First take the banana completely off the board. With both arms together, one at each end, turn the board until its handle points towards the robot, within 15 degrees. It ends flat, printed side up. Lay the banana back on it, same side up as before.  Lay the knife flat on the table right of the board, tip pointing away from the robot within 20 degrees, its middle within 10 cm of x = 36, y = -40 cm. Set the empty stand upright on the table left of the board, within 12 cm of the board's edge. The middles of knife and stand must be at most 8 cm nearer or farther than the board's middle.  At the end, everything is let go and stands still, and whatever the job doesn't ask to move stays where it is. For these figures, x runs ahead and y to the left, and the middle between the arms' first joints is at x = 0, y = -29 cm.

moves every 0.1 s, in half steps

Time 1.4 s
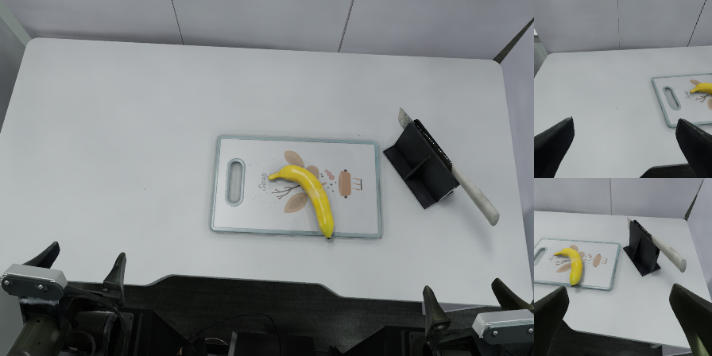C570 R576674273492549587599498510100 L431676283511549587599501487100

L519508507484510495480
L537518515469522492480
L554524520457528491491
L562524522453528487500
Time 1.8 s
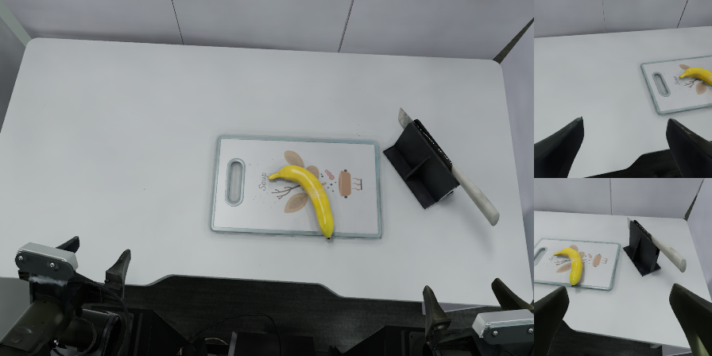C570 R576674273492549587599498510100 L436679284521563575597496476080

L566524523449524490500
L568526523447520492500
L574528529446514498500
L582530530446510502500
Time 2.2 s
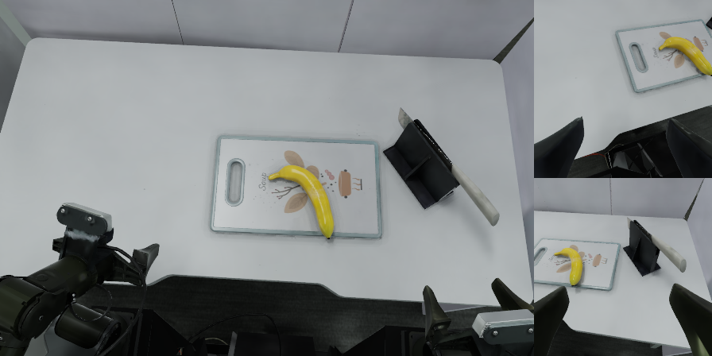C570 R576674273492549587599498510100 L447685287530582548593485467080

L591534540446498508500
L595538545449490512500
L608546550453482511500
L618550554457476513500
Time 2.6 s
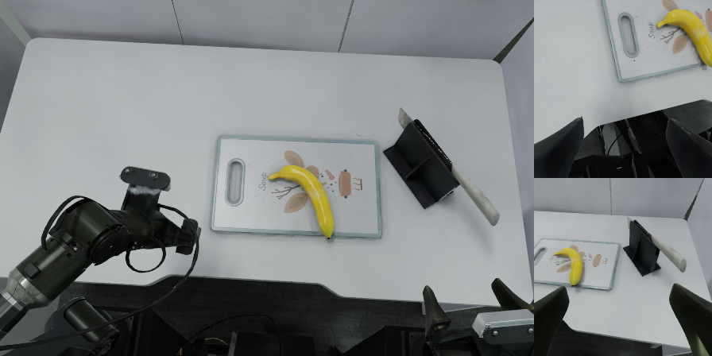C570 R576674273492549587599498510100 L463691294521595522596484477080

L624554557465470511500
L626556557471466510500
L624556557478462506500
L624556555484460503500
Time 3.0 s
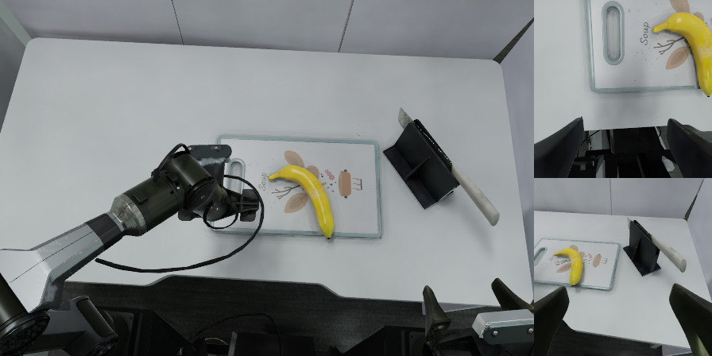C570 R576674273492549587599498510100 L483701303512599508599488498080

L624556555488458501500
L626556555492456499500
L626556555494454494500
L624556555495452492500
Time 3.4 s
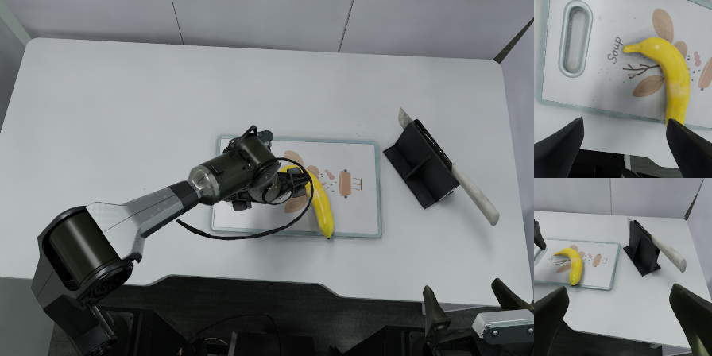C570 R576674273492549587599498510100 L505711313511599506596488524080

L606548547497458492500
L589540538499464492500
L566528525499474492500
L554522520500480494500
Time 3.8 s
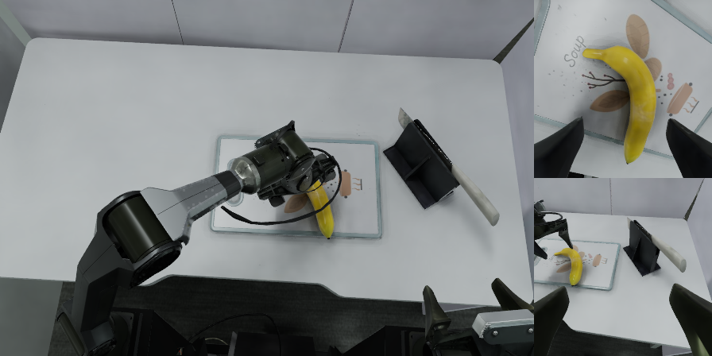C570 R576674273492549587599498510100 L519717319513599507589485542080

L539516513500486496500
L529512508500490496500
L516508501
L510504499
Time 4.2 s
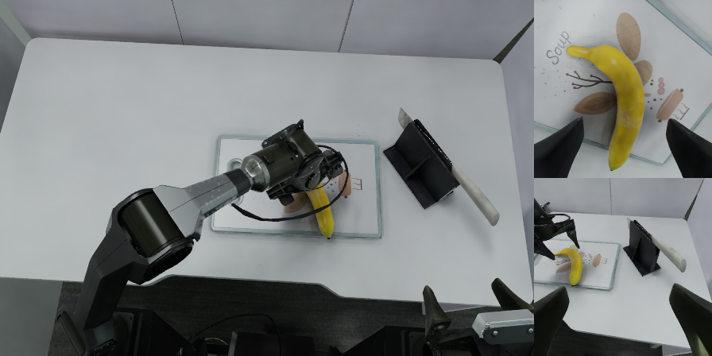C570 R576674273492549587599498510100 L522719321514599508587483547080

L510502497
L508502497
L508502497
L508502497
L508502497
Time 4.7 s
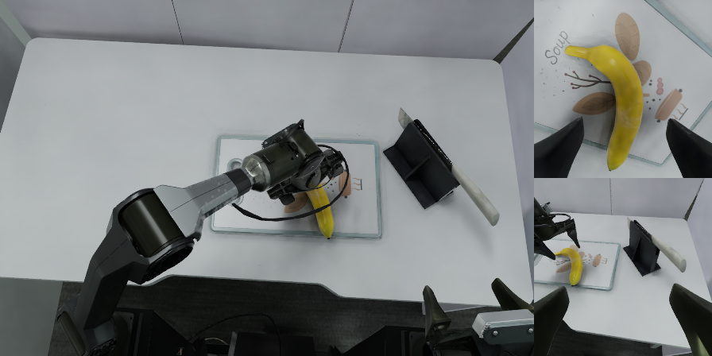C570 R576674273492549587599498510100 L523719321515599508587483547080

L506502496
L506502496
L506502496
L506502496
L506504496
L506502496
L504502498
L504502498
L504502498
L504502498
L504502498
L504502498
L504502498
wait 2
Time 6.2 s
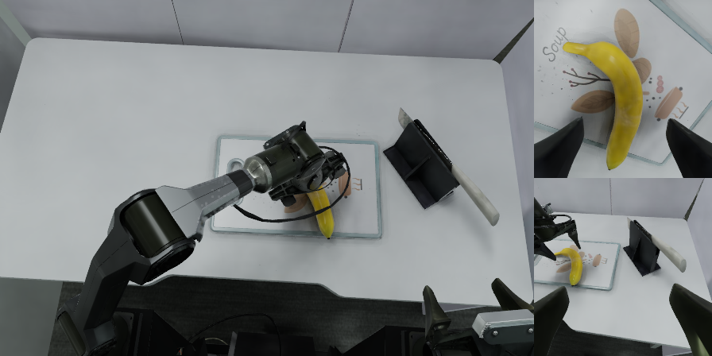C570 R576674273492549587599498510100 L523719321515599508587483547080

hold
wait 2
L508530505500500500477
L517560509500500500477
L517568509500500500490
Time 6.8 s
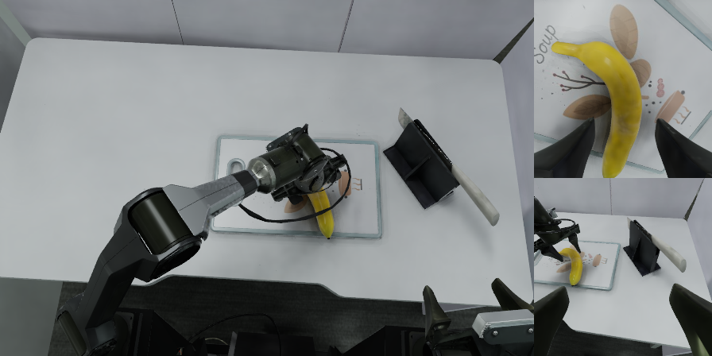C570 R576674273492549587599498510100 L525727322515599508587483547058

L515562507
L512544505
L510532505
L508520503
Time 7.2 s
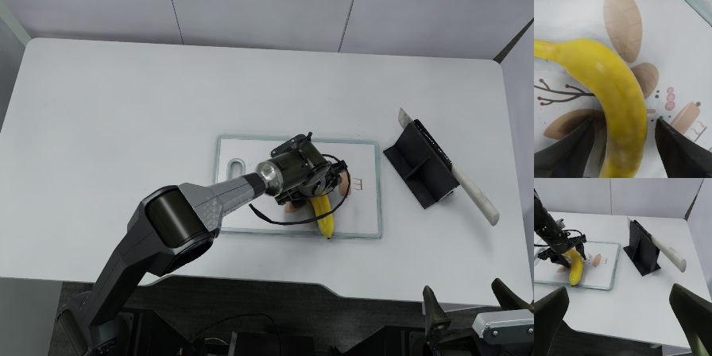C570 R576674273492549587599498510100 L527733323515599508587483547058

L506514504
L504510502
L500510498
L498508498
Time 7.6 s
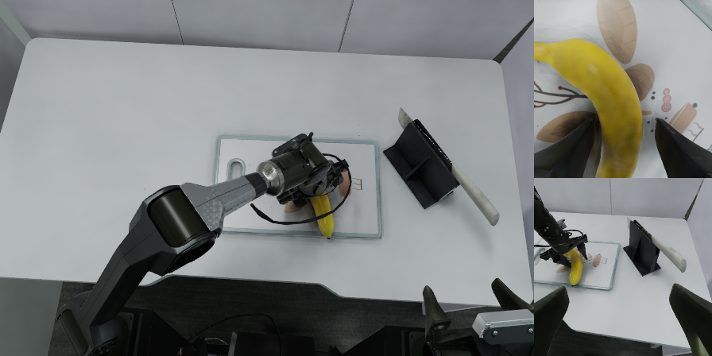C570 R576674273492549587599498510100 L528733323516598509586482547058

L498508498
L498508498
L498508498
L498508498
L498508496
L498508496
L498508498
L498508498
L498508496
L498508498
L498508498
L498508498
L498508496
L498508496
L498508498
L498508498
L498508496
L498508498
L498508498
L498508496
L498508498
L498508498
L498508496500500502492
L498508498500498502492
L498508496498500502485
L498506498498500502485
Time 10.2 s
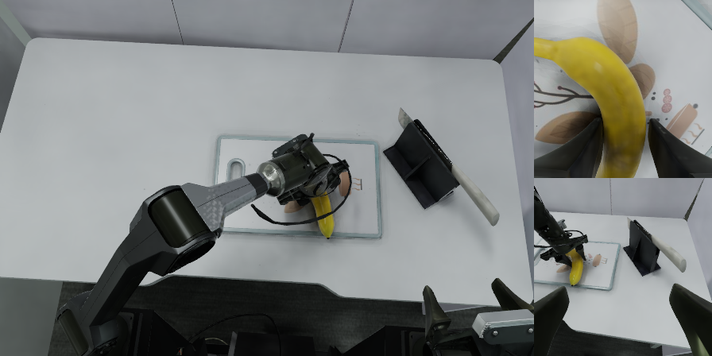C570 R576674273492549587599498510100 L528734323515598509586482547042

L498506498498500502485
L496504498498500502485
L496504496498500502485
L496506496498500502485
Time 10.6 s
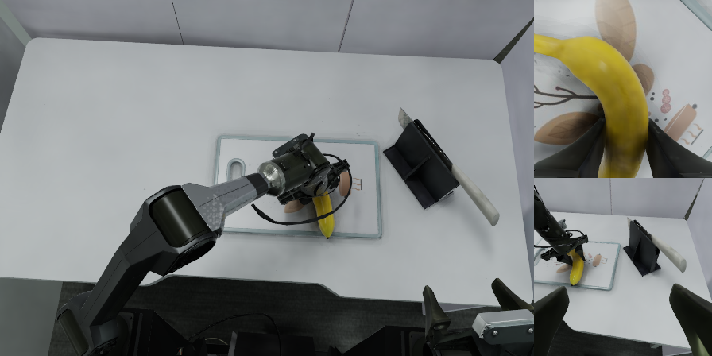C570 R576674273492549587599498510100 L528734323515598509586482547036

L496506496498500502492
L496504496498500502492
L496504496498500502492
L496506496
L496506496
L496506496
L496466496
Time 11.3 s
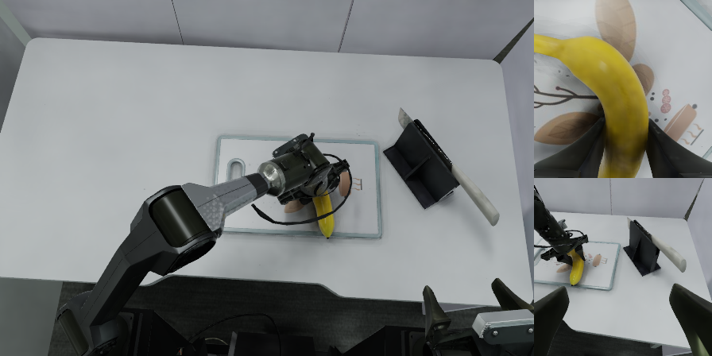C570 R576674273492549587599498510100 L528734323515598509586482547036

L494426496
L459408489498492500490
L427398485500484498490
L386430480502474498485
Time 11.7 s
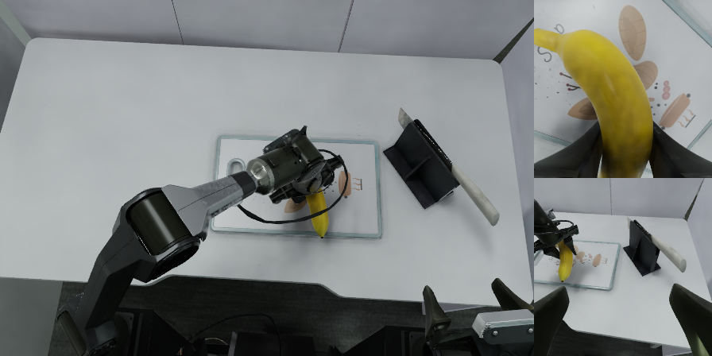C570 R576674273492549587599498510100 L521723320514599508584484551036

L360466478502468500492
L346488479502466498485
L346494481504466498492
L348494481506466496492
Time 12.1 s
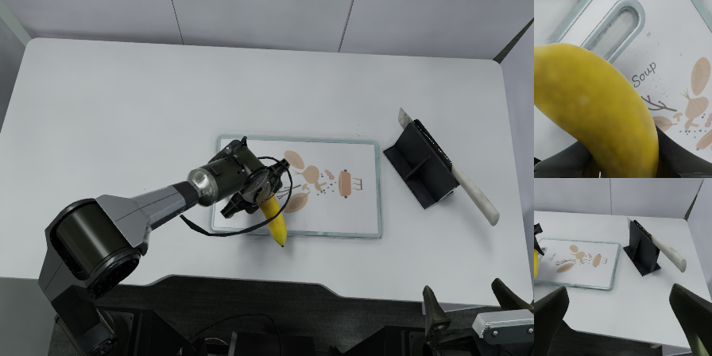C570 R576674273492549587599498510100 L495721316510599510573486566034

L350492481506466496492
L350494479504466496490
L350496477504466498490
L350498475504466498490
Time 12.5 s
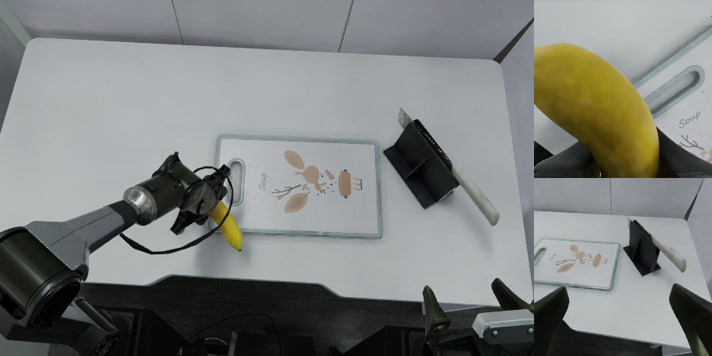C570 R576674273492549587599498510100 L470722312508599513559485580033

L350500473504466498490
L350500473504468498490
L352500473504468496490
L352502471504470498490
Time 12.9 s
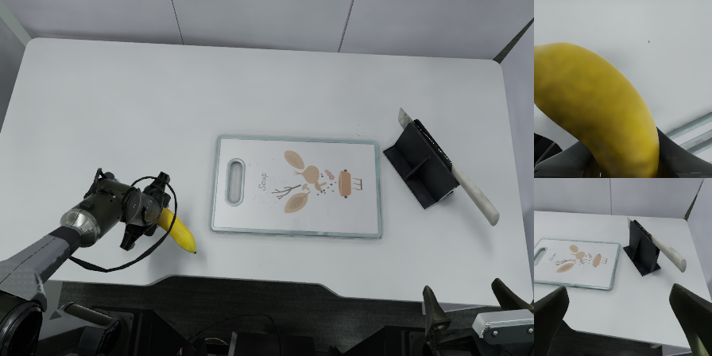C570 R576674273492549587599498510100 L444722308506599515541484590033

L353502470504470498490
L378522475504476498490
L402542479504480498490
L445550488504490498490
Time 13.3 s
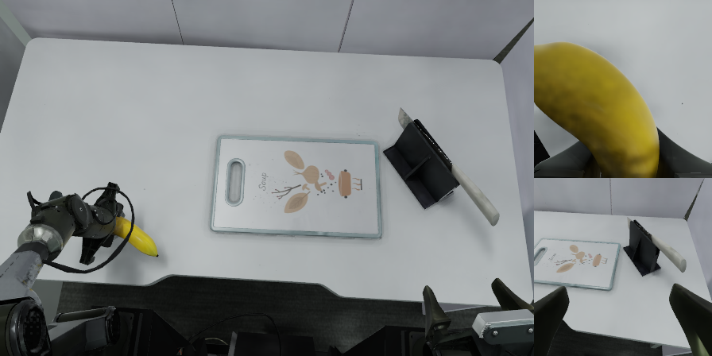C570 R576674273492549587599498510100 L424727304505599516527483595033

L474550496
L492540501
L498532500
L500522498
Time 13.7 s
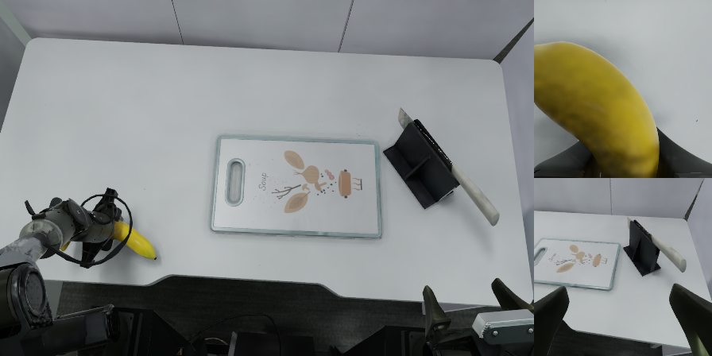C570 R576674273492549587599498510100 L422734304505598517526482595033

L500516498
L500510496
L500506496
L500502496
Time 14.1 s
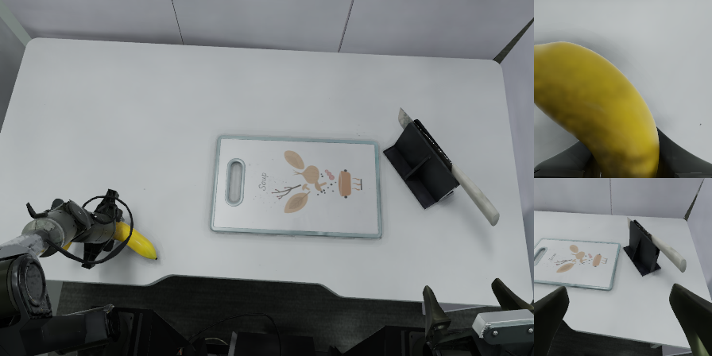C570 R576674273492549587599498510100 L422735304505598518526482595033

L500502496
L500500494
L500500494
L500500496
L500500496
L500500496
L500500496
L500500496
L500500496
L500500496
L502500496
L502500496
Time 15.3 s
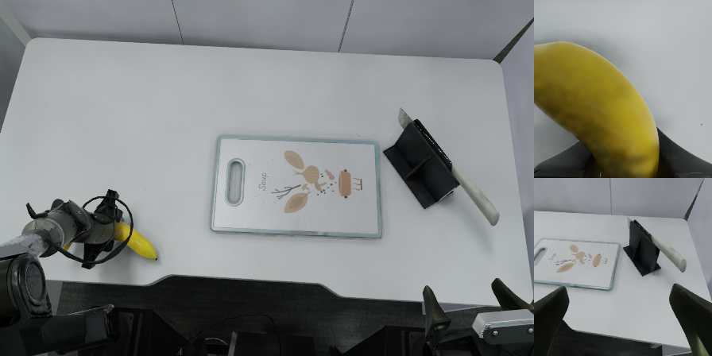C570 R576674273492549587599498510100 L422735304505598517526482595033

hold
hold
hold
R491518509490492499460 L500500498500500500525
R481536519480484497460 L500500500500500500525
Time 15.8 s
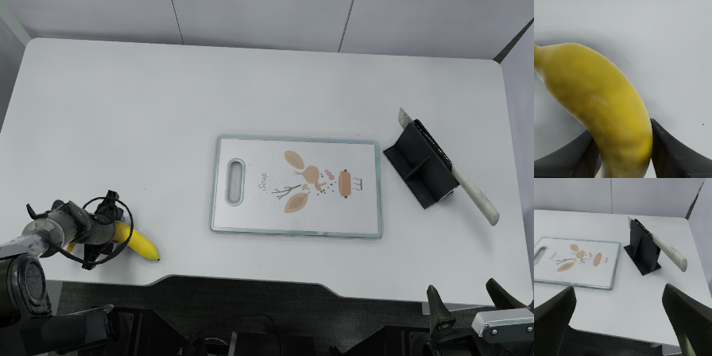C570 R575676274491552585599498512076 L422735304505598517526482595049

R476548526472480498460 L500450496500502500516
R472550530472478496460 L499400492
R474546528472482496460 L520402499494520502500
R476544528471484494464 L537428507488538505500
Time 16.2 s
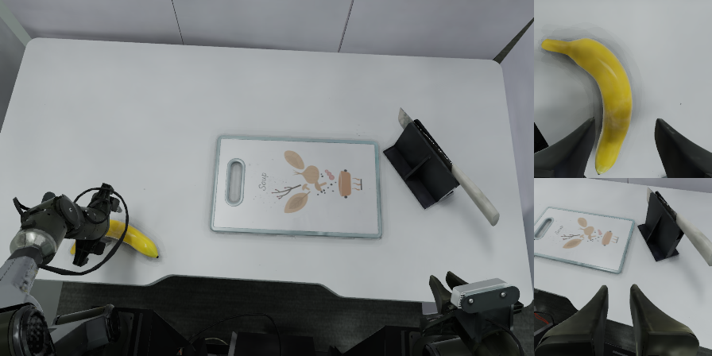C570 R571685278483567573597499524011 L424723304507598516531482593057

R478544528469486492480 L551464518486550505500
R478544528469488492500 L558482528488554505500
R478542526469488490500 L562496530488558505500
R476542526469488490500 L564502531488560507500
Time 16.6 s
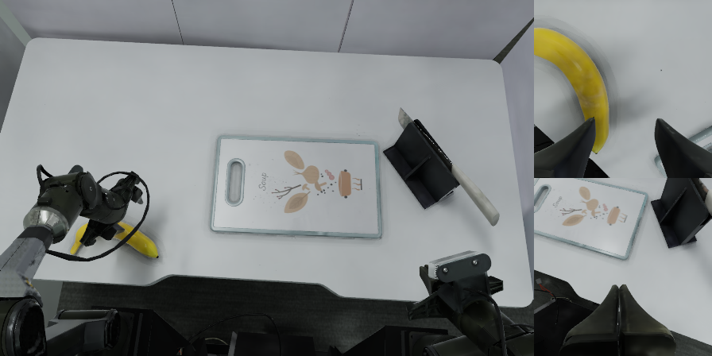C570 R567693281481580556595500531000 L434720308509599509558488581057

R476544526469490488500 L567502533488560507500
R478542530469492486500 L569502535489560509500
R478540532471492486500 L573502537491560509500
R477540536473492488500 L575504539493560509500
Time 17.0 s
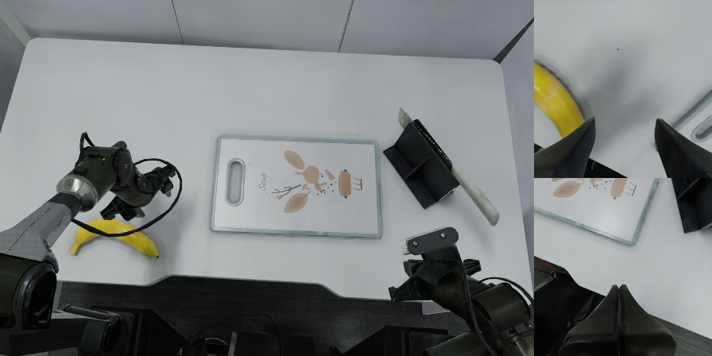C570 R563702284486592537594500535000 L445720313507600501582493557057

R475546538473490488500 L579504540495560510500
R471550538473490486500 L583504542497560510500
R465556541475488486500 L588504546499560510500
R463560545475490488500 L592504550501560510500
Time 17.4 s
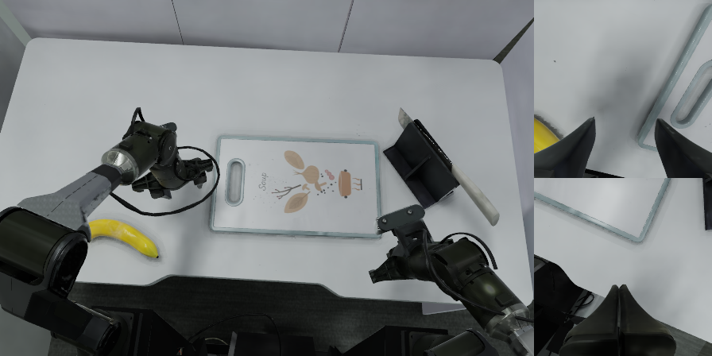C570 R559712289492598519591500540000 L459721321503600498596497527057

R469554542481492489500 L581504542503550510500
R473548538487494491500 L569502537503542508500
R478534530491494493500 L550502526503532508500
R484526523494496494500 L540502521500526506500
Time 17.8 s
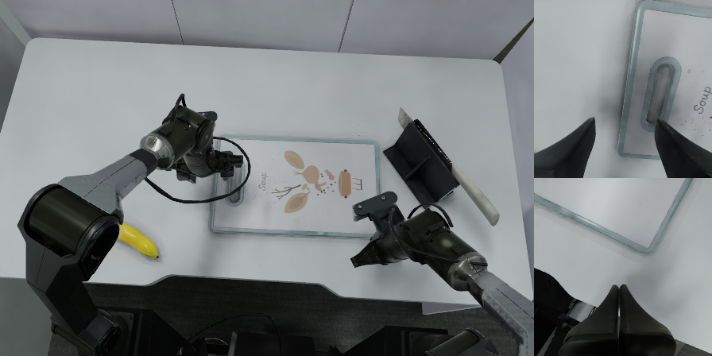C570 R555720294497600508590499543000 L470722327500600499600500505057

R489518519498496496500 L527500516500518506500
R491514515 L519500513500514504500
R493506511 L511500507500510504500
R495502508 L504500504500506504500
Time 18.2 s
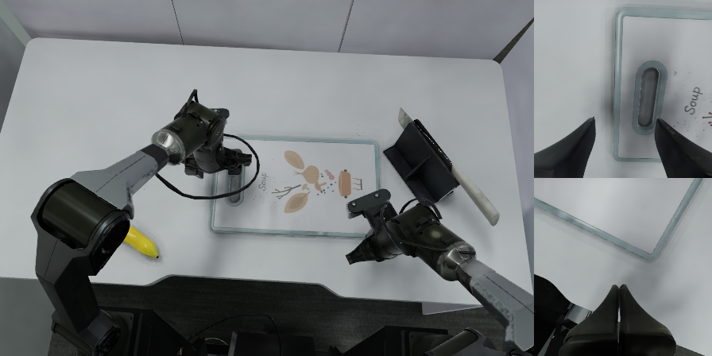C570 R554723295498600506590499544000 L473722328499600499600501499057

R497500508
R499500508
R499500508
R499500508
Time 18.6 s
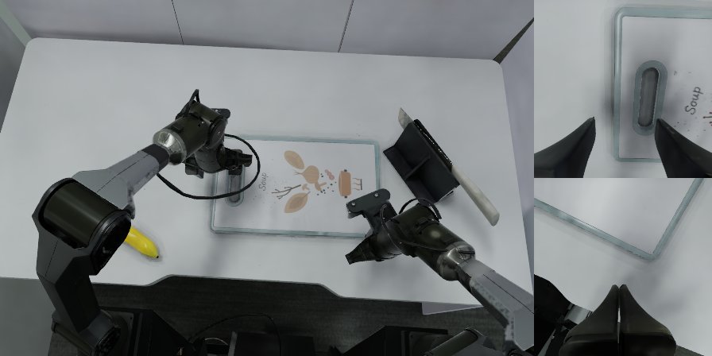C570 R554723295498600506590499544000 L473722328498600499600502498057

R499500508
R499500508
R498498506
hold
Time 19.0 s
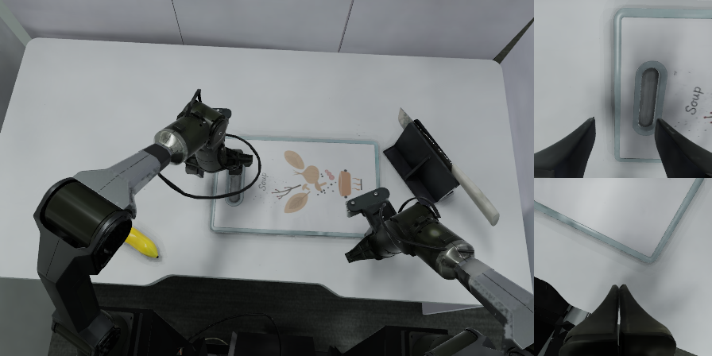C570 R553723296498600507590498544000 L473722329498600499600502497057

hold
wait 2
R500524504498500500500 L500522500
R501546508 L502544502
R501560508500502500500 L502560502
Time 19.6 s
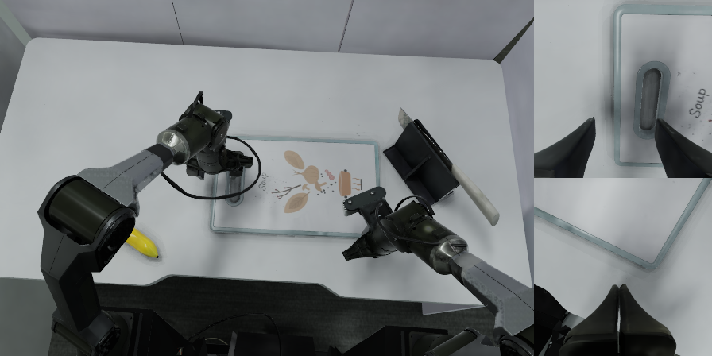C570 R553726297498600507589498545000 L473726328497600498600503497057

R504566502 L502566502502502498500
R506556498 L502558502
R506546498 L502548502
R506534496 L502536504
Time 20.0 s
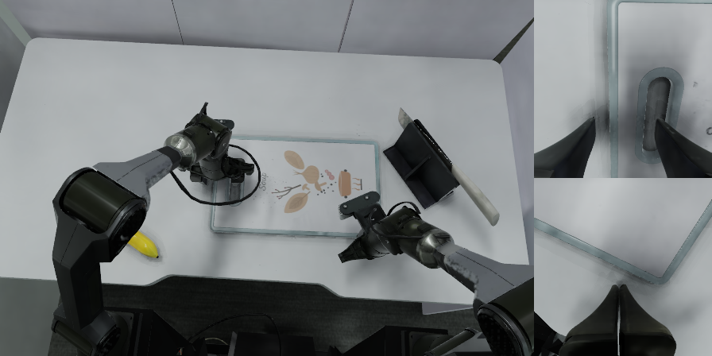C570 R552735298498600508589498545000 L474735329497600499600503497057

R508528495 L502528502
R508520493 L500520502
R510514493 L500516500
R509510491 L500510500
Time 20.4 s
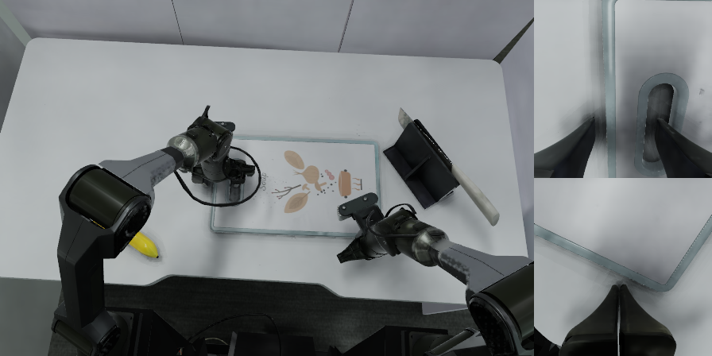C570 R552738298498600508589498545000 L474737329498600499600502497057

R509508491 L498508498
R509506491 L498506498
R509504491 L498506498
R509504491 L498506498
R509504491 L498506498
R509504491 L498506498
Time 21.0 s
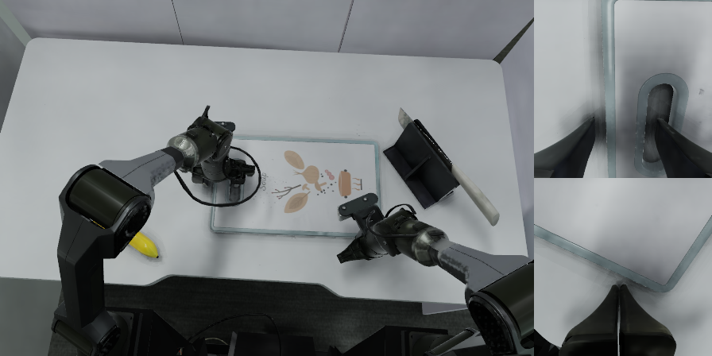C570 R552738298498600508589498545000 L474738329498600499600502497057

R509504491 L498506498
R507504491 L498506498
R504502496 L498506498
L498506498
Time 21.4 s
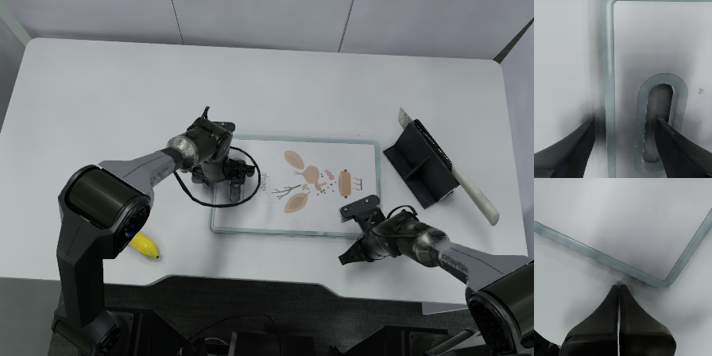C570 R553738297499600507590498544000 L474738329498600500600502496057

L498506498
L498506498
R500498504500502500506 L498502498498500502495
R501498510 L498498498498500502495
R501498514 L498498498498500502492
R499498518 L498500496498500500492
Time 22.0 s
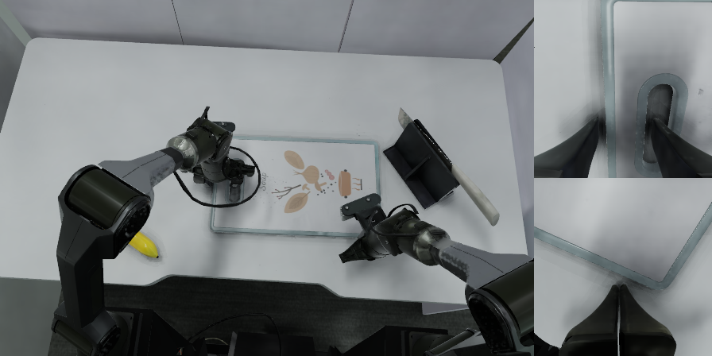C570 R554738298499600507590498543000 L474738329498600500600502496049

R499496518 L498500498498500500492
R499494518 L498500496498500500492
R498494524 L491498491498496500492
R498494530498500500500 L487496483498494500492
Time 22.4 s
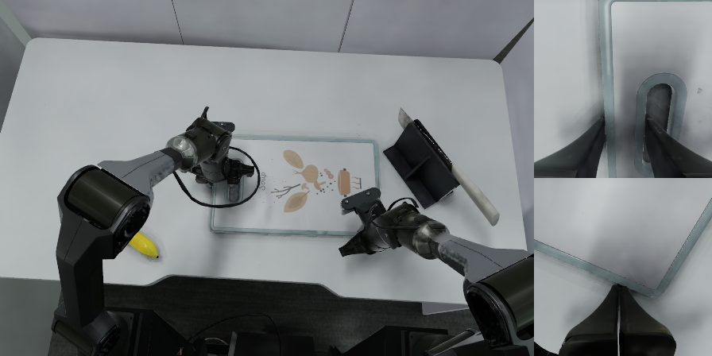C570 R554738301499600507590498543000 L474738329498600501600502496038

R497494542498504500500 L476496468496488500492
R494492553500506500500 L469496456494484502492
R490492561502508502500 L464494448490482503495
R489492565502508502500 L468492444488484503506
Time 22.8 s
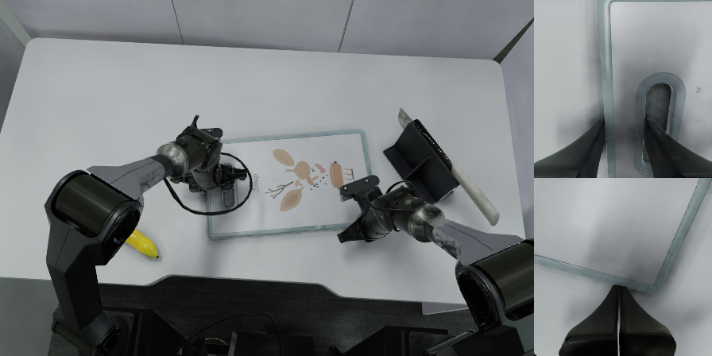C570 R554738307500600505591498541000 L470738325499600500600501509038

R487492571502508502500 L472492442488482501500
R485492573504508504500 L478490443488480501500
R483490575506506504500 L484490445490478501500
R483490575506506504500 L488490447490478499500
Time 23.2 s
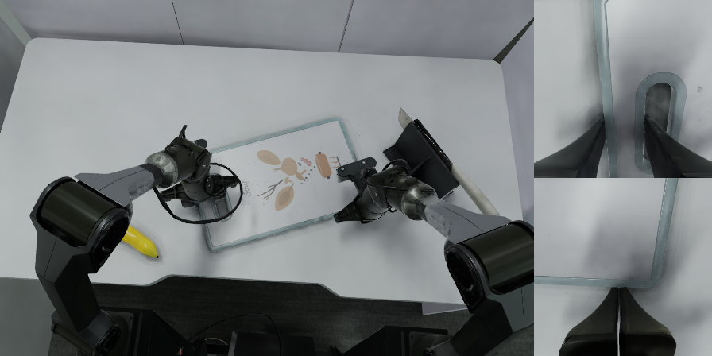C570 R553739317501600504593498538000 L466737317499600495596502527038

R481490576508504503500 L494490446490478499500
R479490576508504503500 L498490450492478497500
R477488576508504505500 L503490452492476497500
R478488578508504505500 L509488453492476497500
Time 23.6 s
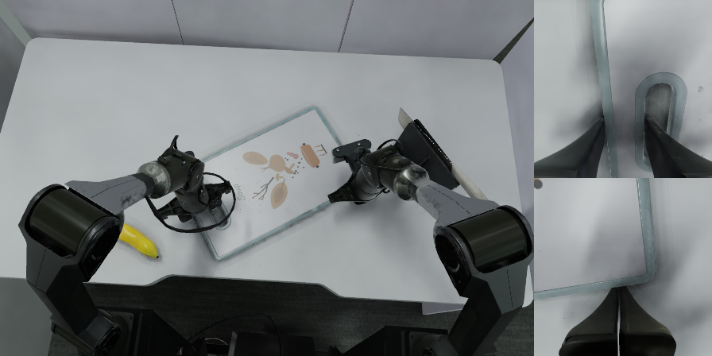C570 R550739327500600506593497536000 L465737310501600491589503545038

R475490576506502504500 L515488453492476495500
R473488574506502504500 L517488455492474495500
R469490574506500504500 L521488458492474495500
R469490572506500504500 L525488460491474493500
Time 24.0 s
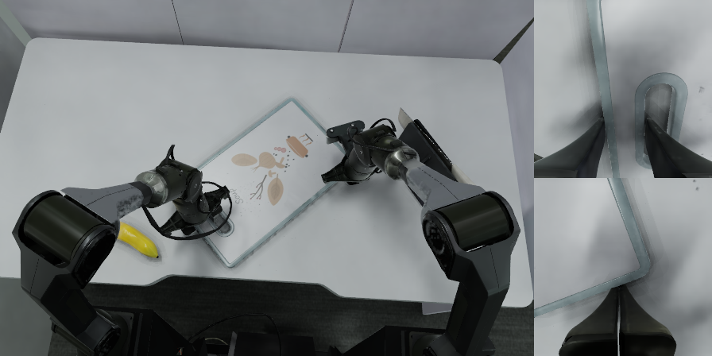C570 R547739338500600508594497535000 L467737304505599488579504562038

R467488573506500504500 L529488462493474492500
R465490571506500504500 L531488464493474490500
R463490569508498505500 L536488467493472490500
R461488567513498507500 L538488469495472490500
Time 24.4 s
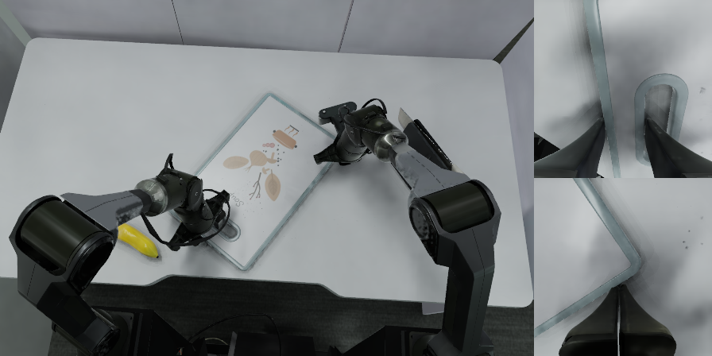C570 R544738349499599511594497535000 L471737300510598486565504576038

R459488565517498509500 L542488473495472490500
R454488563521496509500 L544488475495470490500
R448488564523494510500 L547488479495468488500
R442488564525494512500 L549486482497466488500
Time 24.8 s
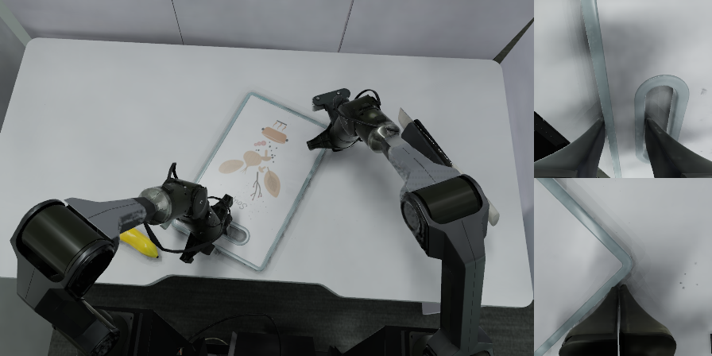C570 R539738359496598519594497535000 L477736296516598485550505587038

R440488562525494512500 L553486486497466488500
R438488561525494510500 L555486490497466486500
R436488559523494510500 L558486494499464486500
R434486557523492510500 L560486498499464486500
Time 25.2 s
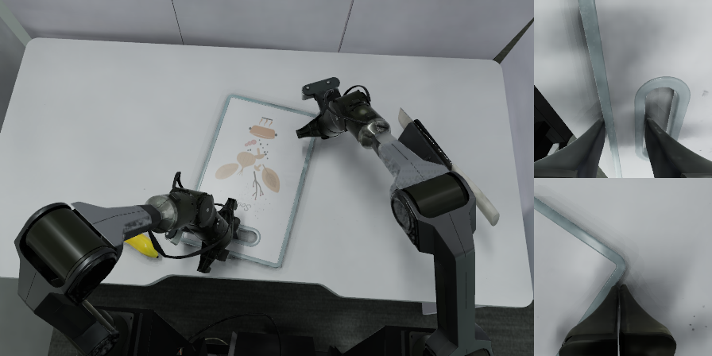C570 R532738368491595530593497537000 L484736294523596487531505595038

R434488553523492510500 L562486502501464486500
R435488549523492510500 L565486505501464486500
R450488532517494507500 L549488509501474488500
R467490516508496505500 L535490510503482492500
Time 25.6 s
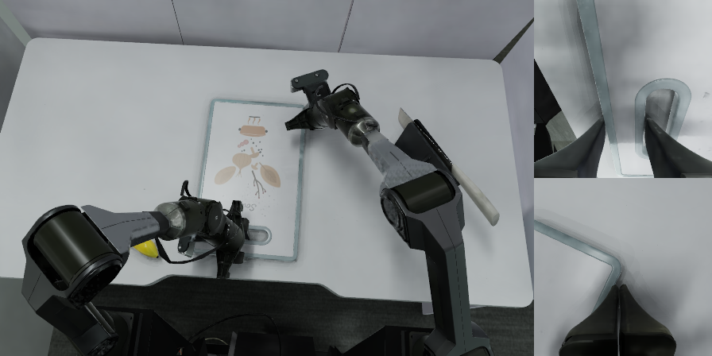C570 R526738375487592538592497539000 L491736293529595491514505599038

R478490508504496504500 L523492510504490494500
R482490505 L519494511504492494500
R484490503 L517494511504494494500
R484490503 L515494511504494496500
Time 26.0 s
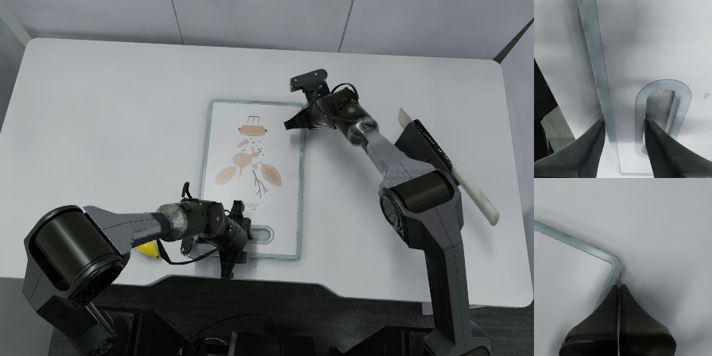C570 R526738376487591538592497539000 L492736294530595492511505599038

R484490503 L511494509
R484490503 L511494509
R484490503 L511494509
R484490503 L511494509
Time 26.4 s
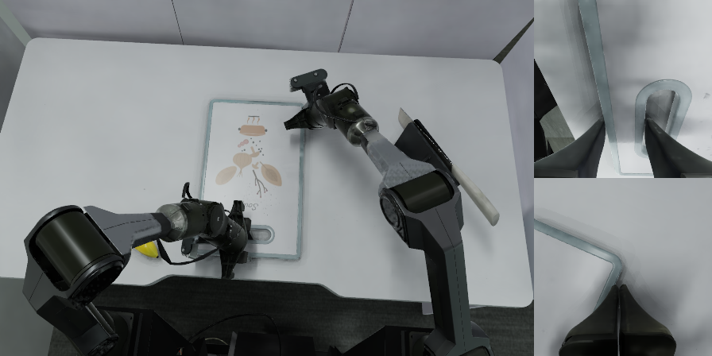C570 R526738376487591538592497539000 L492736294530595492511505599038

R484490503 L511494509
R486490503 L511494509
R486490503 L509494509
R486490503 L509494509
R486490503 L509494509
R486490503 L509494509
R486492501 L509494507
R488494501 L509494507
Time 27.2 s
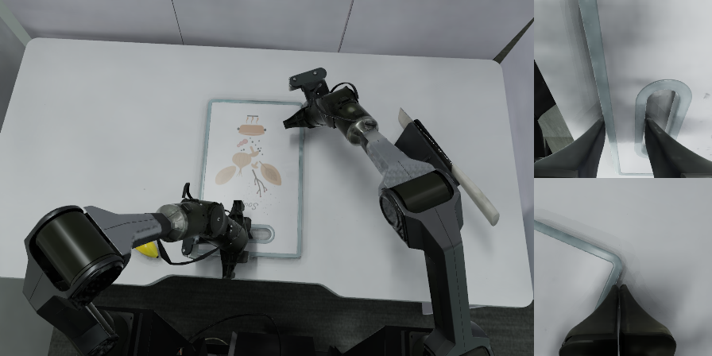C570 R525737376486591539592497539000 L492736294531595493509504599038

R492496499 L508496505
R494496498 L506496506
R494498498 L506494506
R494498498 L506496506
R494498498 L506496506
R494498498 L506494506
R494498498 L506494506
R494498498 L506496506
R494498498 L506496506
R494498498 L506496506
R494498498 L506496506
R494498498 L506496506
R496498498 L506494506
R496498498 L506494506
L506496506
L506496506
L506494504
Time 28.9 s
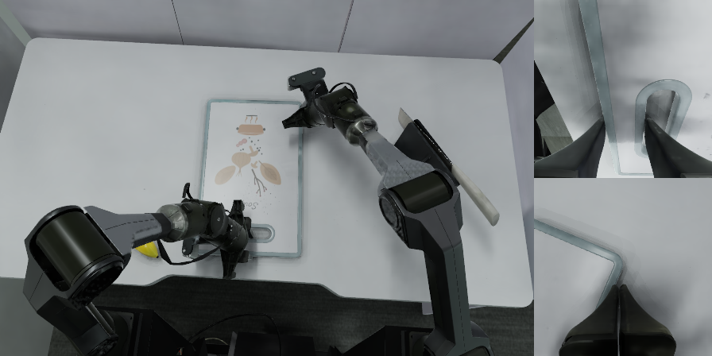C570 R524737376486591539592497540000 L492736294531595493508504600038

R510450493 L506496504502504498520
R521402488500502498500 L506496506502502498520
R549390452494508494500 L502456502500504498511
R579402422487514491500 L496416496
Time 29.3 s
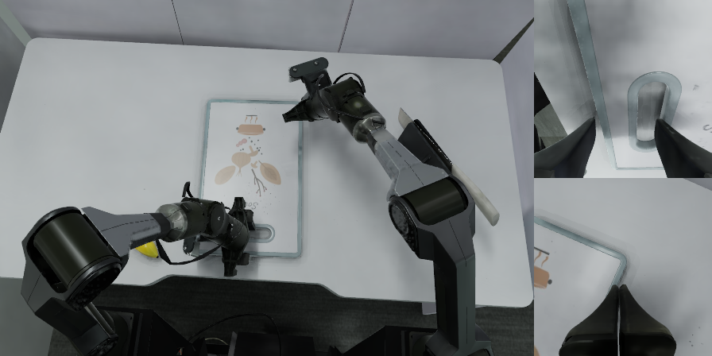C570 R524722372485590540592498540000 L494733296532595496509501600057

R597432395483518487500 L464410499502506506500
R606450384483520485500 L428428501505510514500
R610456382487522485500 L396460501508514522500
R608454382491524487500 L380480501508516526500
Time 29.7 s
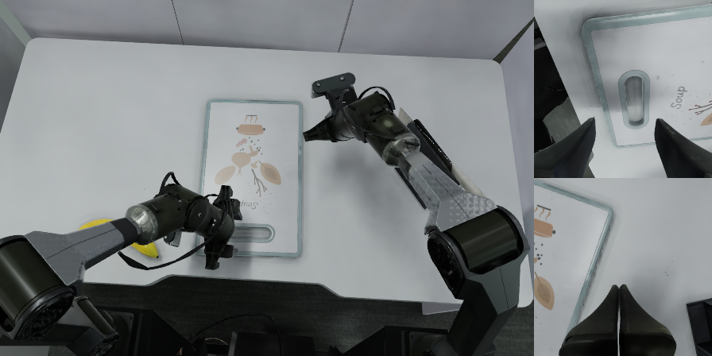C570 R536710353492593535594496533000 L484721298527596500515496599057

R608452384495524488500 L370494499508514527500
R610452384497524488500 L368500500508516527500
R610452384501526490500 L368502500506514530500
R608454384503526492500 L368502500506512530500
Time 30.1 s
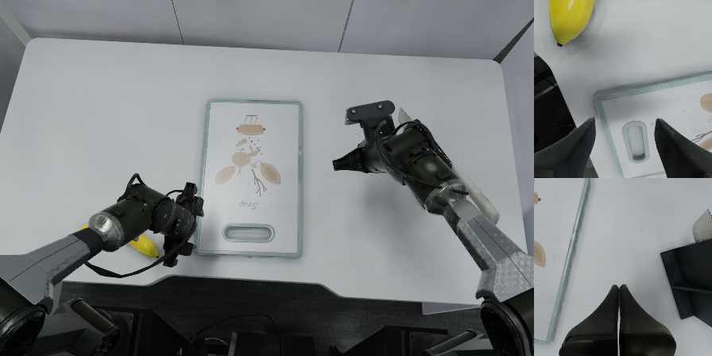C570 R550700333498593537597493523000 L464721300514599505521492597057

R606454382510528493500 L368502500502510532500
R606454382514528495500 L368502500500508532500
R606454382522528498500 L367500498496506532500
R604454384528530502500 L367500498494504532500
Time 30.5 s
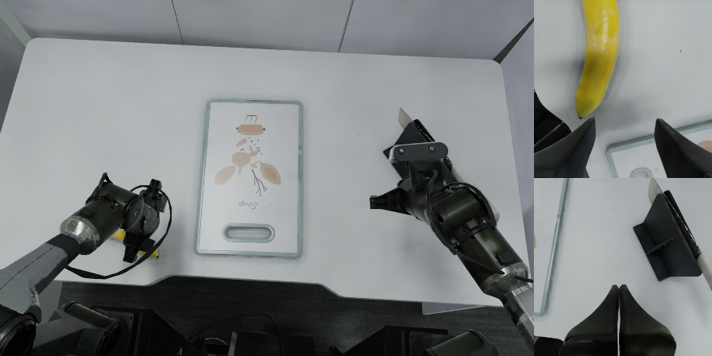C570 R564689314501588548599492511000 L443722303499600508525492597057

R589464403528526504500 L385500494492502529500
R577474422526524504500 L405500493490502525500
R560484444520520503500 L429500489489502521500
R551490456516518501500 L443500488489500517500
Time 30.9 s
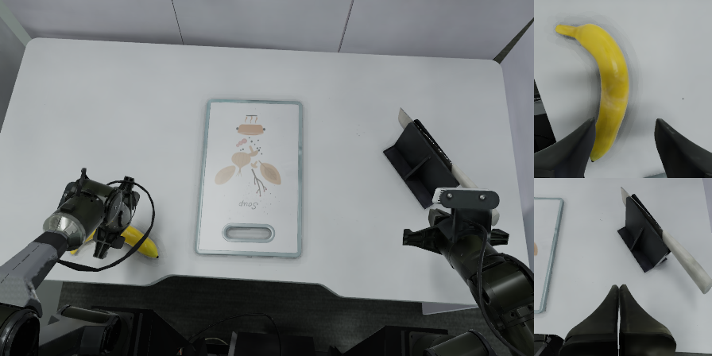C570 R573682301501578563600498501000 L428722304487599507526497597057

R542498469510514499500 L457502489491500513500
R536502477506512498500 L467502488491500509500
R529506486500510494500 L477500490492500507500
R524510492496510494500 L485500489492500505500
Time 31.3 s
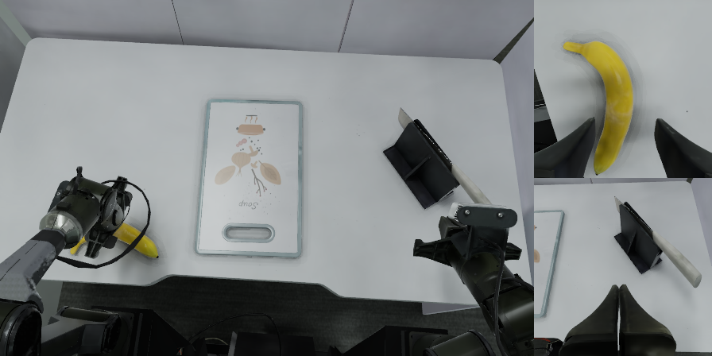C570 R575680298502574568600500498000 L425722304484598506526498597057

R524510494496508494500 L489500489492500505500
R522510494496508494500 L491500489492500505500
R518510495496506494500 L491500489492500505500
R518510495496506496500 L491498489492500503500
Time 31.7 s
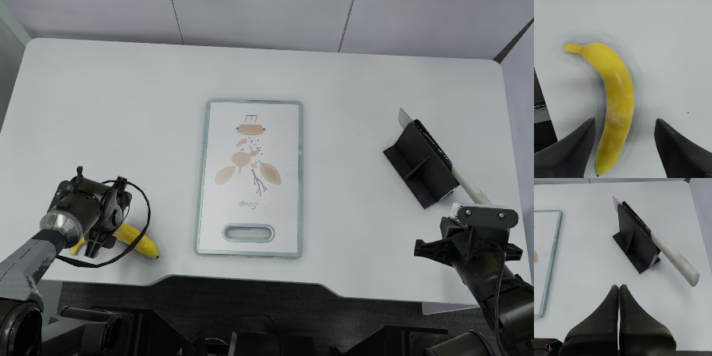C570 R576680298502574567600499498000 L424722304483598506526499596057

R520510495496508494500 L491498489494500502500
R518510495496508494500 L491500489494500502500
R518510495496508496500 L493500488494498502500
R520510497496508494500 L493500488494498502500
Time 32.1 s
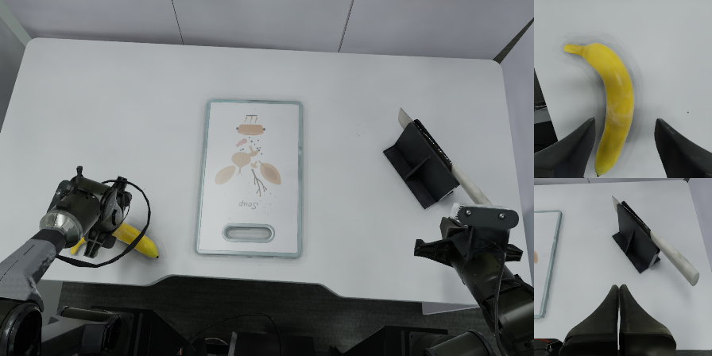C570 R576680298502574567600500497000 L424722304483598506527499596057

R520510497496506494500 L493500488494498502500
R518510497496506494500 L491500489494498502500
R518510497496506494500 L493500488494498502500
R518510497496506496500 L493500490494500502500
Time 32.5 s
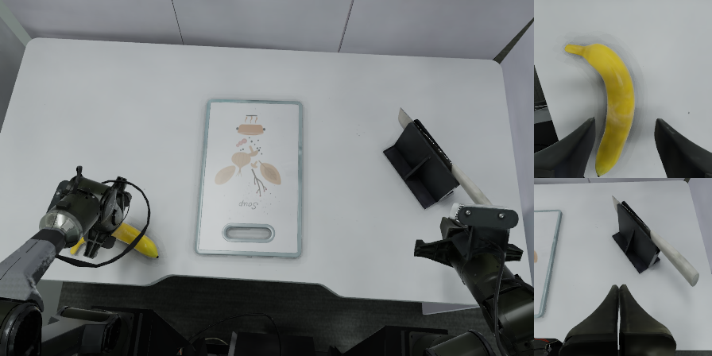C570 R576680298503574567600499497000 L424722304483598505526499596057

R518510497496506496500 L493500490494500502500
R516510497496506496500 L493500490
R516508497498506496500 L495500490
R516508497498506496500 L495500492
R516508497498508496500 L495500492
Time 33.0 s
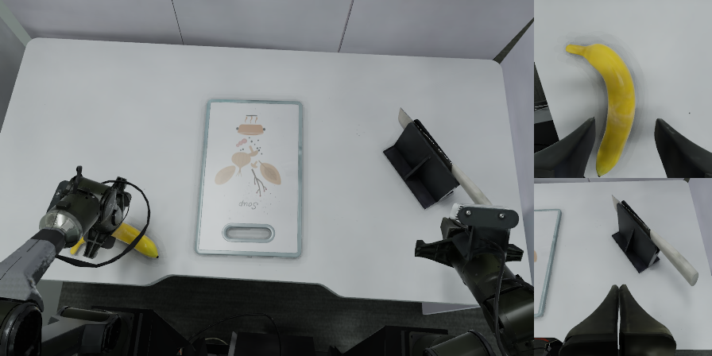C570 R576680298502574567600499497000 L424722303483598505526500596057

R516508497498508496500 L493498492
R518510497496508496500 L493498492
R520510497496506494500 L493500492
R518510497496506494500 L495500492
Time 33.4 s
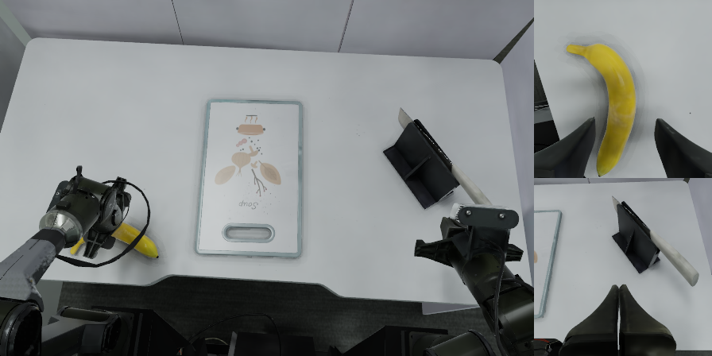C570 R576680298503574567600499497000 L424722303483598505526500596057

R516510497496506494500 L495500492
R516510497496506496500 L495500492
R518510497496508496500 L494520494
R518510497496506494500 L490542495
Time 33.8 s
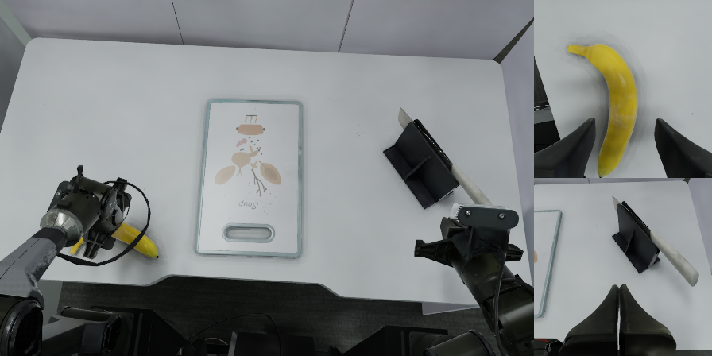C570 R576680298502574567600499497000 L424724303482598503527502596057

R518510497496506496500 L490558497498502502500
R518510497496508496500 L490564501500504500500
R516510497496506496500 L492554501
R516510497496506496500 L492546501
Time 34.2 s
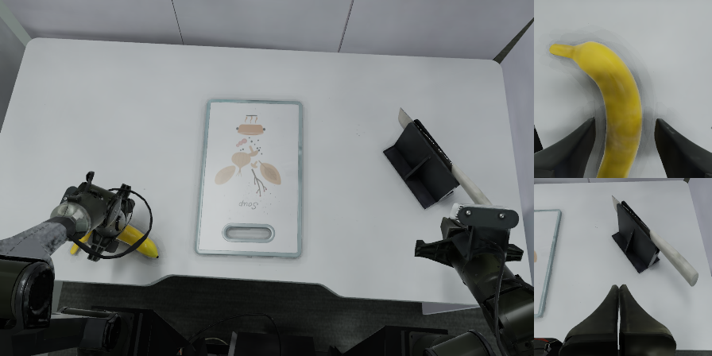C570 R576680298503574567600499497000 L422733303483598503529502596057

R518510497496506496500 L494534498
R516510497496506496500 L496528496
R516508497498506496500 L496520496
R516508497498508496500 L496514494
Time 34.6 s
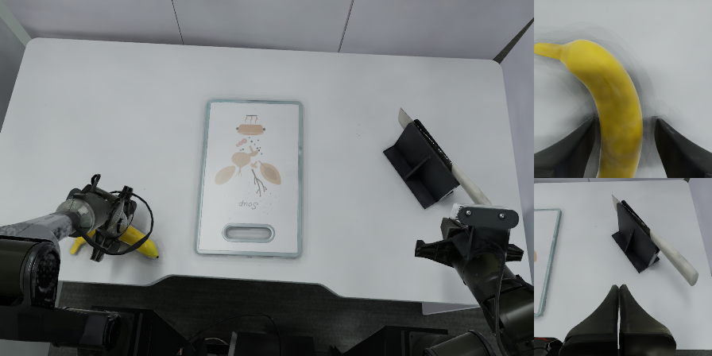C570 R576680298502574567600499497000 L422737304483598504529501596057

R516508497498508496500 L496508494
R518510497496508496500 L497506492
R518510497496506494500 L497504492
R518510497496506494500 L497504492
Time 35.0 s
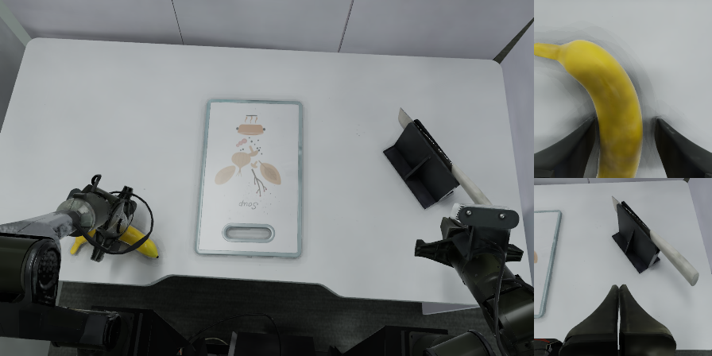C570 R576680298502574567600500497000 L422738304483598504529501596057

R516510497496506494500 L497504492
R518510497496506494500 L497504492
R518510497496506494500 L497504490
R518510497496506494500 L497502492
R518510497496506494500 L497502492
R518510497496506494500 L498502494
R518510497496506494500 L498502494
R518510497496506494500 L498502496
R518510497496506494500 L498502494
R516510497496506496500 L498502494
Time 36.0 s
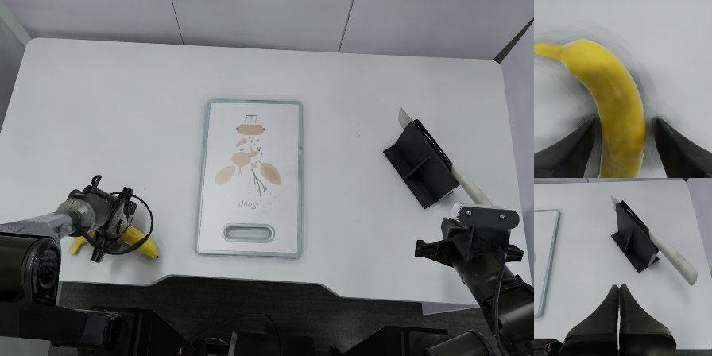C570 R577680298503574567600499496000 L422738303482598503529502596057

R514508497498504496500 L498502494
R508506499 L498502496
R504504500 L500502494
R504502500 L500502496
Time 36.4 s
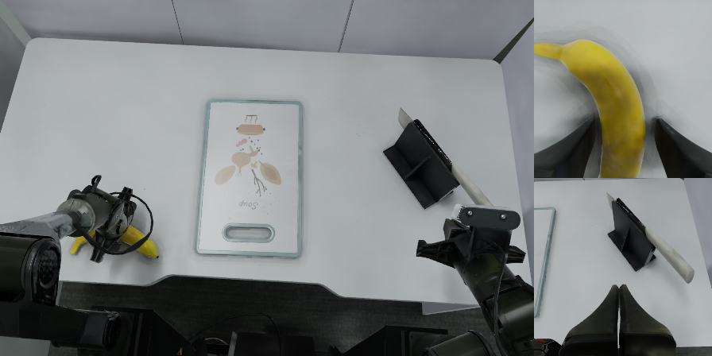C570 R578681298505575566600498495000 L422738303482598504529502596057

L500502496
L498502496
L498502496
L500502496
L500502496
L500502496
L498502496
L498502496498500500492
L500502496498502500492
L500500494498502502485
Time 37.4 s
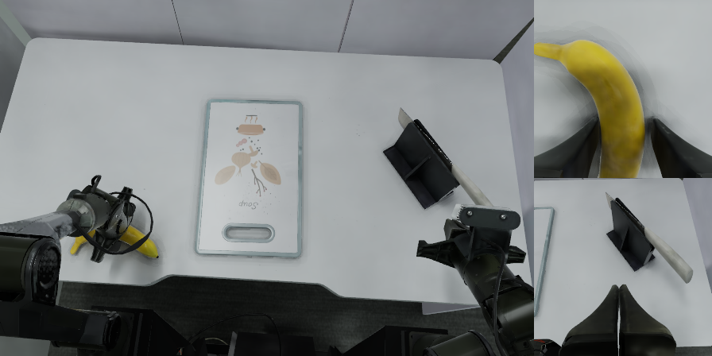C570 R578681297505575566600497495000 L422738304482598504529501596047

L500500496498502500485
L500502496498500500485
L500502496500500500485
L500500498500500500485
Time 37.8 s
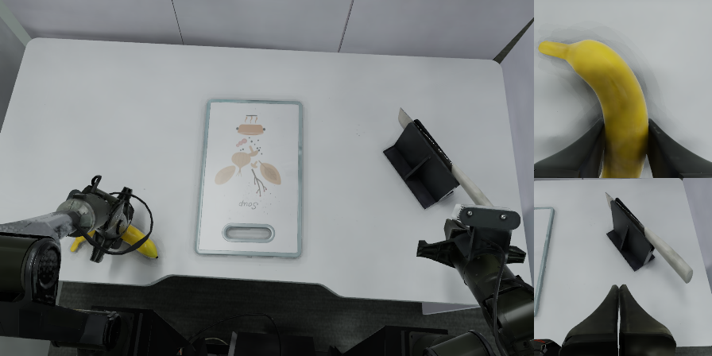C570 R578681297505575566600497495000 L421738304482598504529502596036

L500500496498500500485
L500502494498500500492
L500502496498500500492
L500500496500500500492
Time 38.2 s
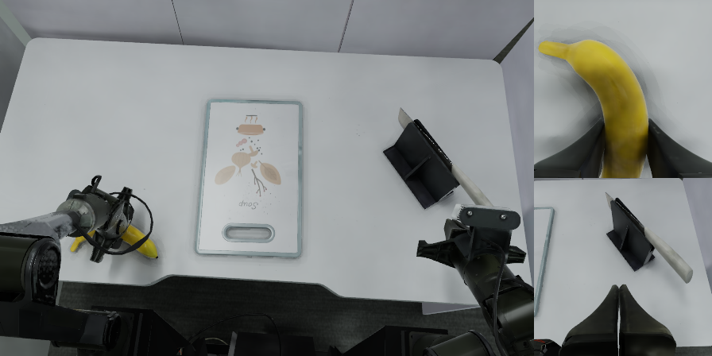C570 R578681297505575566600497495000 L421738304482598504529502596036

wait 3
L500462496
L500422496
L527404510498516500490
L556406528498532500490
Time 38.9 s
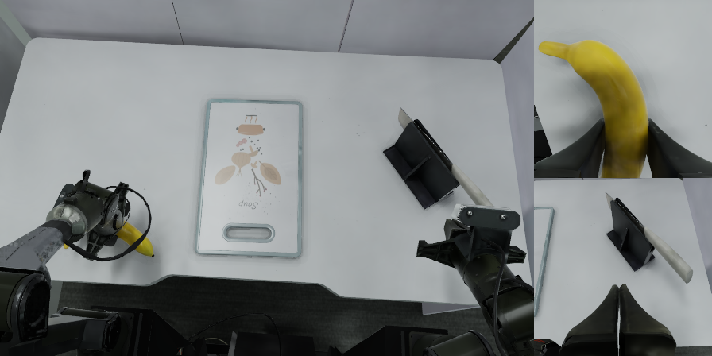C570 R578681297505575566600497495000 L423728304481598504533502594036

L587438542498548498490
L602466549500556498490
L608484552500562498490
L610492554500562498490
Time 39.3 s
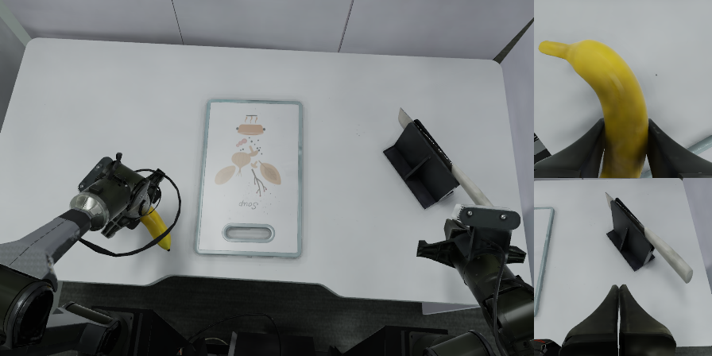C570 R578681297505575566600497495000 L438722311484598509561502579036

L610494554500562498490
L612492554500562500490
L612492554500564500490
L612492552500564500490
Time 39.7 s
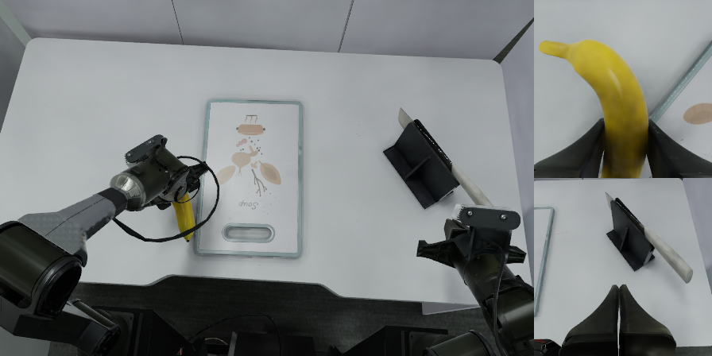C570 R578681297505575566600497495000 L456723320488598514585503553036

L612492552498564498490
L612492550498564498490
L612492550498564498490
L614492550500564498490
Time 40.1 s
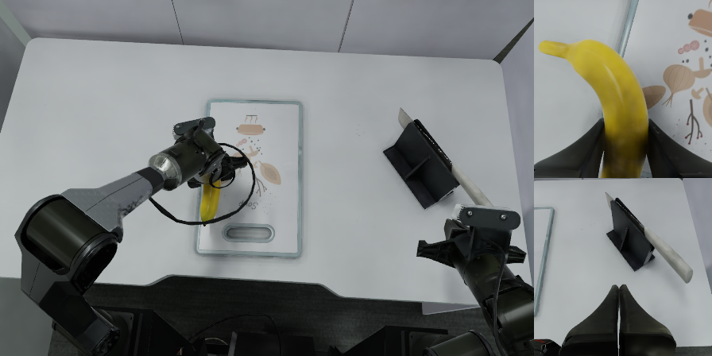C570 R578681297505575566600497495000 L472723329494598517598503519036

L614490550500564498490
L614490550500564498490
L601510543500558498490
L591530534500552498490
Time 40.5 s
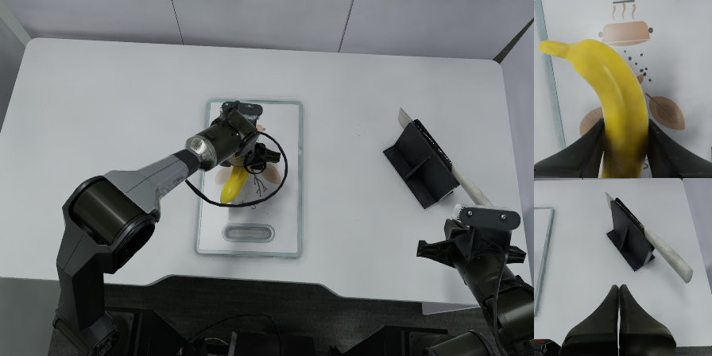C570 R578681297505575566600497495000 L488725337499599517599503486036

L557540518498532500490
L535540508500518498490
L521528507502506496490
L519520507504504494490
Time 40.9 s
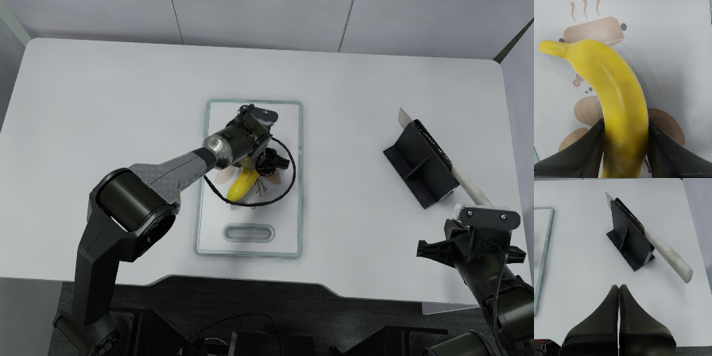C570 R578681297505575566600497495000 L492733338500599515597504476036

L514514505
L512508503
L512500503
L510498501
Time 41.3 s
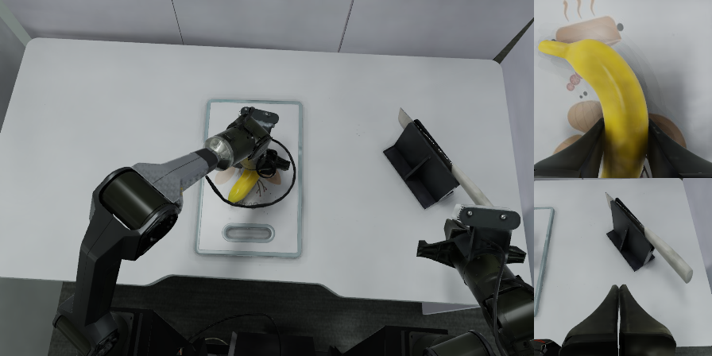C570 R578681297505575566600497495000 L493735338501599516597503475036

L510498501
L508498501
L508498499
L508498499
L508498499
L508498499
L508498499
L508498499
L508498499
L506498500
L506498500
L506498500
L506498500
L506498500
L506498500
L504498500
L504498500
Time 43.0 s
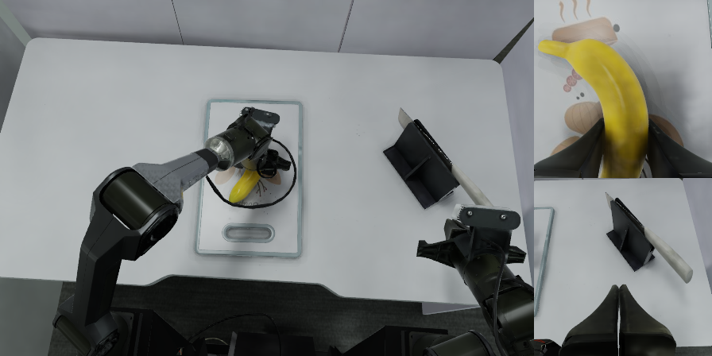C570 R578681297505575566600497495000 L493735338502599516597502475036

hold
hold
R506506506495498488540 L502498500500500500535
R515512511492498478540 L502498502500500500535
R519518515490496469540 L498448496500500500523
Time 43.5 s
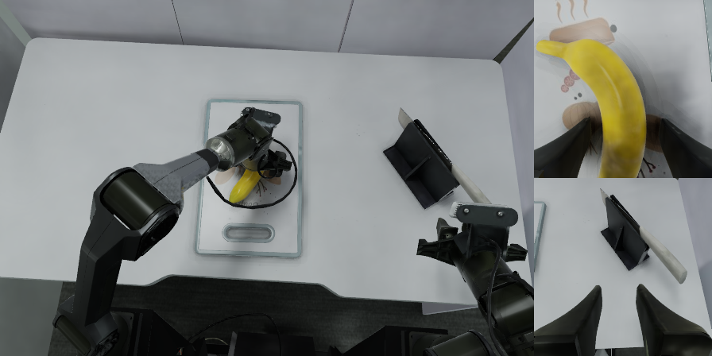C570 R580683299512576564599487496046 L494734338503599516597502474069

R519518517490494467537 L491398493
R519518517489494465524 L452380477498498500500
R519518517489494465509 L417386468
R519518515489492465500 L383418458498496500500
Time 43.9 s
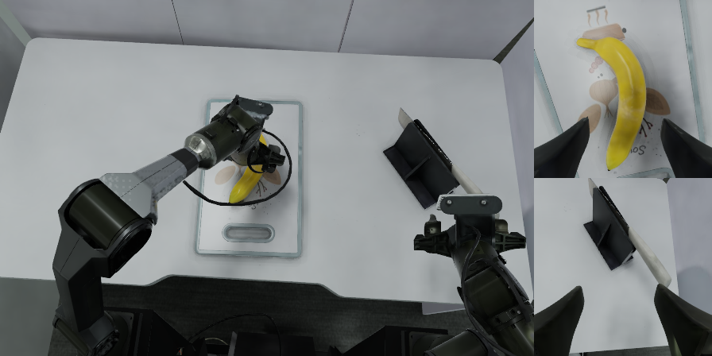C570 R583685301524576561595470500069 L488718334503599516597501474069

R519520515491492465500 L360442454496492500500
R517520515491492465500 L354454450500490498500
R517518515491492465500 L356454450504486494500
R517516515491492465500 L360454454509482491500
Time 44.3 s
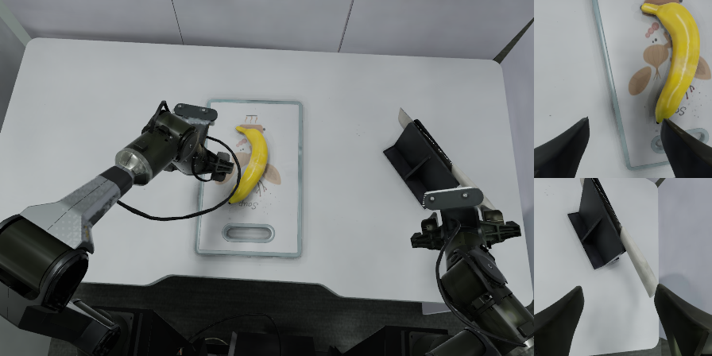C570 R586687304535573559588453506069 L464709326504599515598499480069

R517516513491492465500 L364452456515480491500
R519516513491494465500 L364454456522476492500
R519516513493492464500 L364454456526472494500
R517516513493492462500 L364456456530464496500
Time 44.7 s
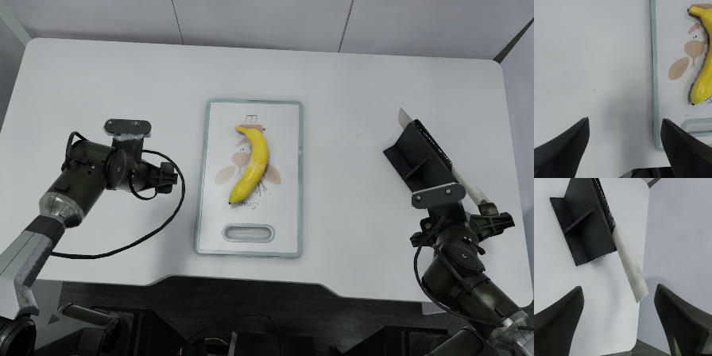C570 R589690307547567557576437512069 L442702318506596527600496494069

R517516513493492462500 L364456456534460498500
R517514513493492464500 L369458457534456504500
R517512513493492464500 L373458457535454508500
R517512513493490464500 L375460459533452512500
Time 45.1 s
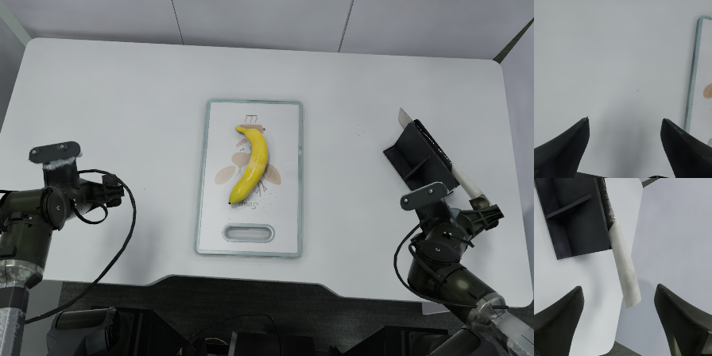C570 R591693309557560556561423520069 L420695311495589544598496519069

R517512513493490464500 L379462459531452514500
R515510511494492468500 L397466465523458514500
R513506509494494474500 L414472470517464513500
R509504507497496480500 L436478477511474509500
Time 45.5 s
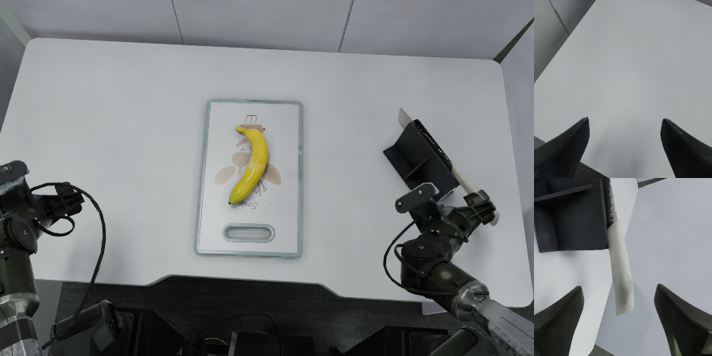C570 R593694311563553557547416526069 L404690306478583552591499541069

R506502506497496484500 L449482482509478509500
R506502502499498488500 L465488486507484508500
R506500500499500490500 L473490490506488506500
R504500500499500492500 L481494491504492504500
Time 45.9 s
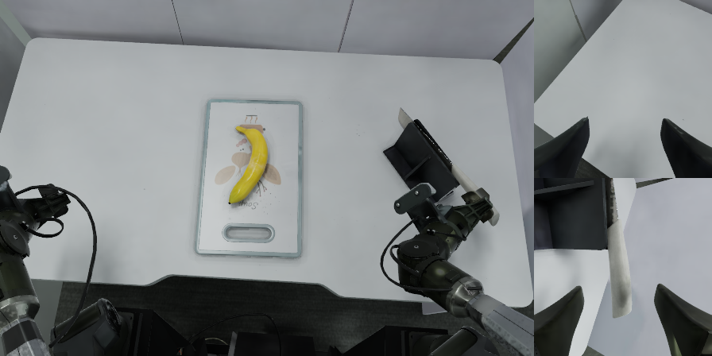C570 R594695312565550558542414528069 L398689305472581552588500548069

L487496493504494504500
L494496496
L496496496
L496496496
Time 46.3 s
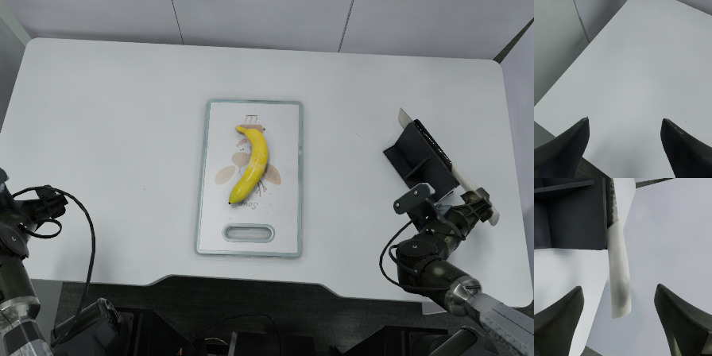C570 R594695312565549558541413528069 L398689304471580553587500549069

L496496496
L496498496
L496498496
L496496498
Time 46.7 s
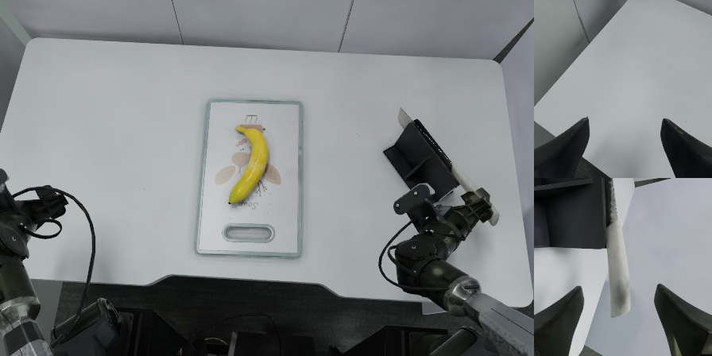C570 R594695312566548558540413528069 L398689304471580553587500549069

L496496498
L496496498
L496496498
L496496498
L496498496
L496498496
L496498496
L496498496
L496498498
L496498498
L496498496
L496498496
L496498498
L496498498
L496498496
L496498496
R519514517 L496498496
R538530533 L496498498
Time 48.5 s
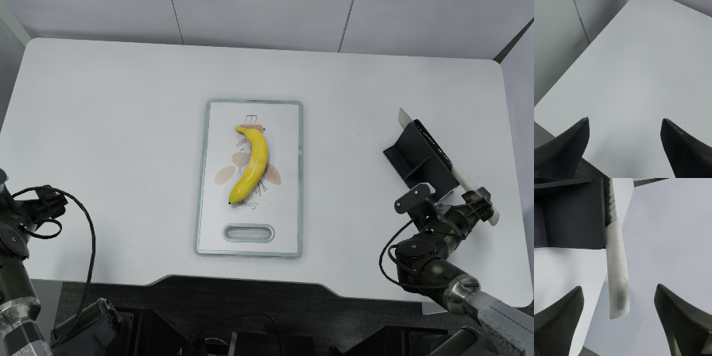C570 R596695313567548557539412527069 L398689304470580553587500549069

R541536539 L496498498
R533534538 L496498498
R522526528 L496498496
R520522521 L496498496
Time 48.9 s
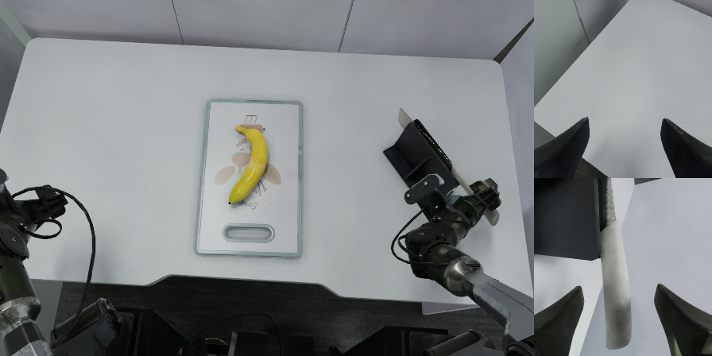C570 R602700319566547558538412528069 L398689304470580553587500549069

R513516515 L496498496
R509512511 L496498498
R504508506 L496498498
R502506504
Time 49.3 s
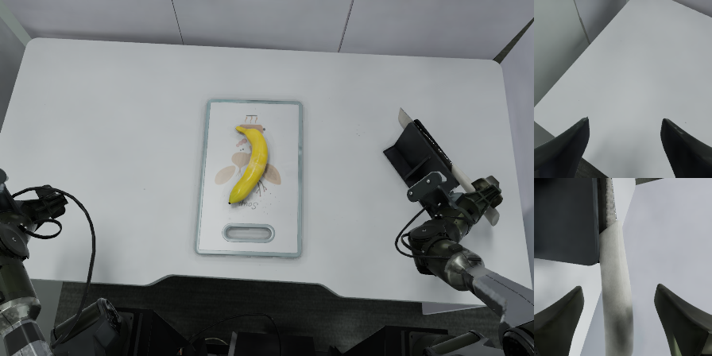C570 R603701320566547558538412528069 L398688304470579553587500549069

R500504502
R500504502
R500504502
R500504502
R500504502
R500504502
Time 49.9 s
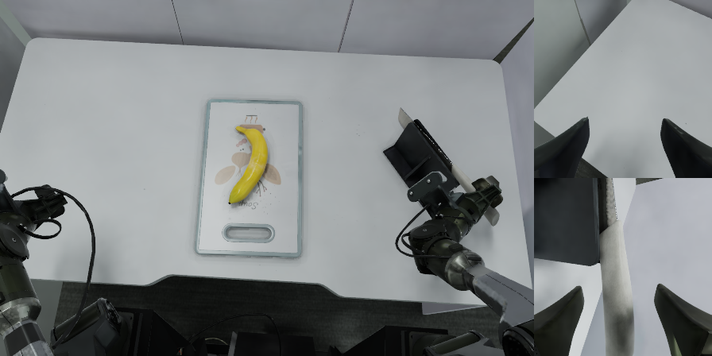C570 R603702320566548558539412528069 L397688304470579553587500549069

hold
hold
hold
hold
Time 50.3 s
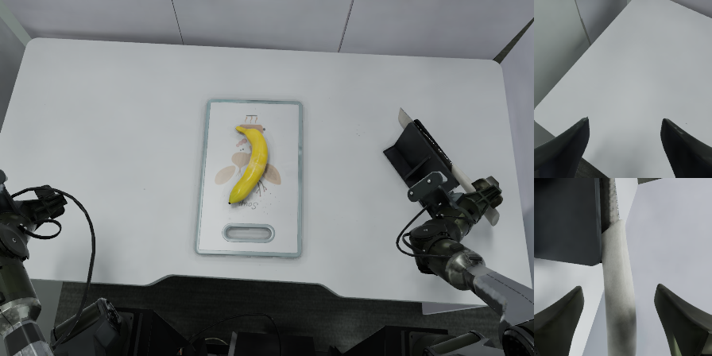C570 R603702320566549558540413528069 L397688304470579553587500549069

hold
R500498502502500500460
R500498500500500500460
R500500500500500500460
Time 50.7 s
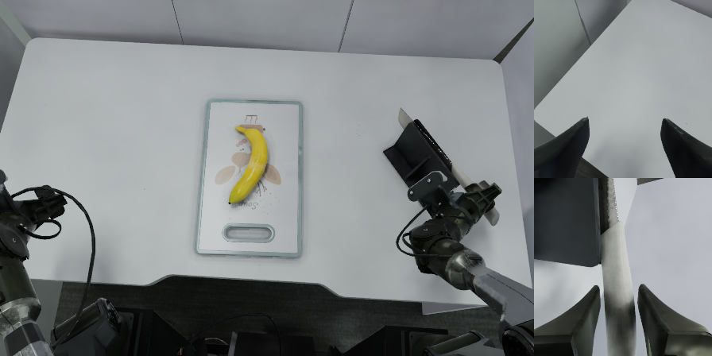C570 R603702320565549558540413528031 L397688304470579553587500549069

R500500500500500500464
R500498500500500500474
R502496500500502500474
R502496500500502500474
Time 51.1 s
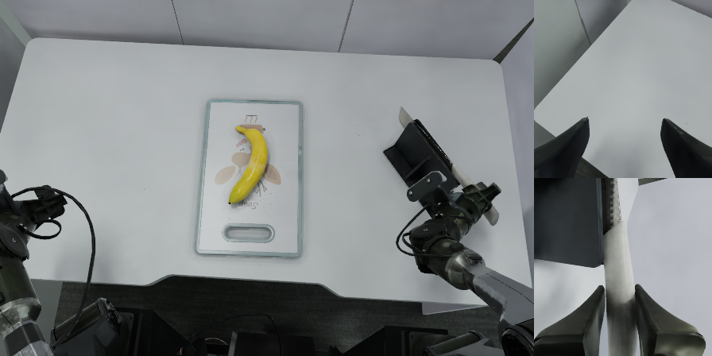C570 R603703320565549558540413529026 L397688304470579553587500549069

hold
hold
hold
hold
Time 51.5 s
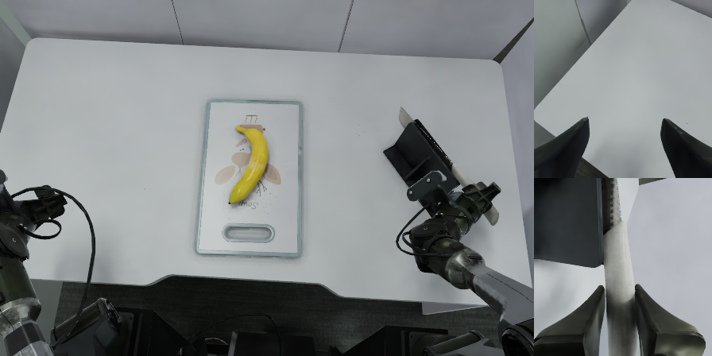C570 R603703320565549558540413529026 L397688304470579553587500549069

R502472498504500502490
R502448498
R500430500506500502490
R500426500506500502490
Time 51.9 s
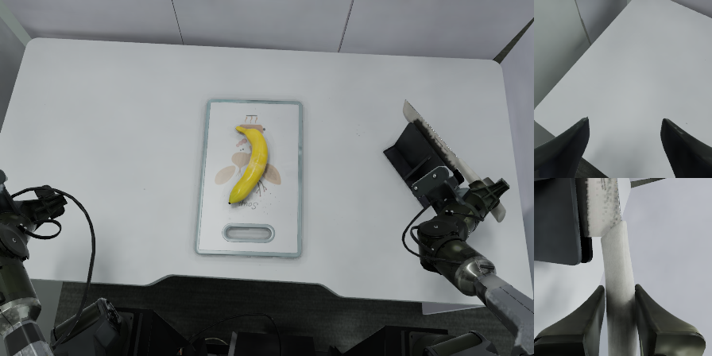C570 R603695321564549559541413527026 L397688304470579553587500549069

R500426500506500502490
R502424498506500502490
R502434498
R504444496504502500490
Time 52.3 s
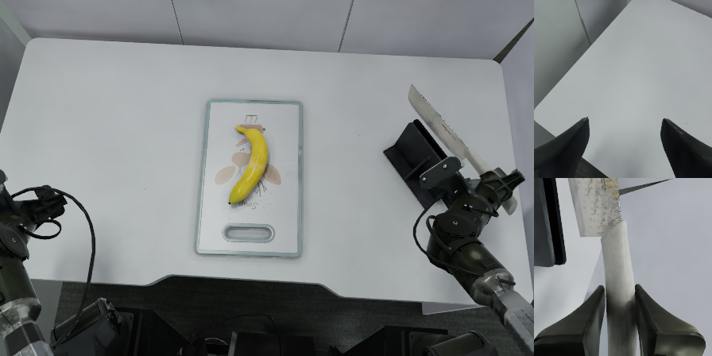C570 R602683321563548560543413525026 L397688304470579553587500549069

R504458496
R504466498
R504474498
R502478498
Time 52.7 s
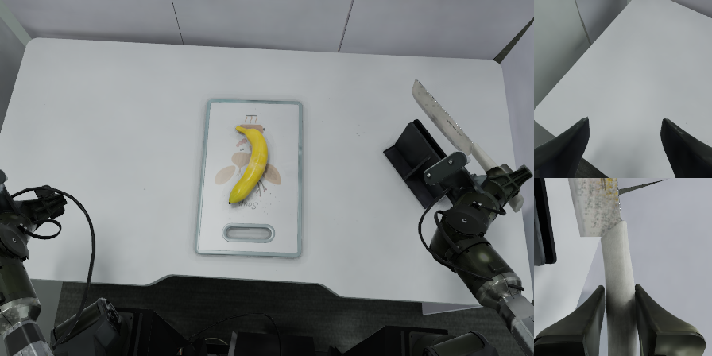C570 R603680321563549560543413524026 L397688304470579553587500549069

R504484498
R504488498
R502490500
R502490500
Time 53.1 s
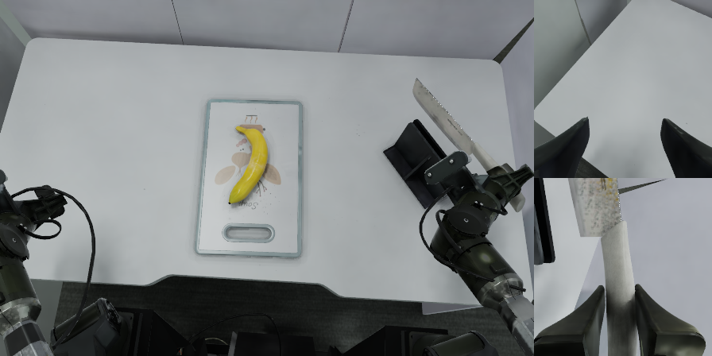C570 R603679321563549560543413524026 L397688304470579553587500549069

R502490500
R502492498
R502492498
R502492500
R502492500
R502492500
R502492500
R502492500
R502492500
R502494500
R500496500
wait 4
R474518500499500520490
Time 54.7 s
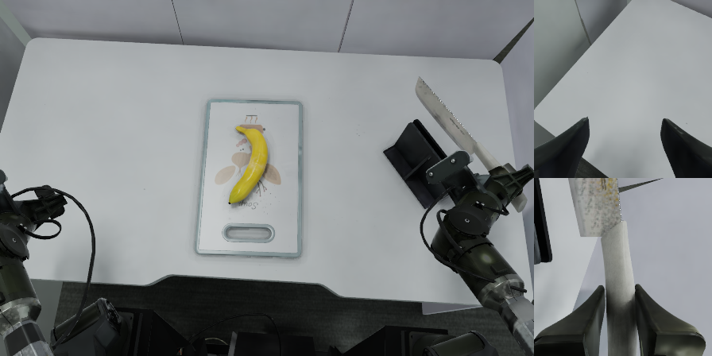C570 R603678320564548560544413524026 L397688304470579553587500549069

R446540500495500538490
R424556499492500553490
R410566500488498557490
R406570501486498557490
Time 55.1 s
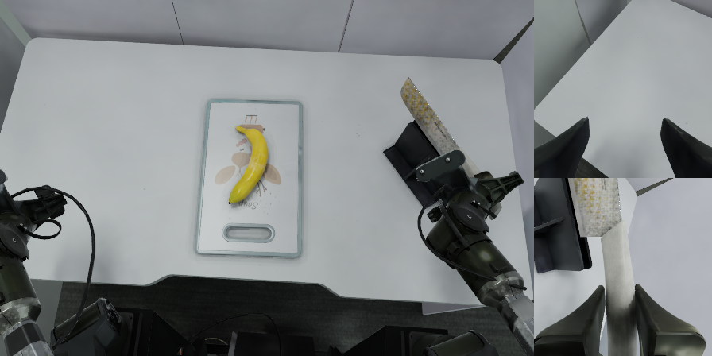C570 R594686319552565555565428524026 L397688304470579553587500549069

R404572503484500557490
R402570503482504557490
R402568503482506557490
R402568501482508555490
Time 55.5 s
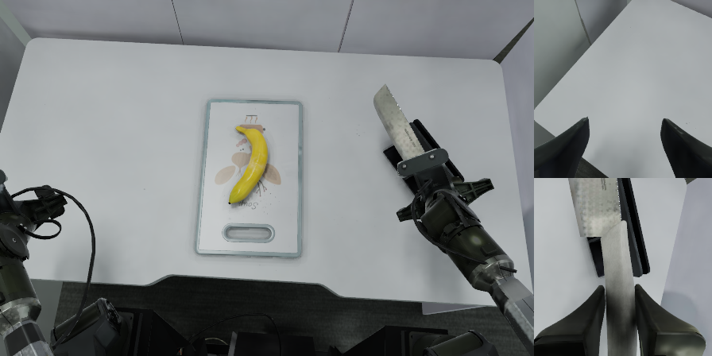C570 R581698318532583545585454525026 L397688304470579553587500549069

R402568503482510555490
R402568503482514553490
R400566505482516553490
R400564505482520551490
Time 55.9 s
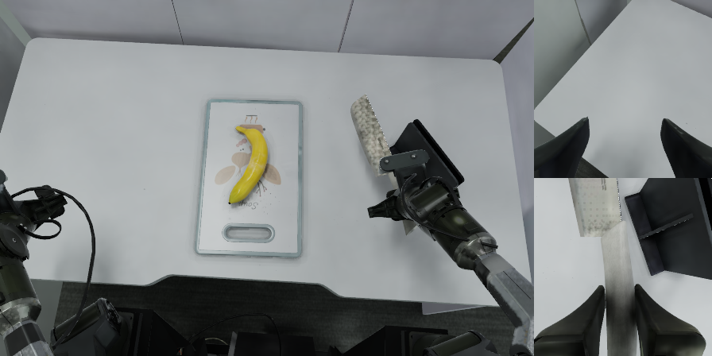C570 R566711316511594532597483519026 L397688304470579553587500549070

R400564505482522551490
R400564505482526549490
R398566507481528547490
R412572508485524537490
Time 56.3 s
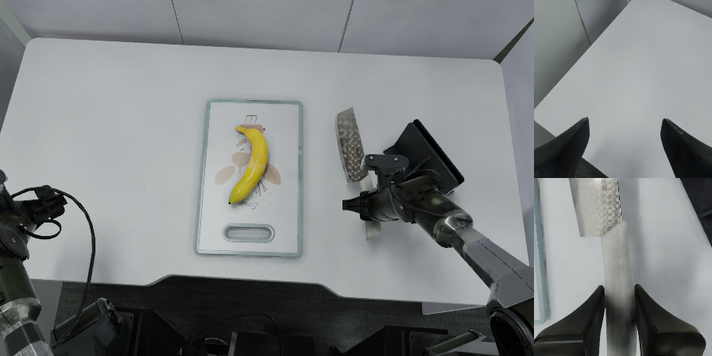C570 R552723314491598518600509503026 L397688304470579553587500549070

R426578509490520531490
R453566511497510518490
R477554510503504510490
R490542505
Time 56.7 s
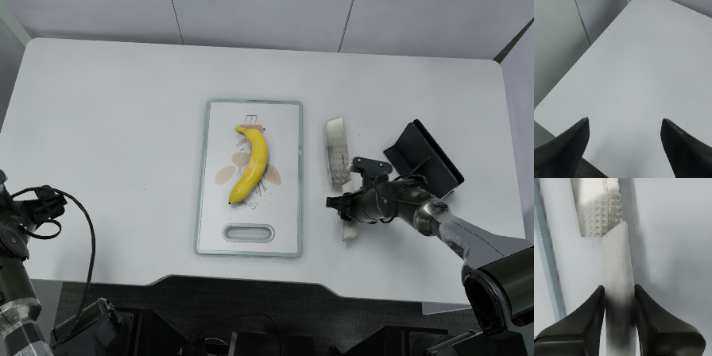C570 R544733315482597515598519495026 L397688304470579553587500549070

R496534500
R496526500
R498522500
R500518496
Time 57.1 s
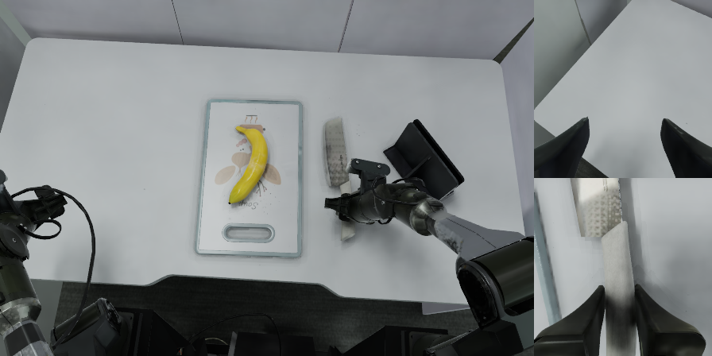C570 R544736316481597517598520495026 L397688304470579553587500549070

R500516494
R500514494
R500514494
R500514494
R499514492
R499514492
R499512492
R499512492
R499514492
R499514492
R499512492
R501512492
R499514492
R499512492
R501512492
R499514492
R499512492
R499512492
R499514492
R499512492
R501512492
R501514492
R499512492
R499512492
R501514492498498498539
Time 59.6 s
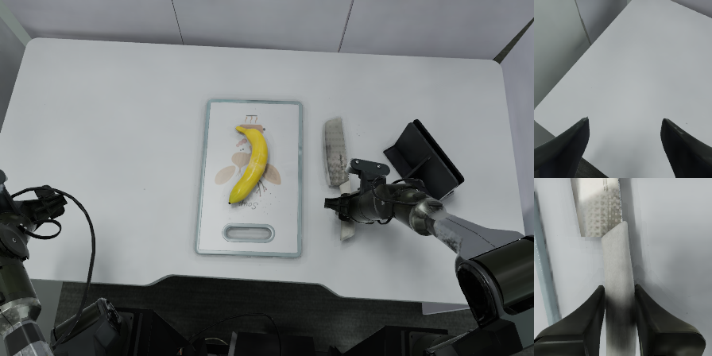C570 R544736316481597517598520495030 L397688304470579553587500549070

R501514492498498498539
R499512492498500498532
R499512492498500498512
R499512492
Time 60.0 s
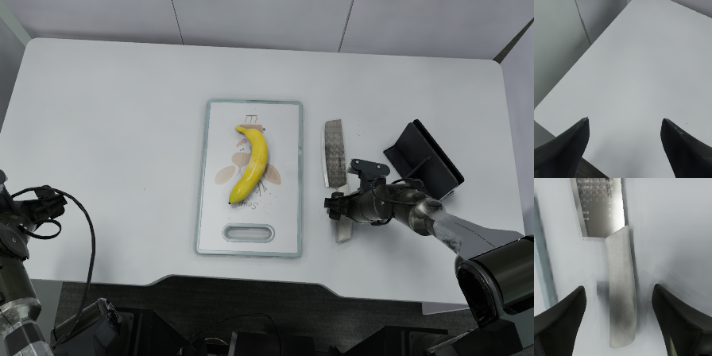C570 R544736316481597517598520494064 L397688304470579553587500549070

R502512494
R502512494
R507466487500496500500
R515420483
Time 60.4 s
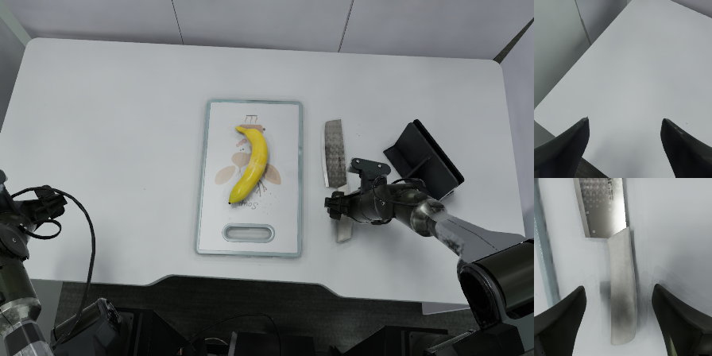C570 R544733316481596518598521495064 L397688304470579553587500549070

R535390485508488501500
R556384492514482503500
R572396503526472502500
R579406510536466503500
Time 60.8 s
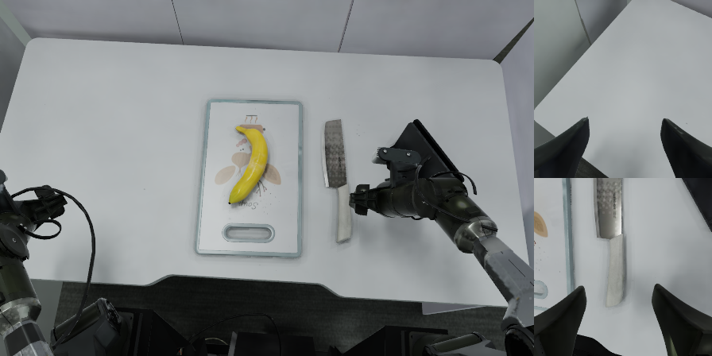C570 R553712316477594526597522507064 L397688304470579553587500549070

R579416514542464499500
R579424512544466495500
R589442512541466489500
R599454513541466485500
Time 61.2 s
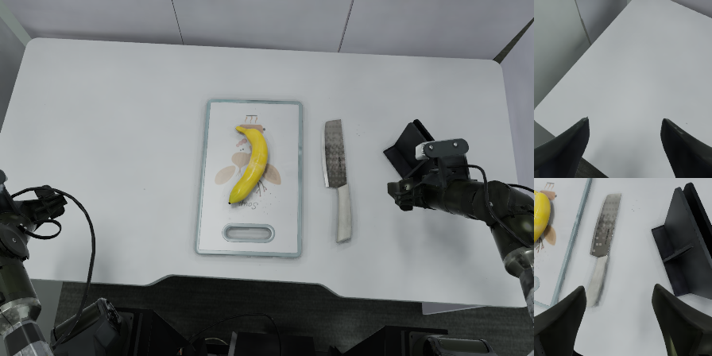C570 R570697321473585546594513531064 L397688304470579553587500549070

R611484516533466486500
R620508521527468486500
R602524521521472488500
R584532520518478493500
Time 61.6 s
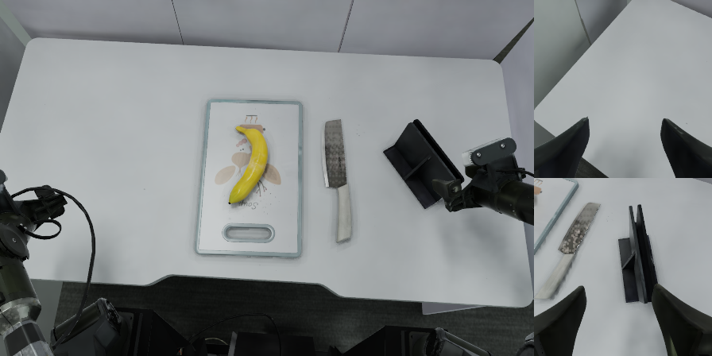C570 R587697325472580553590502544064 L397688304470579553587500549070

R559530514512484497500
R545524513510488499500
R531518510508490499500
R521516509506492500500
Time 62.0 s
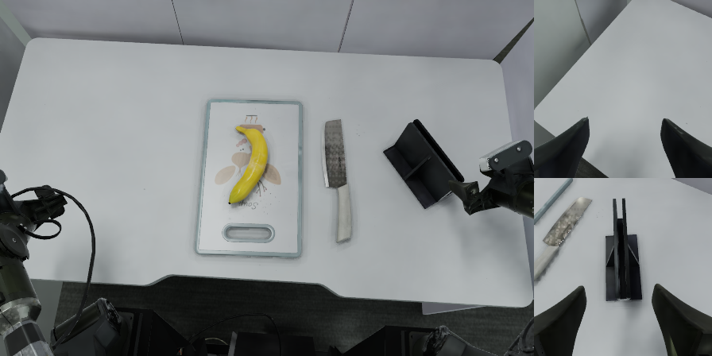C570 R595700326470578555586498550064 L397688304470579553587500549070

R510512505
R504508504
R500506504
R498506502
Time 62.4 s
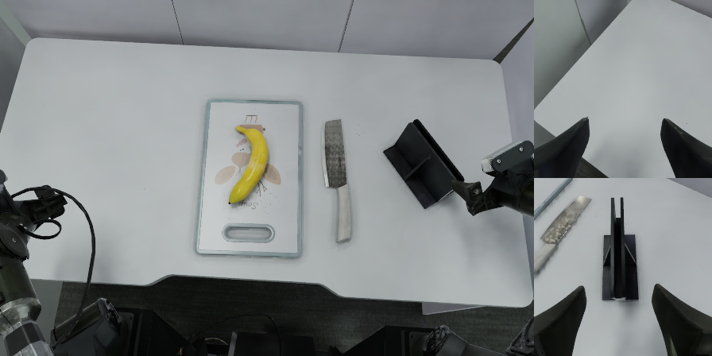C570 R596700327470578555586497552064 L397688304470579553587500549070

R498508502
R498508502
R498508502
R498508502
R498508502
R498508502
R500506500
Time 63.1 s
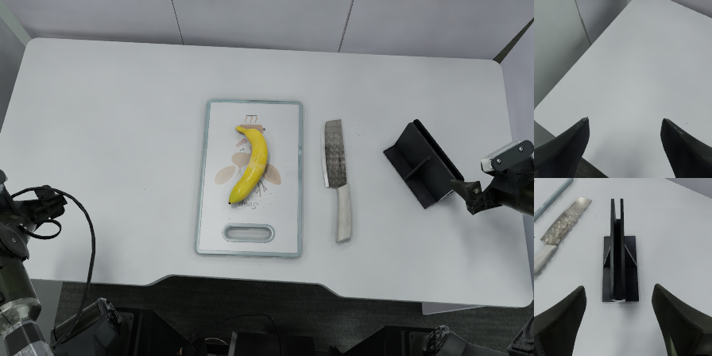C570 R595700327469577556586498552064 L397688304470579553587500549070

R500504498
R500504498
R500504498
R500504498
R500504498
R500504498
R498504498
R498504498
R498504498
R498504498
R498504498
hold
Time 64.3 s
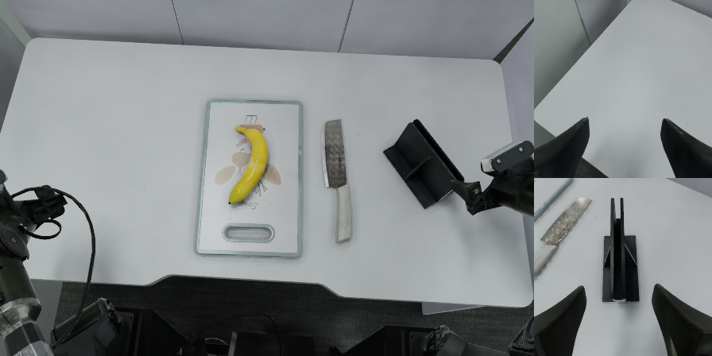C570 R595701327468577555586498552064 L397688304470579553587500549070

hold
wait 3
R495518512
R490534525
R484548533
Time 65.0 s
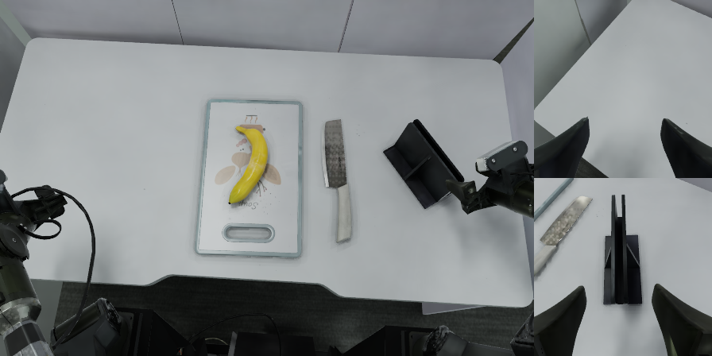C570 R594705329468577555586499551064 L397688304470579553587500549070

R483550537
R484542531
R486534527
R489524521
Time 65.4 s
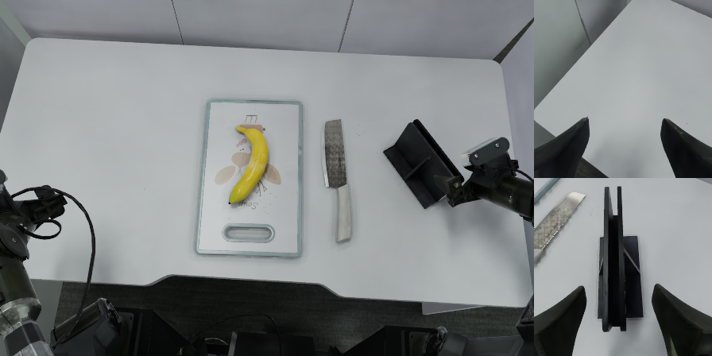C570 R592712334469577555586499551064 L397688304470579553587500549070

R491518517
R493512511
R495508508
R496504504
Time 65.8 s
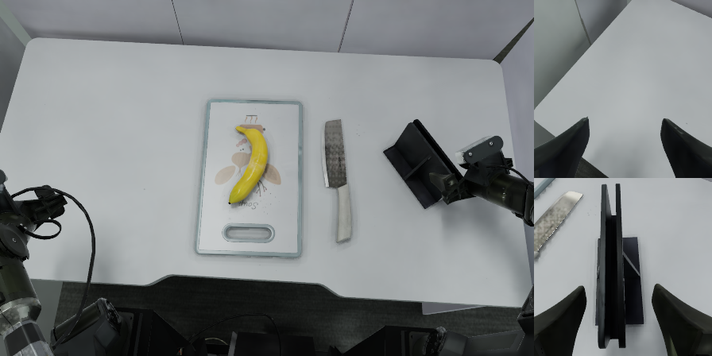C570 R591714335469577555586499551064 L397688304470579553587500549070

R496502502
hold
hold
hold
hold
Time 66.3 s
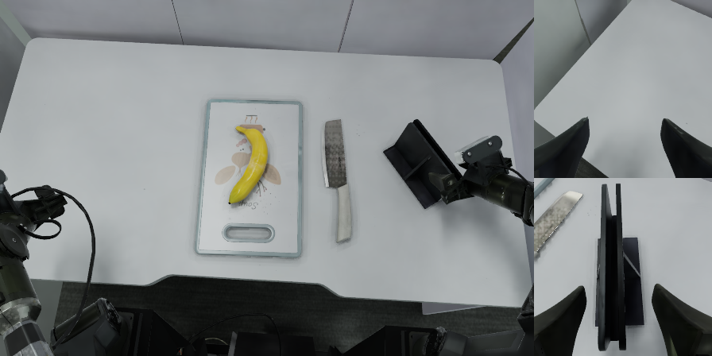C570 R591714336469577555586498551064 L397688304470579553587500549070

hold
hold
hold
hold
R500500500500500500460
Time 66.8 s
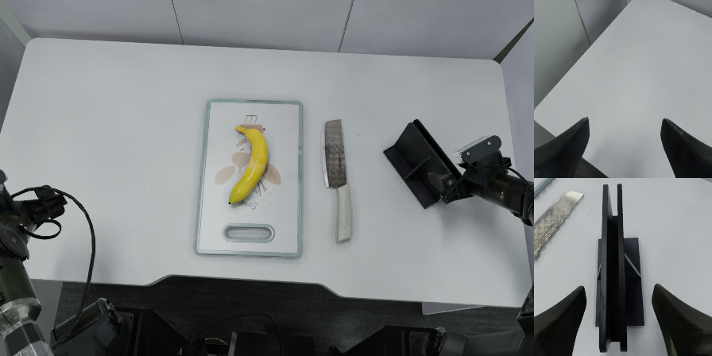C570 R591714336469577555586498551057 L397688304470579553587500549070

R500500500500500500460
R500500500500500500460
R500500500500500500469
R502500502500500500481
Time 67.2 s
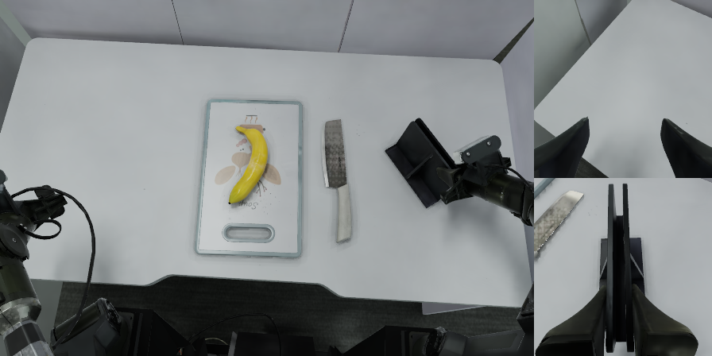C570 R591714336469577555586498551019 L397688304470579553587500549070

R500500500500500500481
R500500500500500500481
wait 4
R500462500
R500424500
R478394502
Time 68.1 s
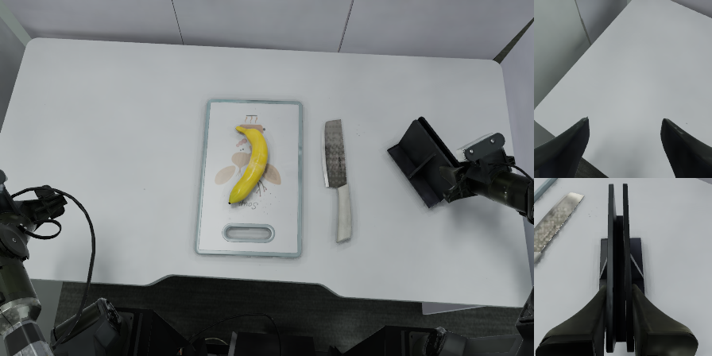C570 R591710335470578555586498550019 L397688304470579553587500549070

R452380501502496502490
R408402499502494502490
R377428495500492502490
R361448494500492502490
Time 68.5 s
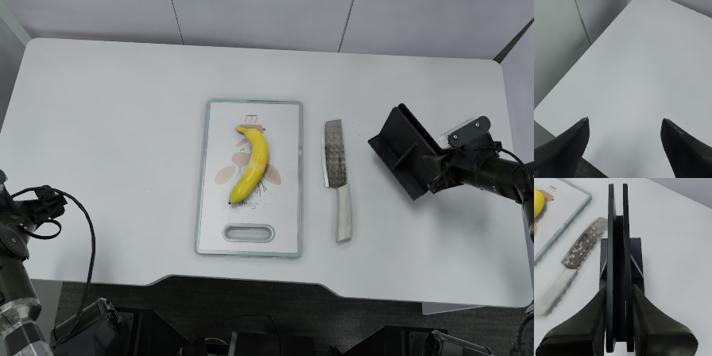C570 R574696335466578552583500555019 L397688304470579553587500549070

R359458494502494500490
R361464496504496498490
R361468498506498500490
R362470502508498499490
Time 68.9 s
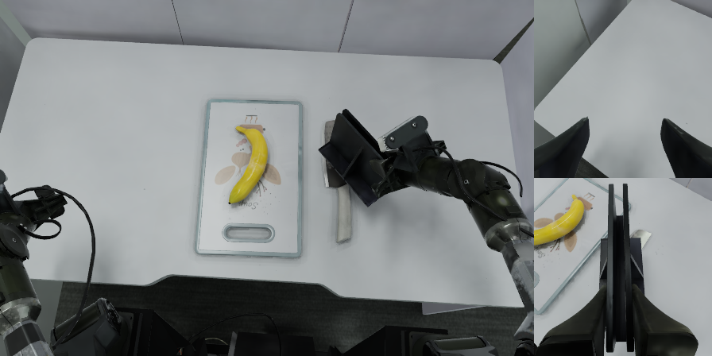C570 R549694331464580547580501560019 L397688304470579553587500549070

R362466508510498499490
R361468512510498501490
R359472514510498501490
R355476512510498503490
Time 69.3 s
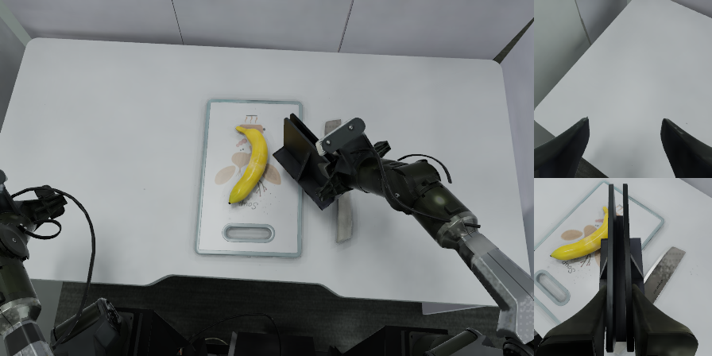C570 R525694330464581545577499563019 L397688304470579553587500549070

R353474513510498503490
R351474513510498505490
R349474513510496505490
R348478509508496505490
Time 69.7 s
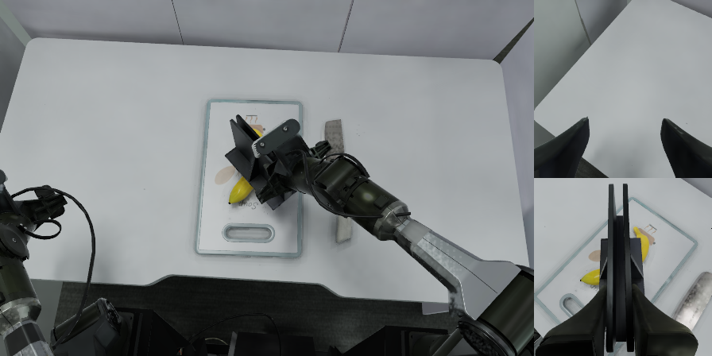C570 R499694330463581546575498566019 L397688304470579553587500549070

R350484505506494506490
R352490503506494506490
R352494503506494504490
R352500503506494504490
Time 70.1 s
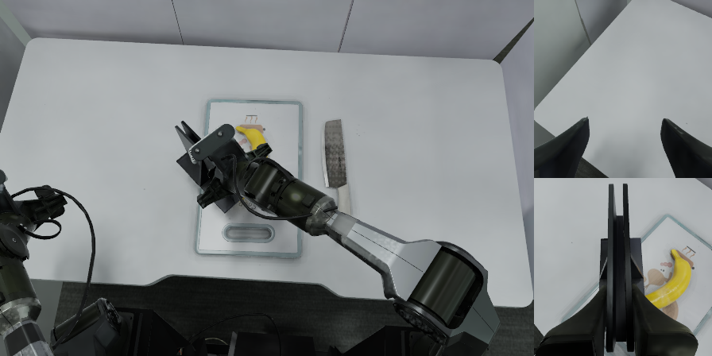C570 R474698329461581544572497569019 L397688304470579553587500549070

R354506503506494506490
R356512502506494506490
R358514502506494506490
R386522504506494504490
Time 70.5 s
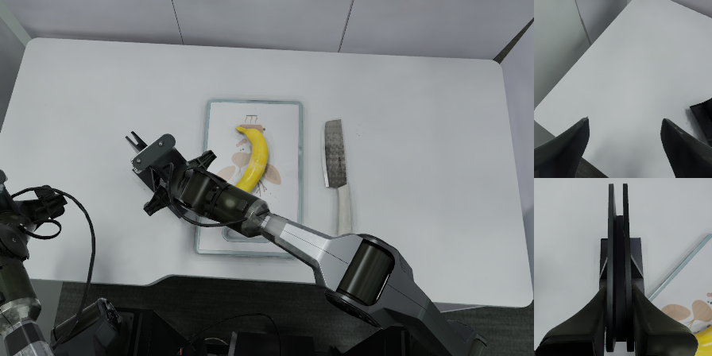C570 R450707328459581542569497572019 L397688304470579553587500549070

R416530504506496504490
R454524507506498506490
R479512512506500506490
R491500513506502506490
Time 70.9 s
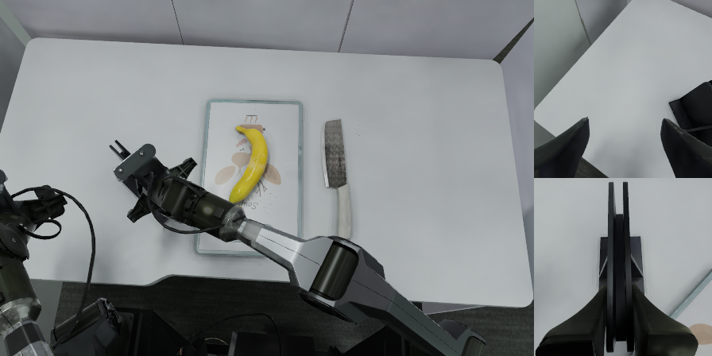C570 R442713328459581542568497573019 L397688304470579553587500549070

R493504511506502506490
R497506508504502504490
R498506506
R500504506
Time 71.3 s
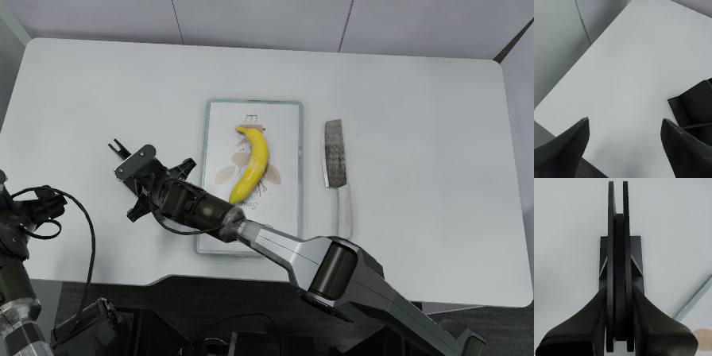C570 R441714328457579543568497573019 L397688304470579553587500549070

R500502504
R500500504
R500500504
R500500504
R500500504
R500500504
R500500504
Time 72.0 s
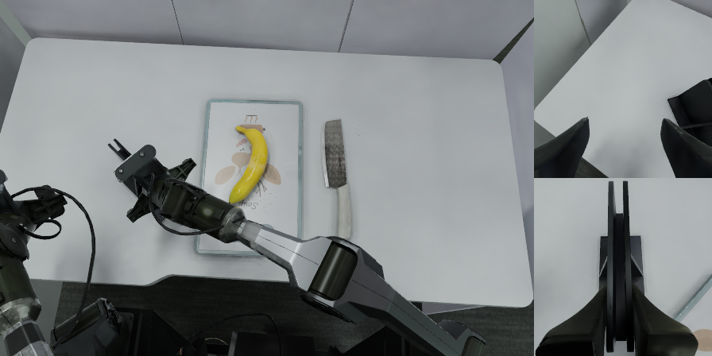C570 R441714328457579543568497573019 L397688304470579553587500549070

R502500504
R502500504
R502500504
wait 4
R502500502502500500540
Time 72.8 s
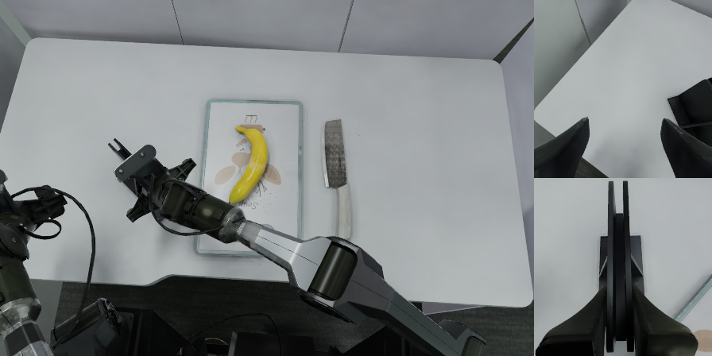C570 R441715328457579544569497573023 L397688304470579553587500549070

R500500502502500500540
R500498502502500500540
R498492502500498502523
R496488500500498502508
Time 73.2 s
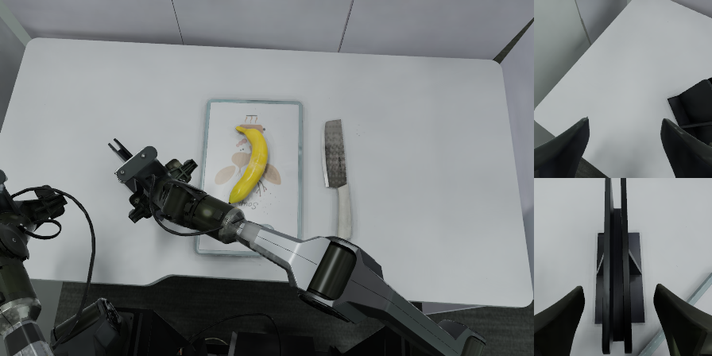C570 R442716329458580544569496573068 L397688304470579553587500549070

R496488500
R496488498
R496486500
R496486500
R515444481
R535402461
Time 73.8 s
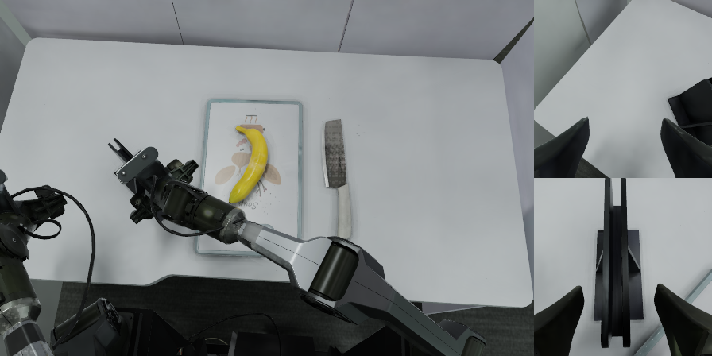C570 R444714328459580544568495573069 L397688304470579553587500549070

R571388459498500500500
R593388461498502498500
R618424471496502494500
R635454482493504492500
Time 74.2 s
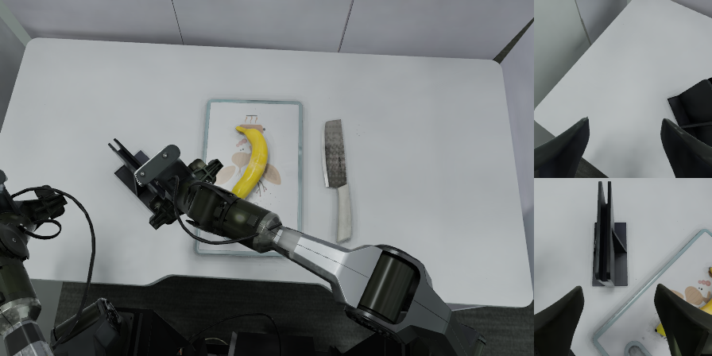C570 R460699321462582543568494573069 L397688304470579553587500549070

R646470493494506494500
R644470500494508498500
R640466500498508502500
R638464498500510504500
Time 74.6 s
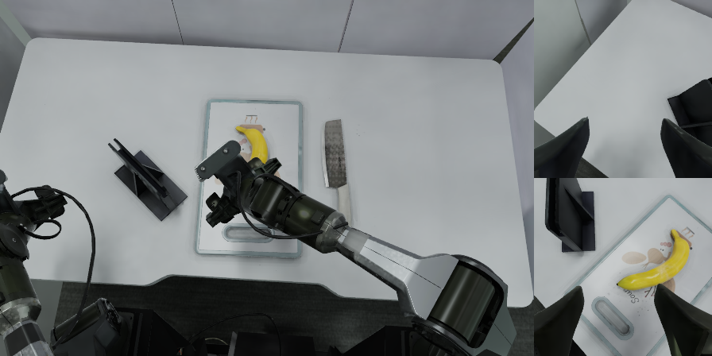C570 R486696321468585541572494569069 L397688304470579553587500549070

R636466498503512508500
R636466498503514510500
R636468498505518510500
R638468498507520512500
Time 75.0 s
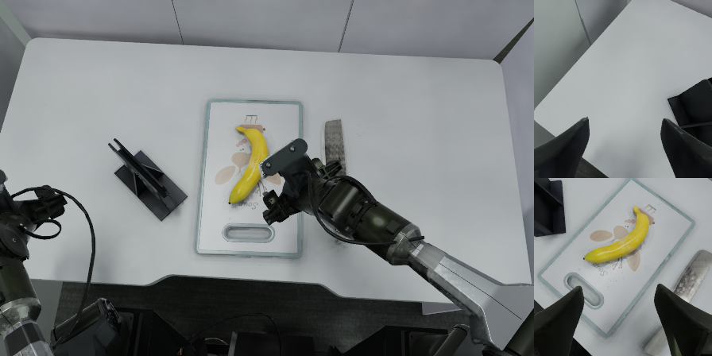C570 R511693320470584545578495562069 L397688304470579553587500549070

R638468498509524511500
R638470500513526513500
R638470500515530513500
R638470500517532513500
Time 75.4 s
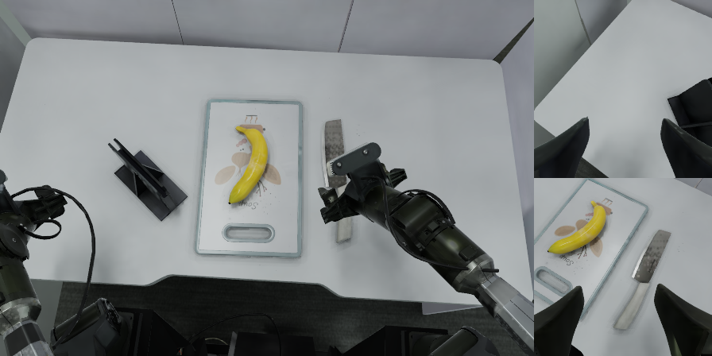C570 R536689320474580554588496548069 L397688304470579553587500549070

R616472500517530511500
R594474501517526509500
R568478501513520507500
R552480502510516505500
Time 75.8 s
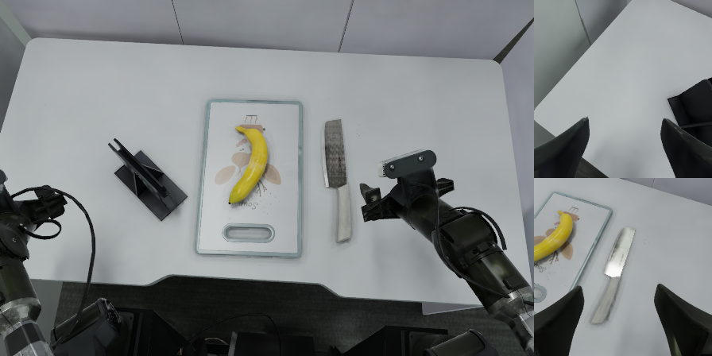C570 R554686319481575563594496533069 L397688304470579553587500549070

R534484502508512505500
R524486502508508505500
R512486503506504504500
R504488502506502504500
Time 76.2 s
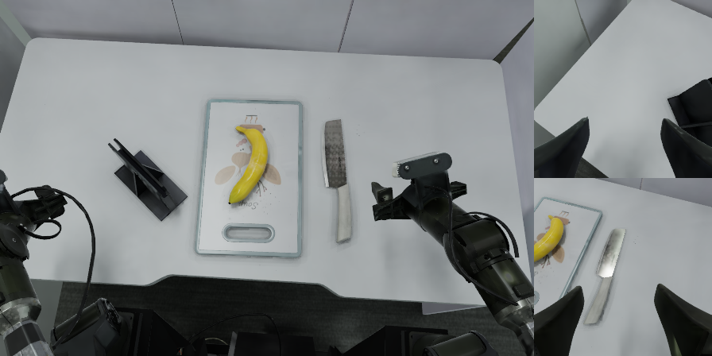C570 R557686319483574565595496530069 L397688304470579553587500549070

R500488502504502504500
R500488502
R498488502
R498488502
R500488502
R500488502
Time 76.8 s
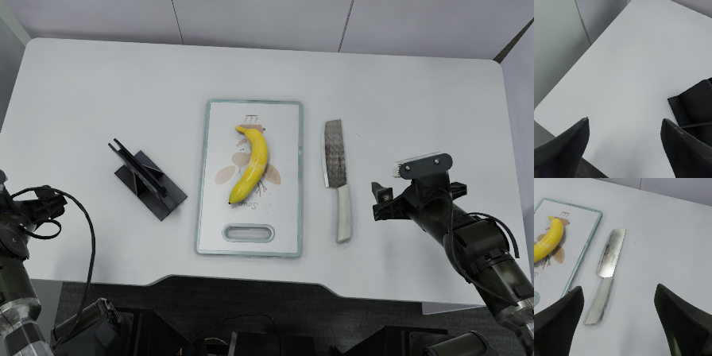C570 R557686319483574565596497529069 L397688304470579553587500549070

R498488502
R498488502
R498488502
R500488502
R500488502
R498490502
R498490502
R498490502
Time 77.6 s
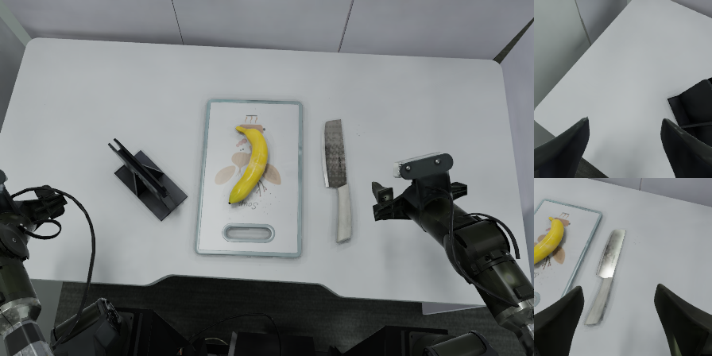C570 R557686319483574565596497529069 L397688304470579553587500549070

R500490504
R500490502
R498490502
R498490502
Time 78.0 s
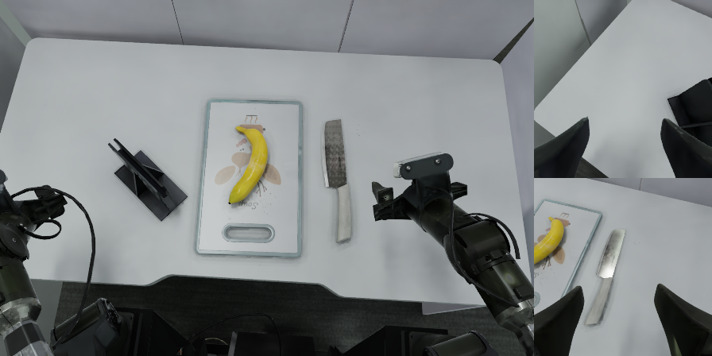C570 R557686319483574565596497529069 L397688304470579553587500549070

R498490502
R498490504
R500490502
R498492502
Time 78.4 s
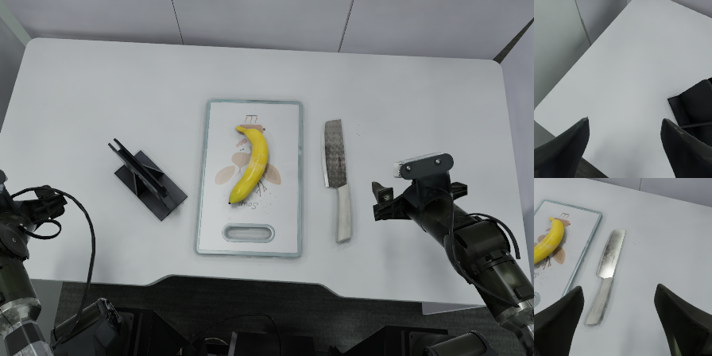C570 R557685319482574565596497529069 L397688304470579553587500549070

R498492502
R498492502
R498492502
R498492502
R498492502
R500492504
R500494504
R498494502
R498494502
R498494502
R498494502
R500494502
R500494504
done
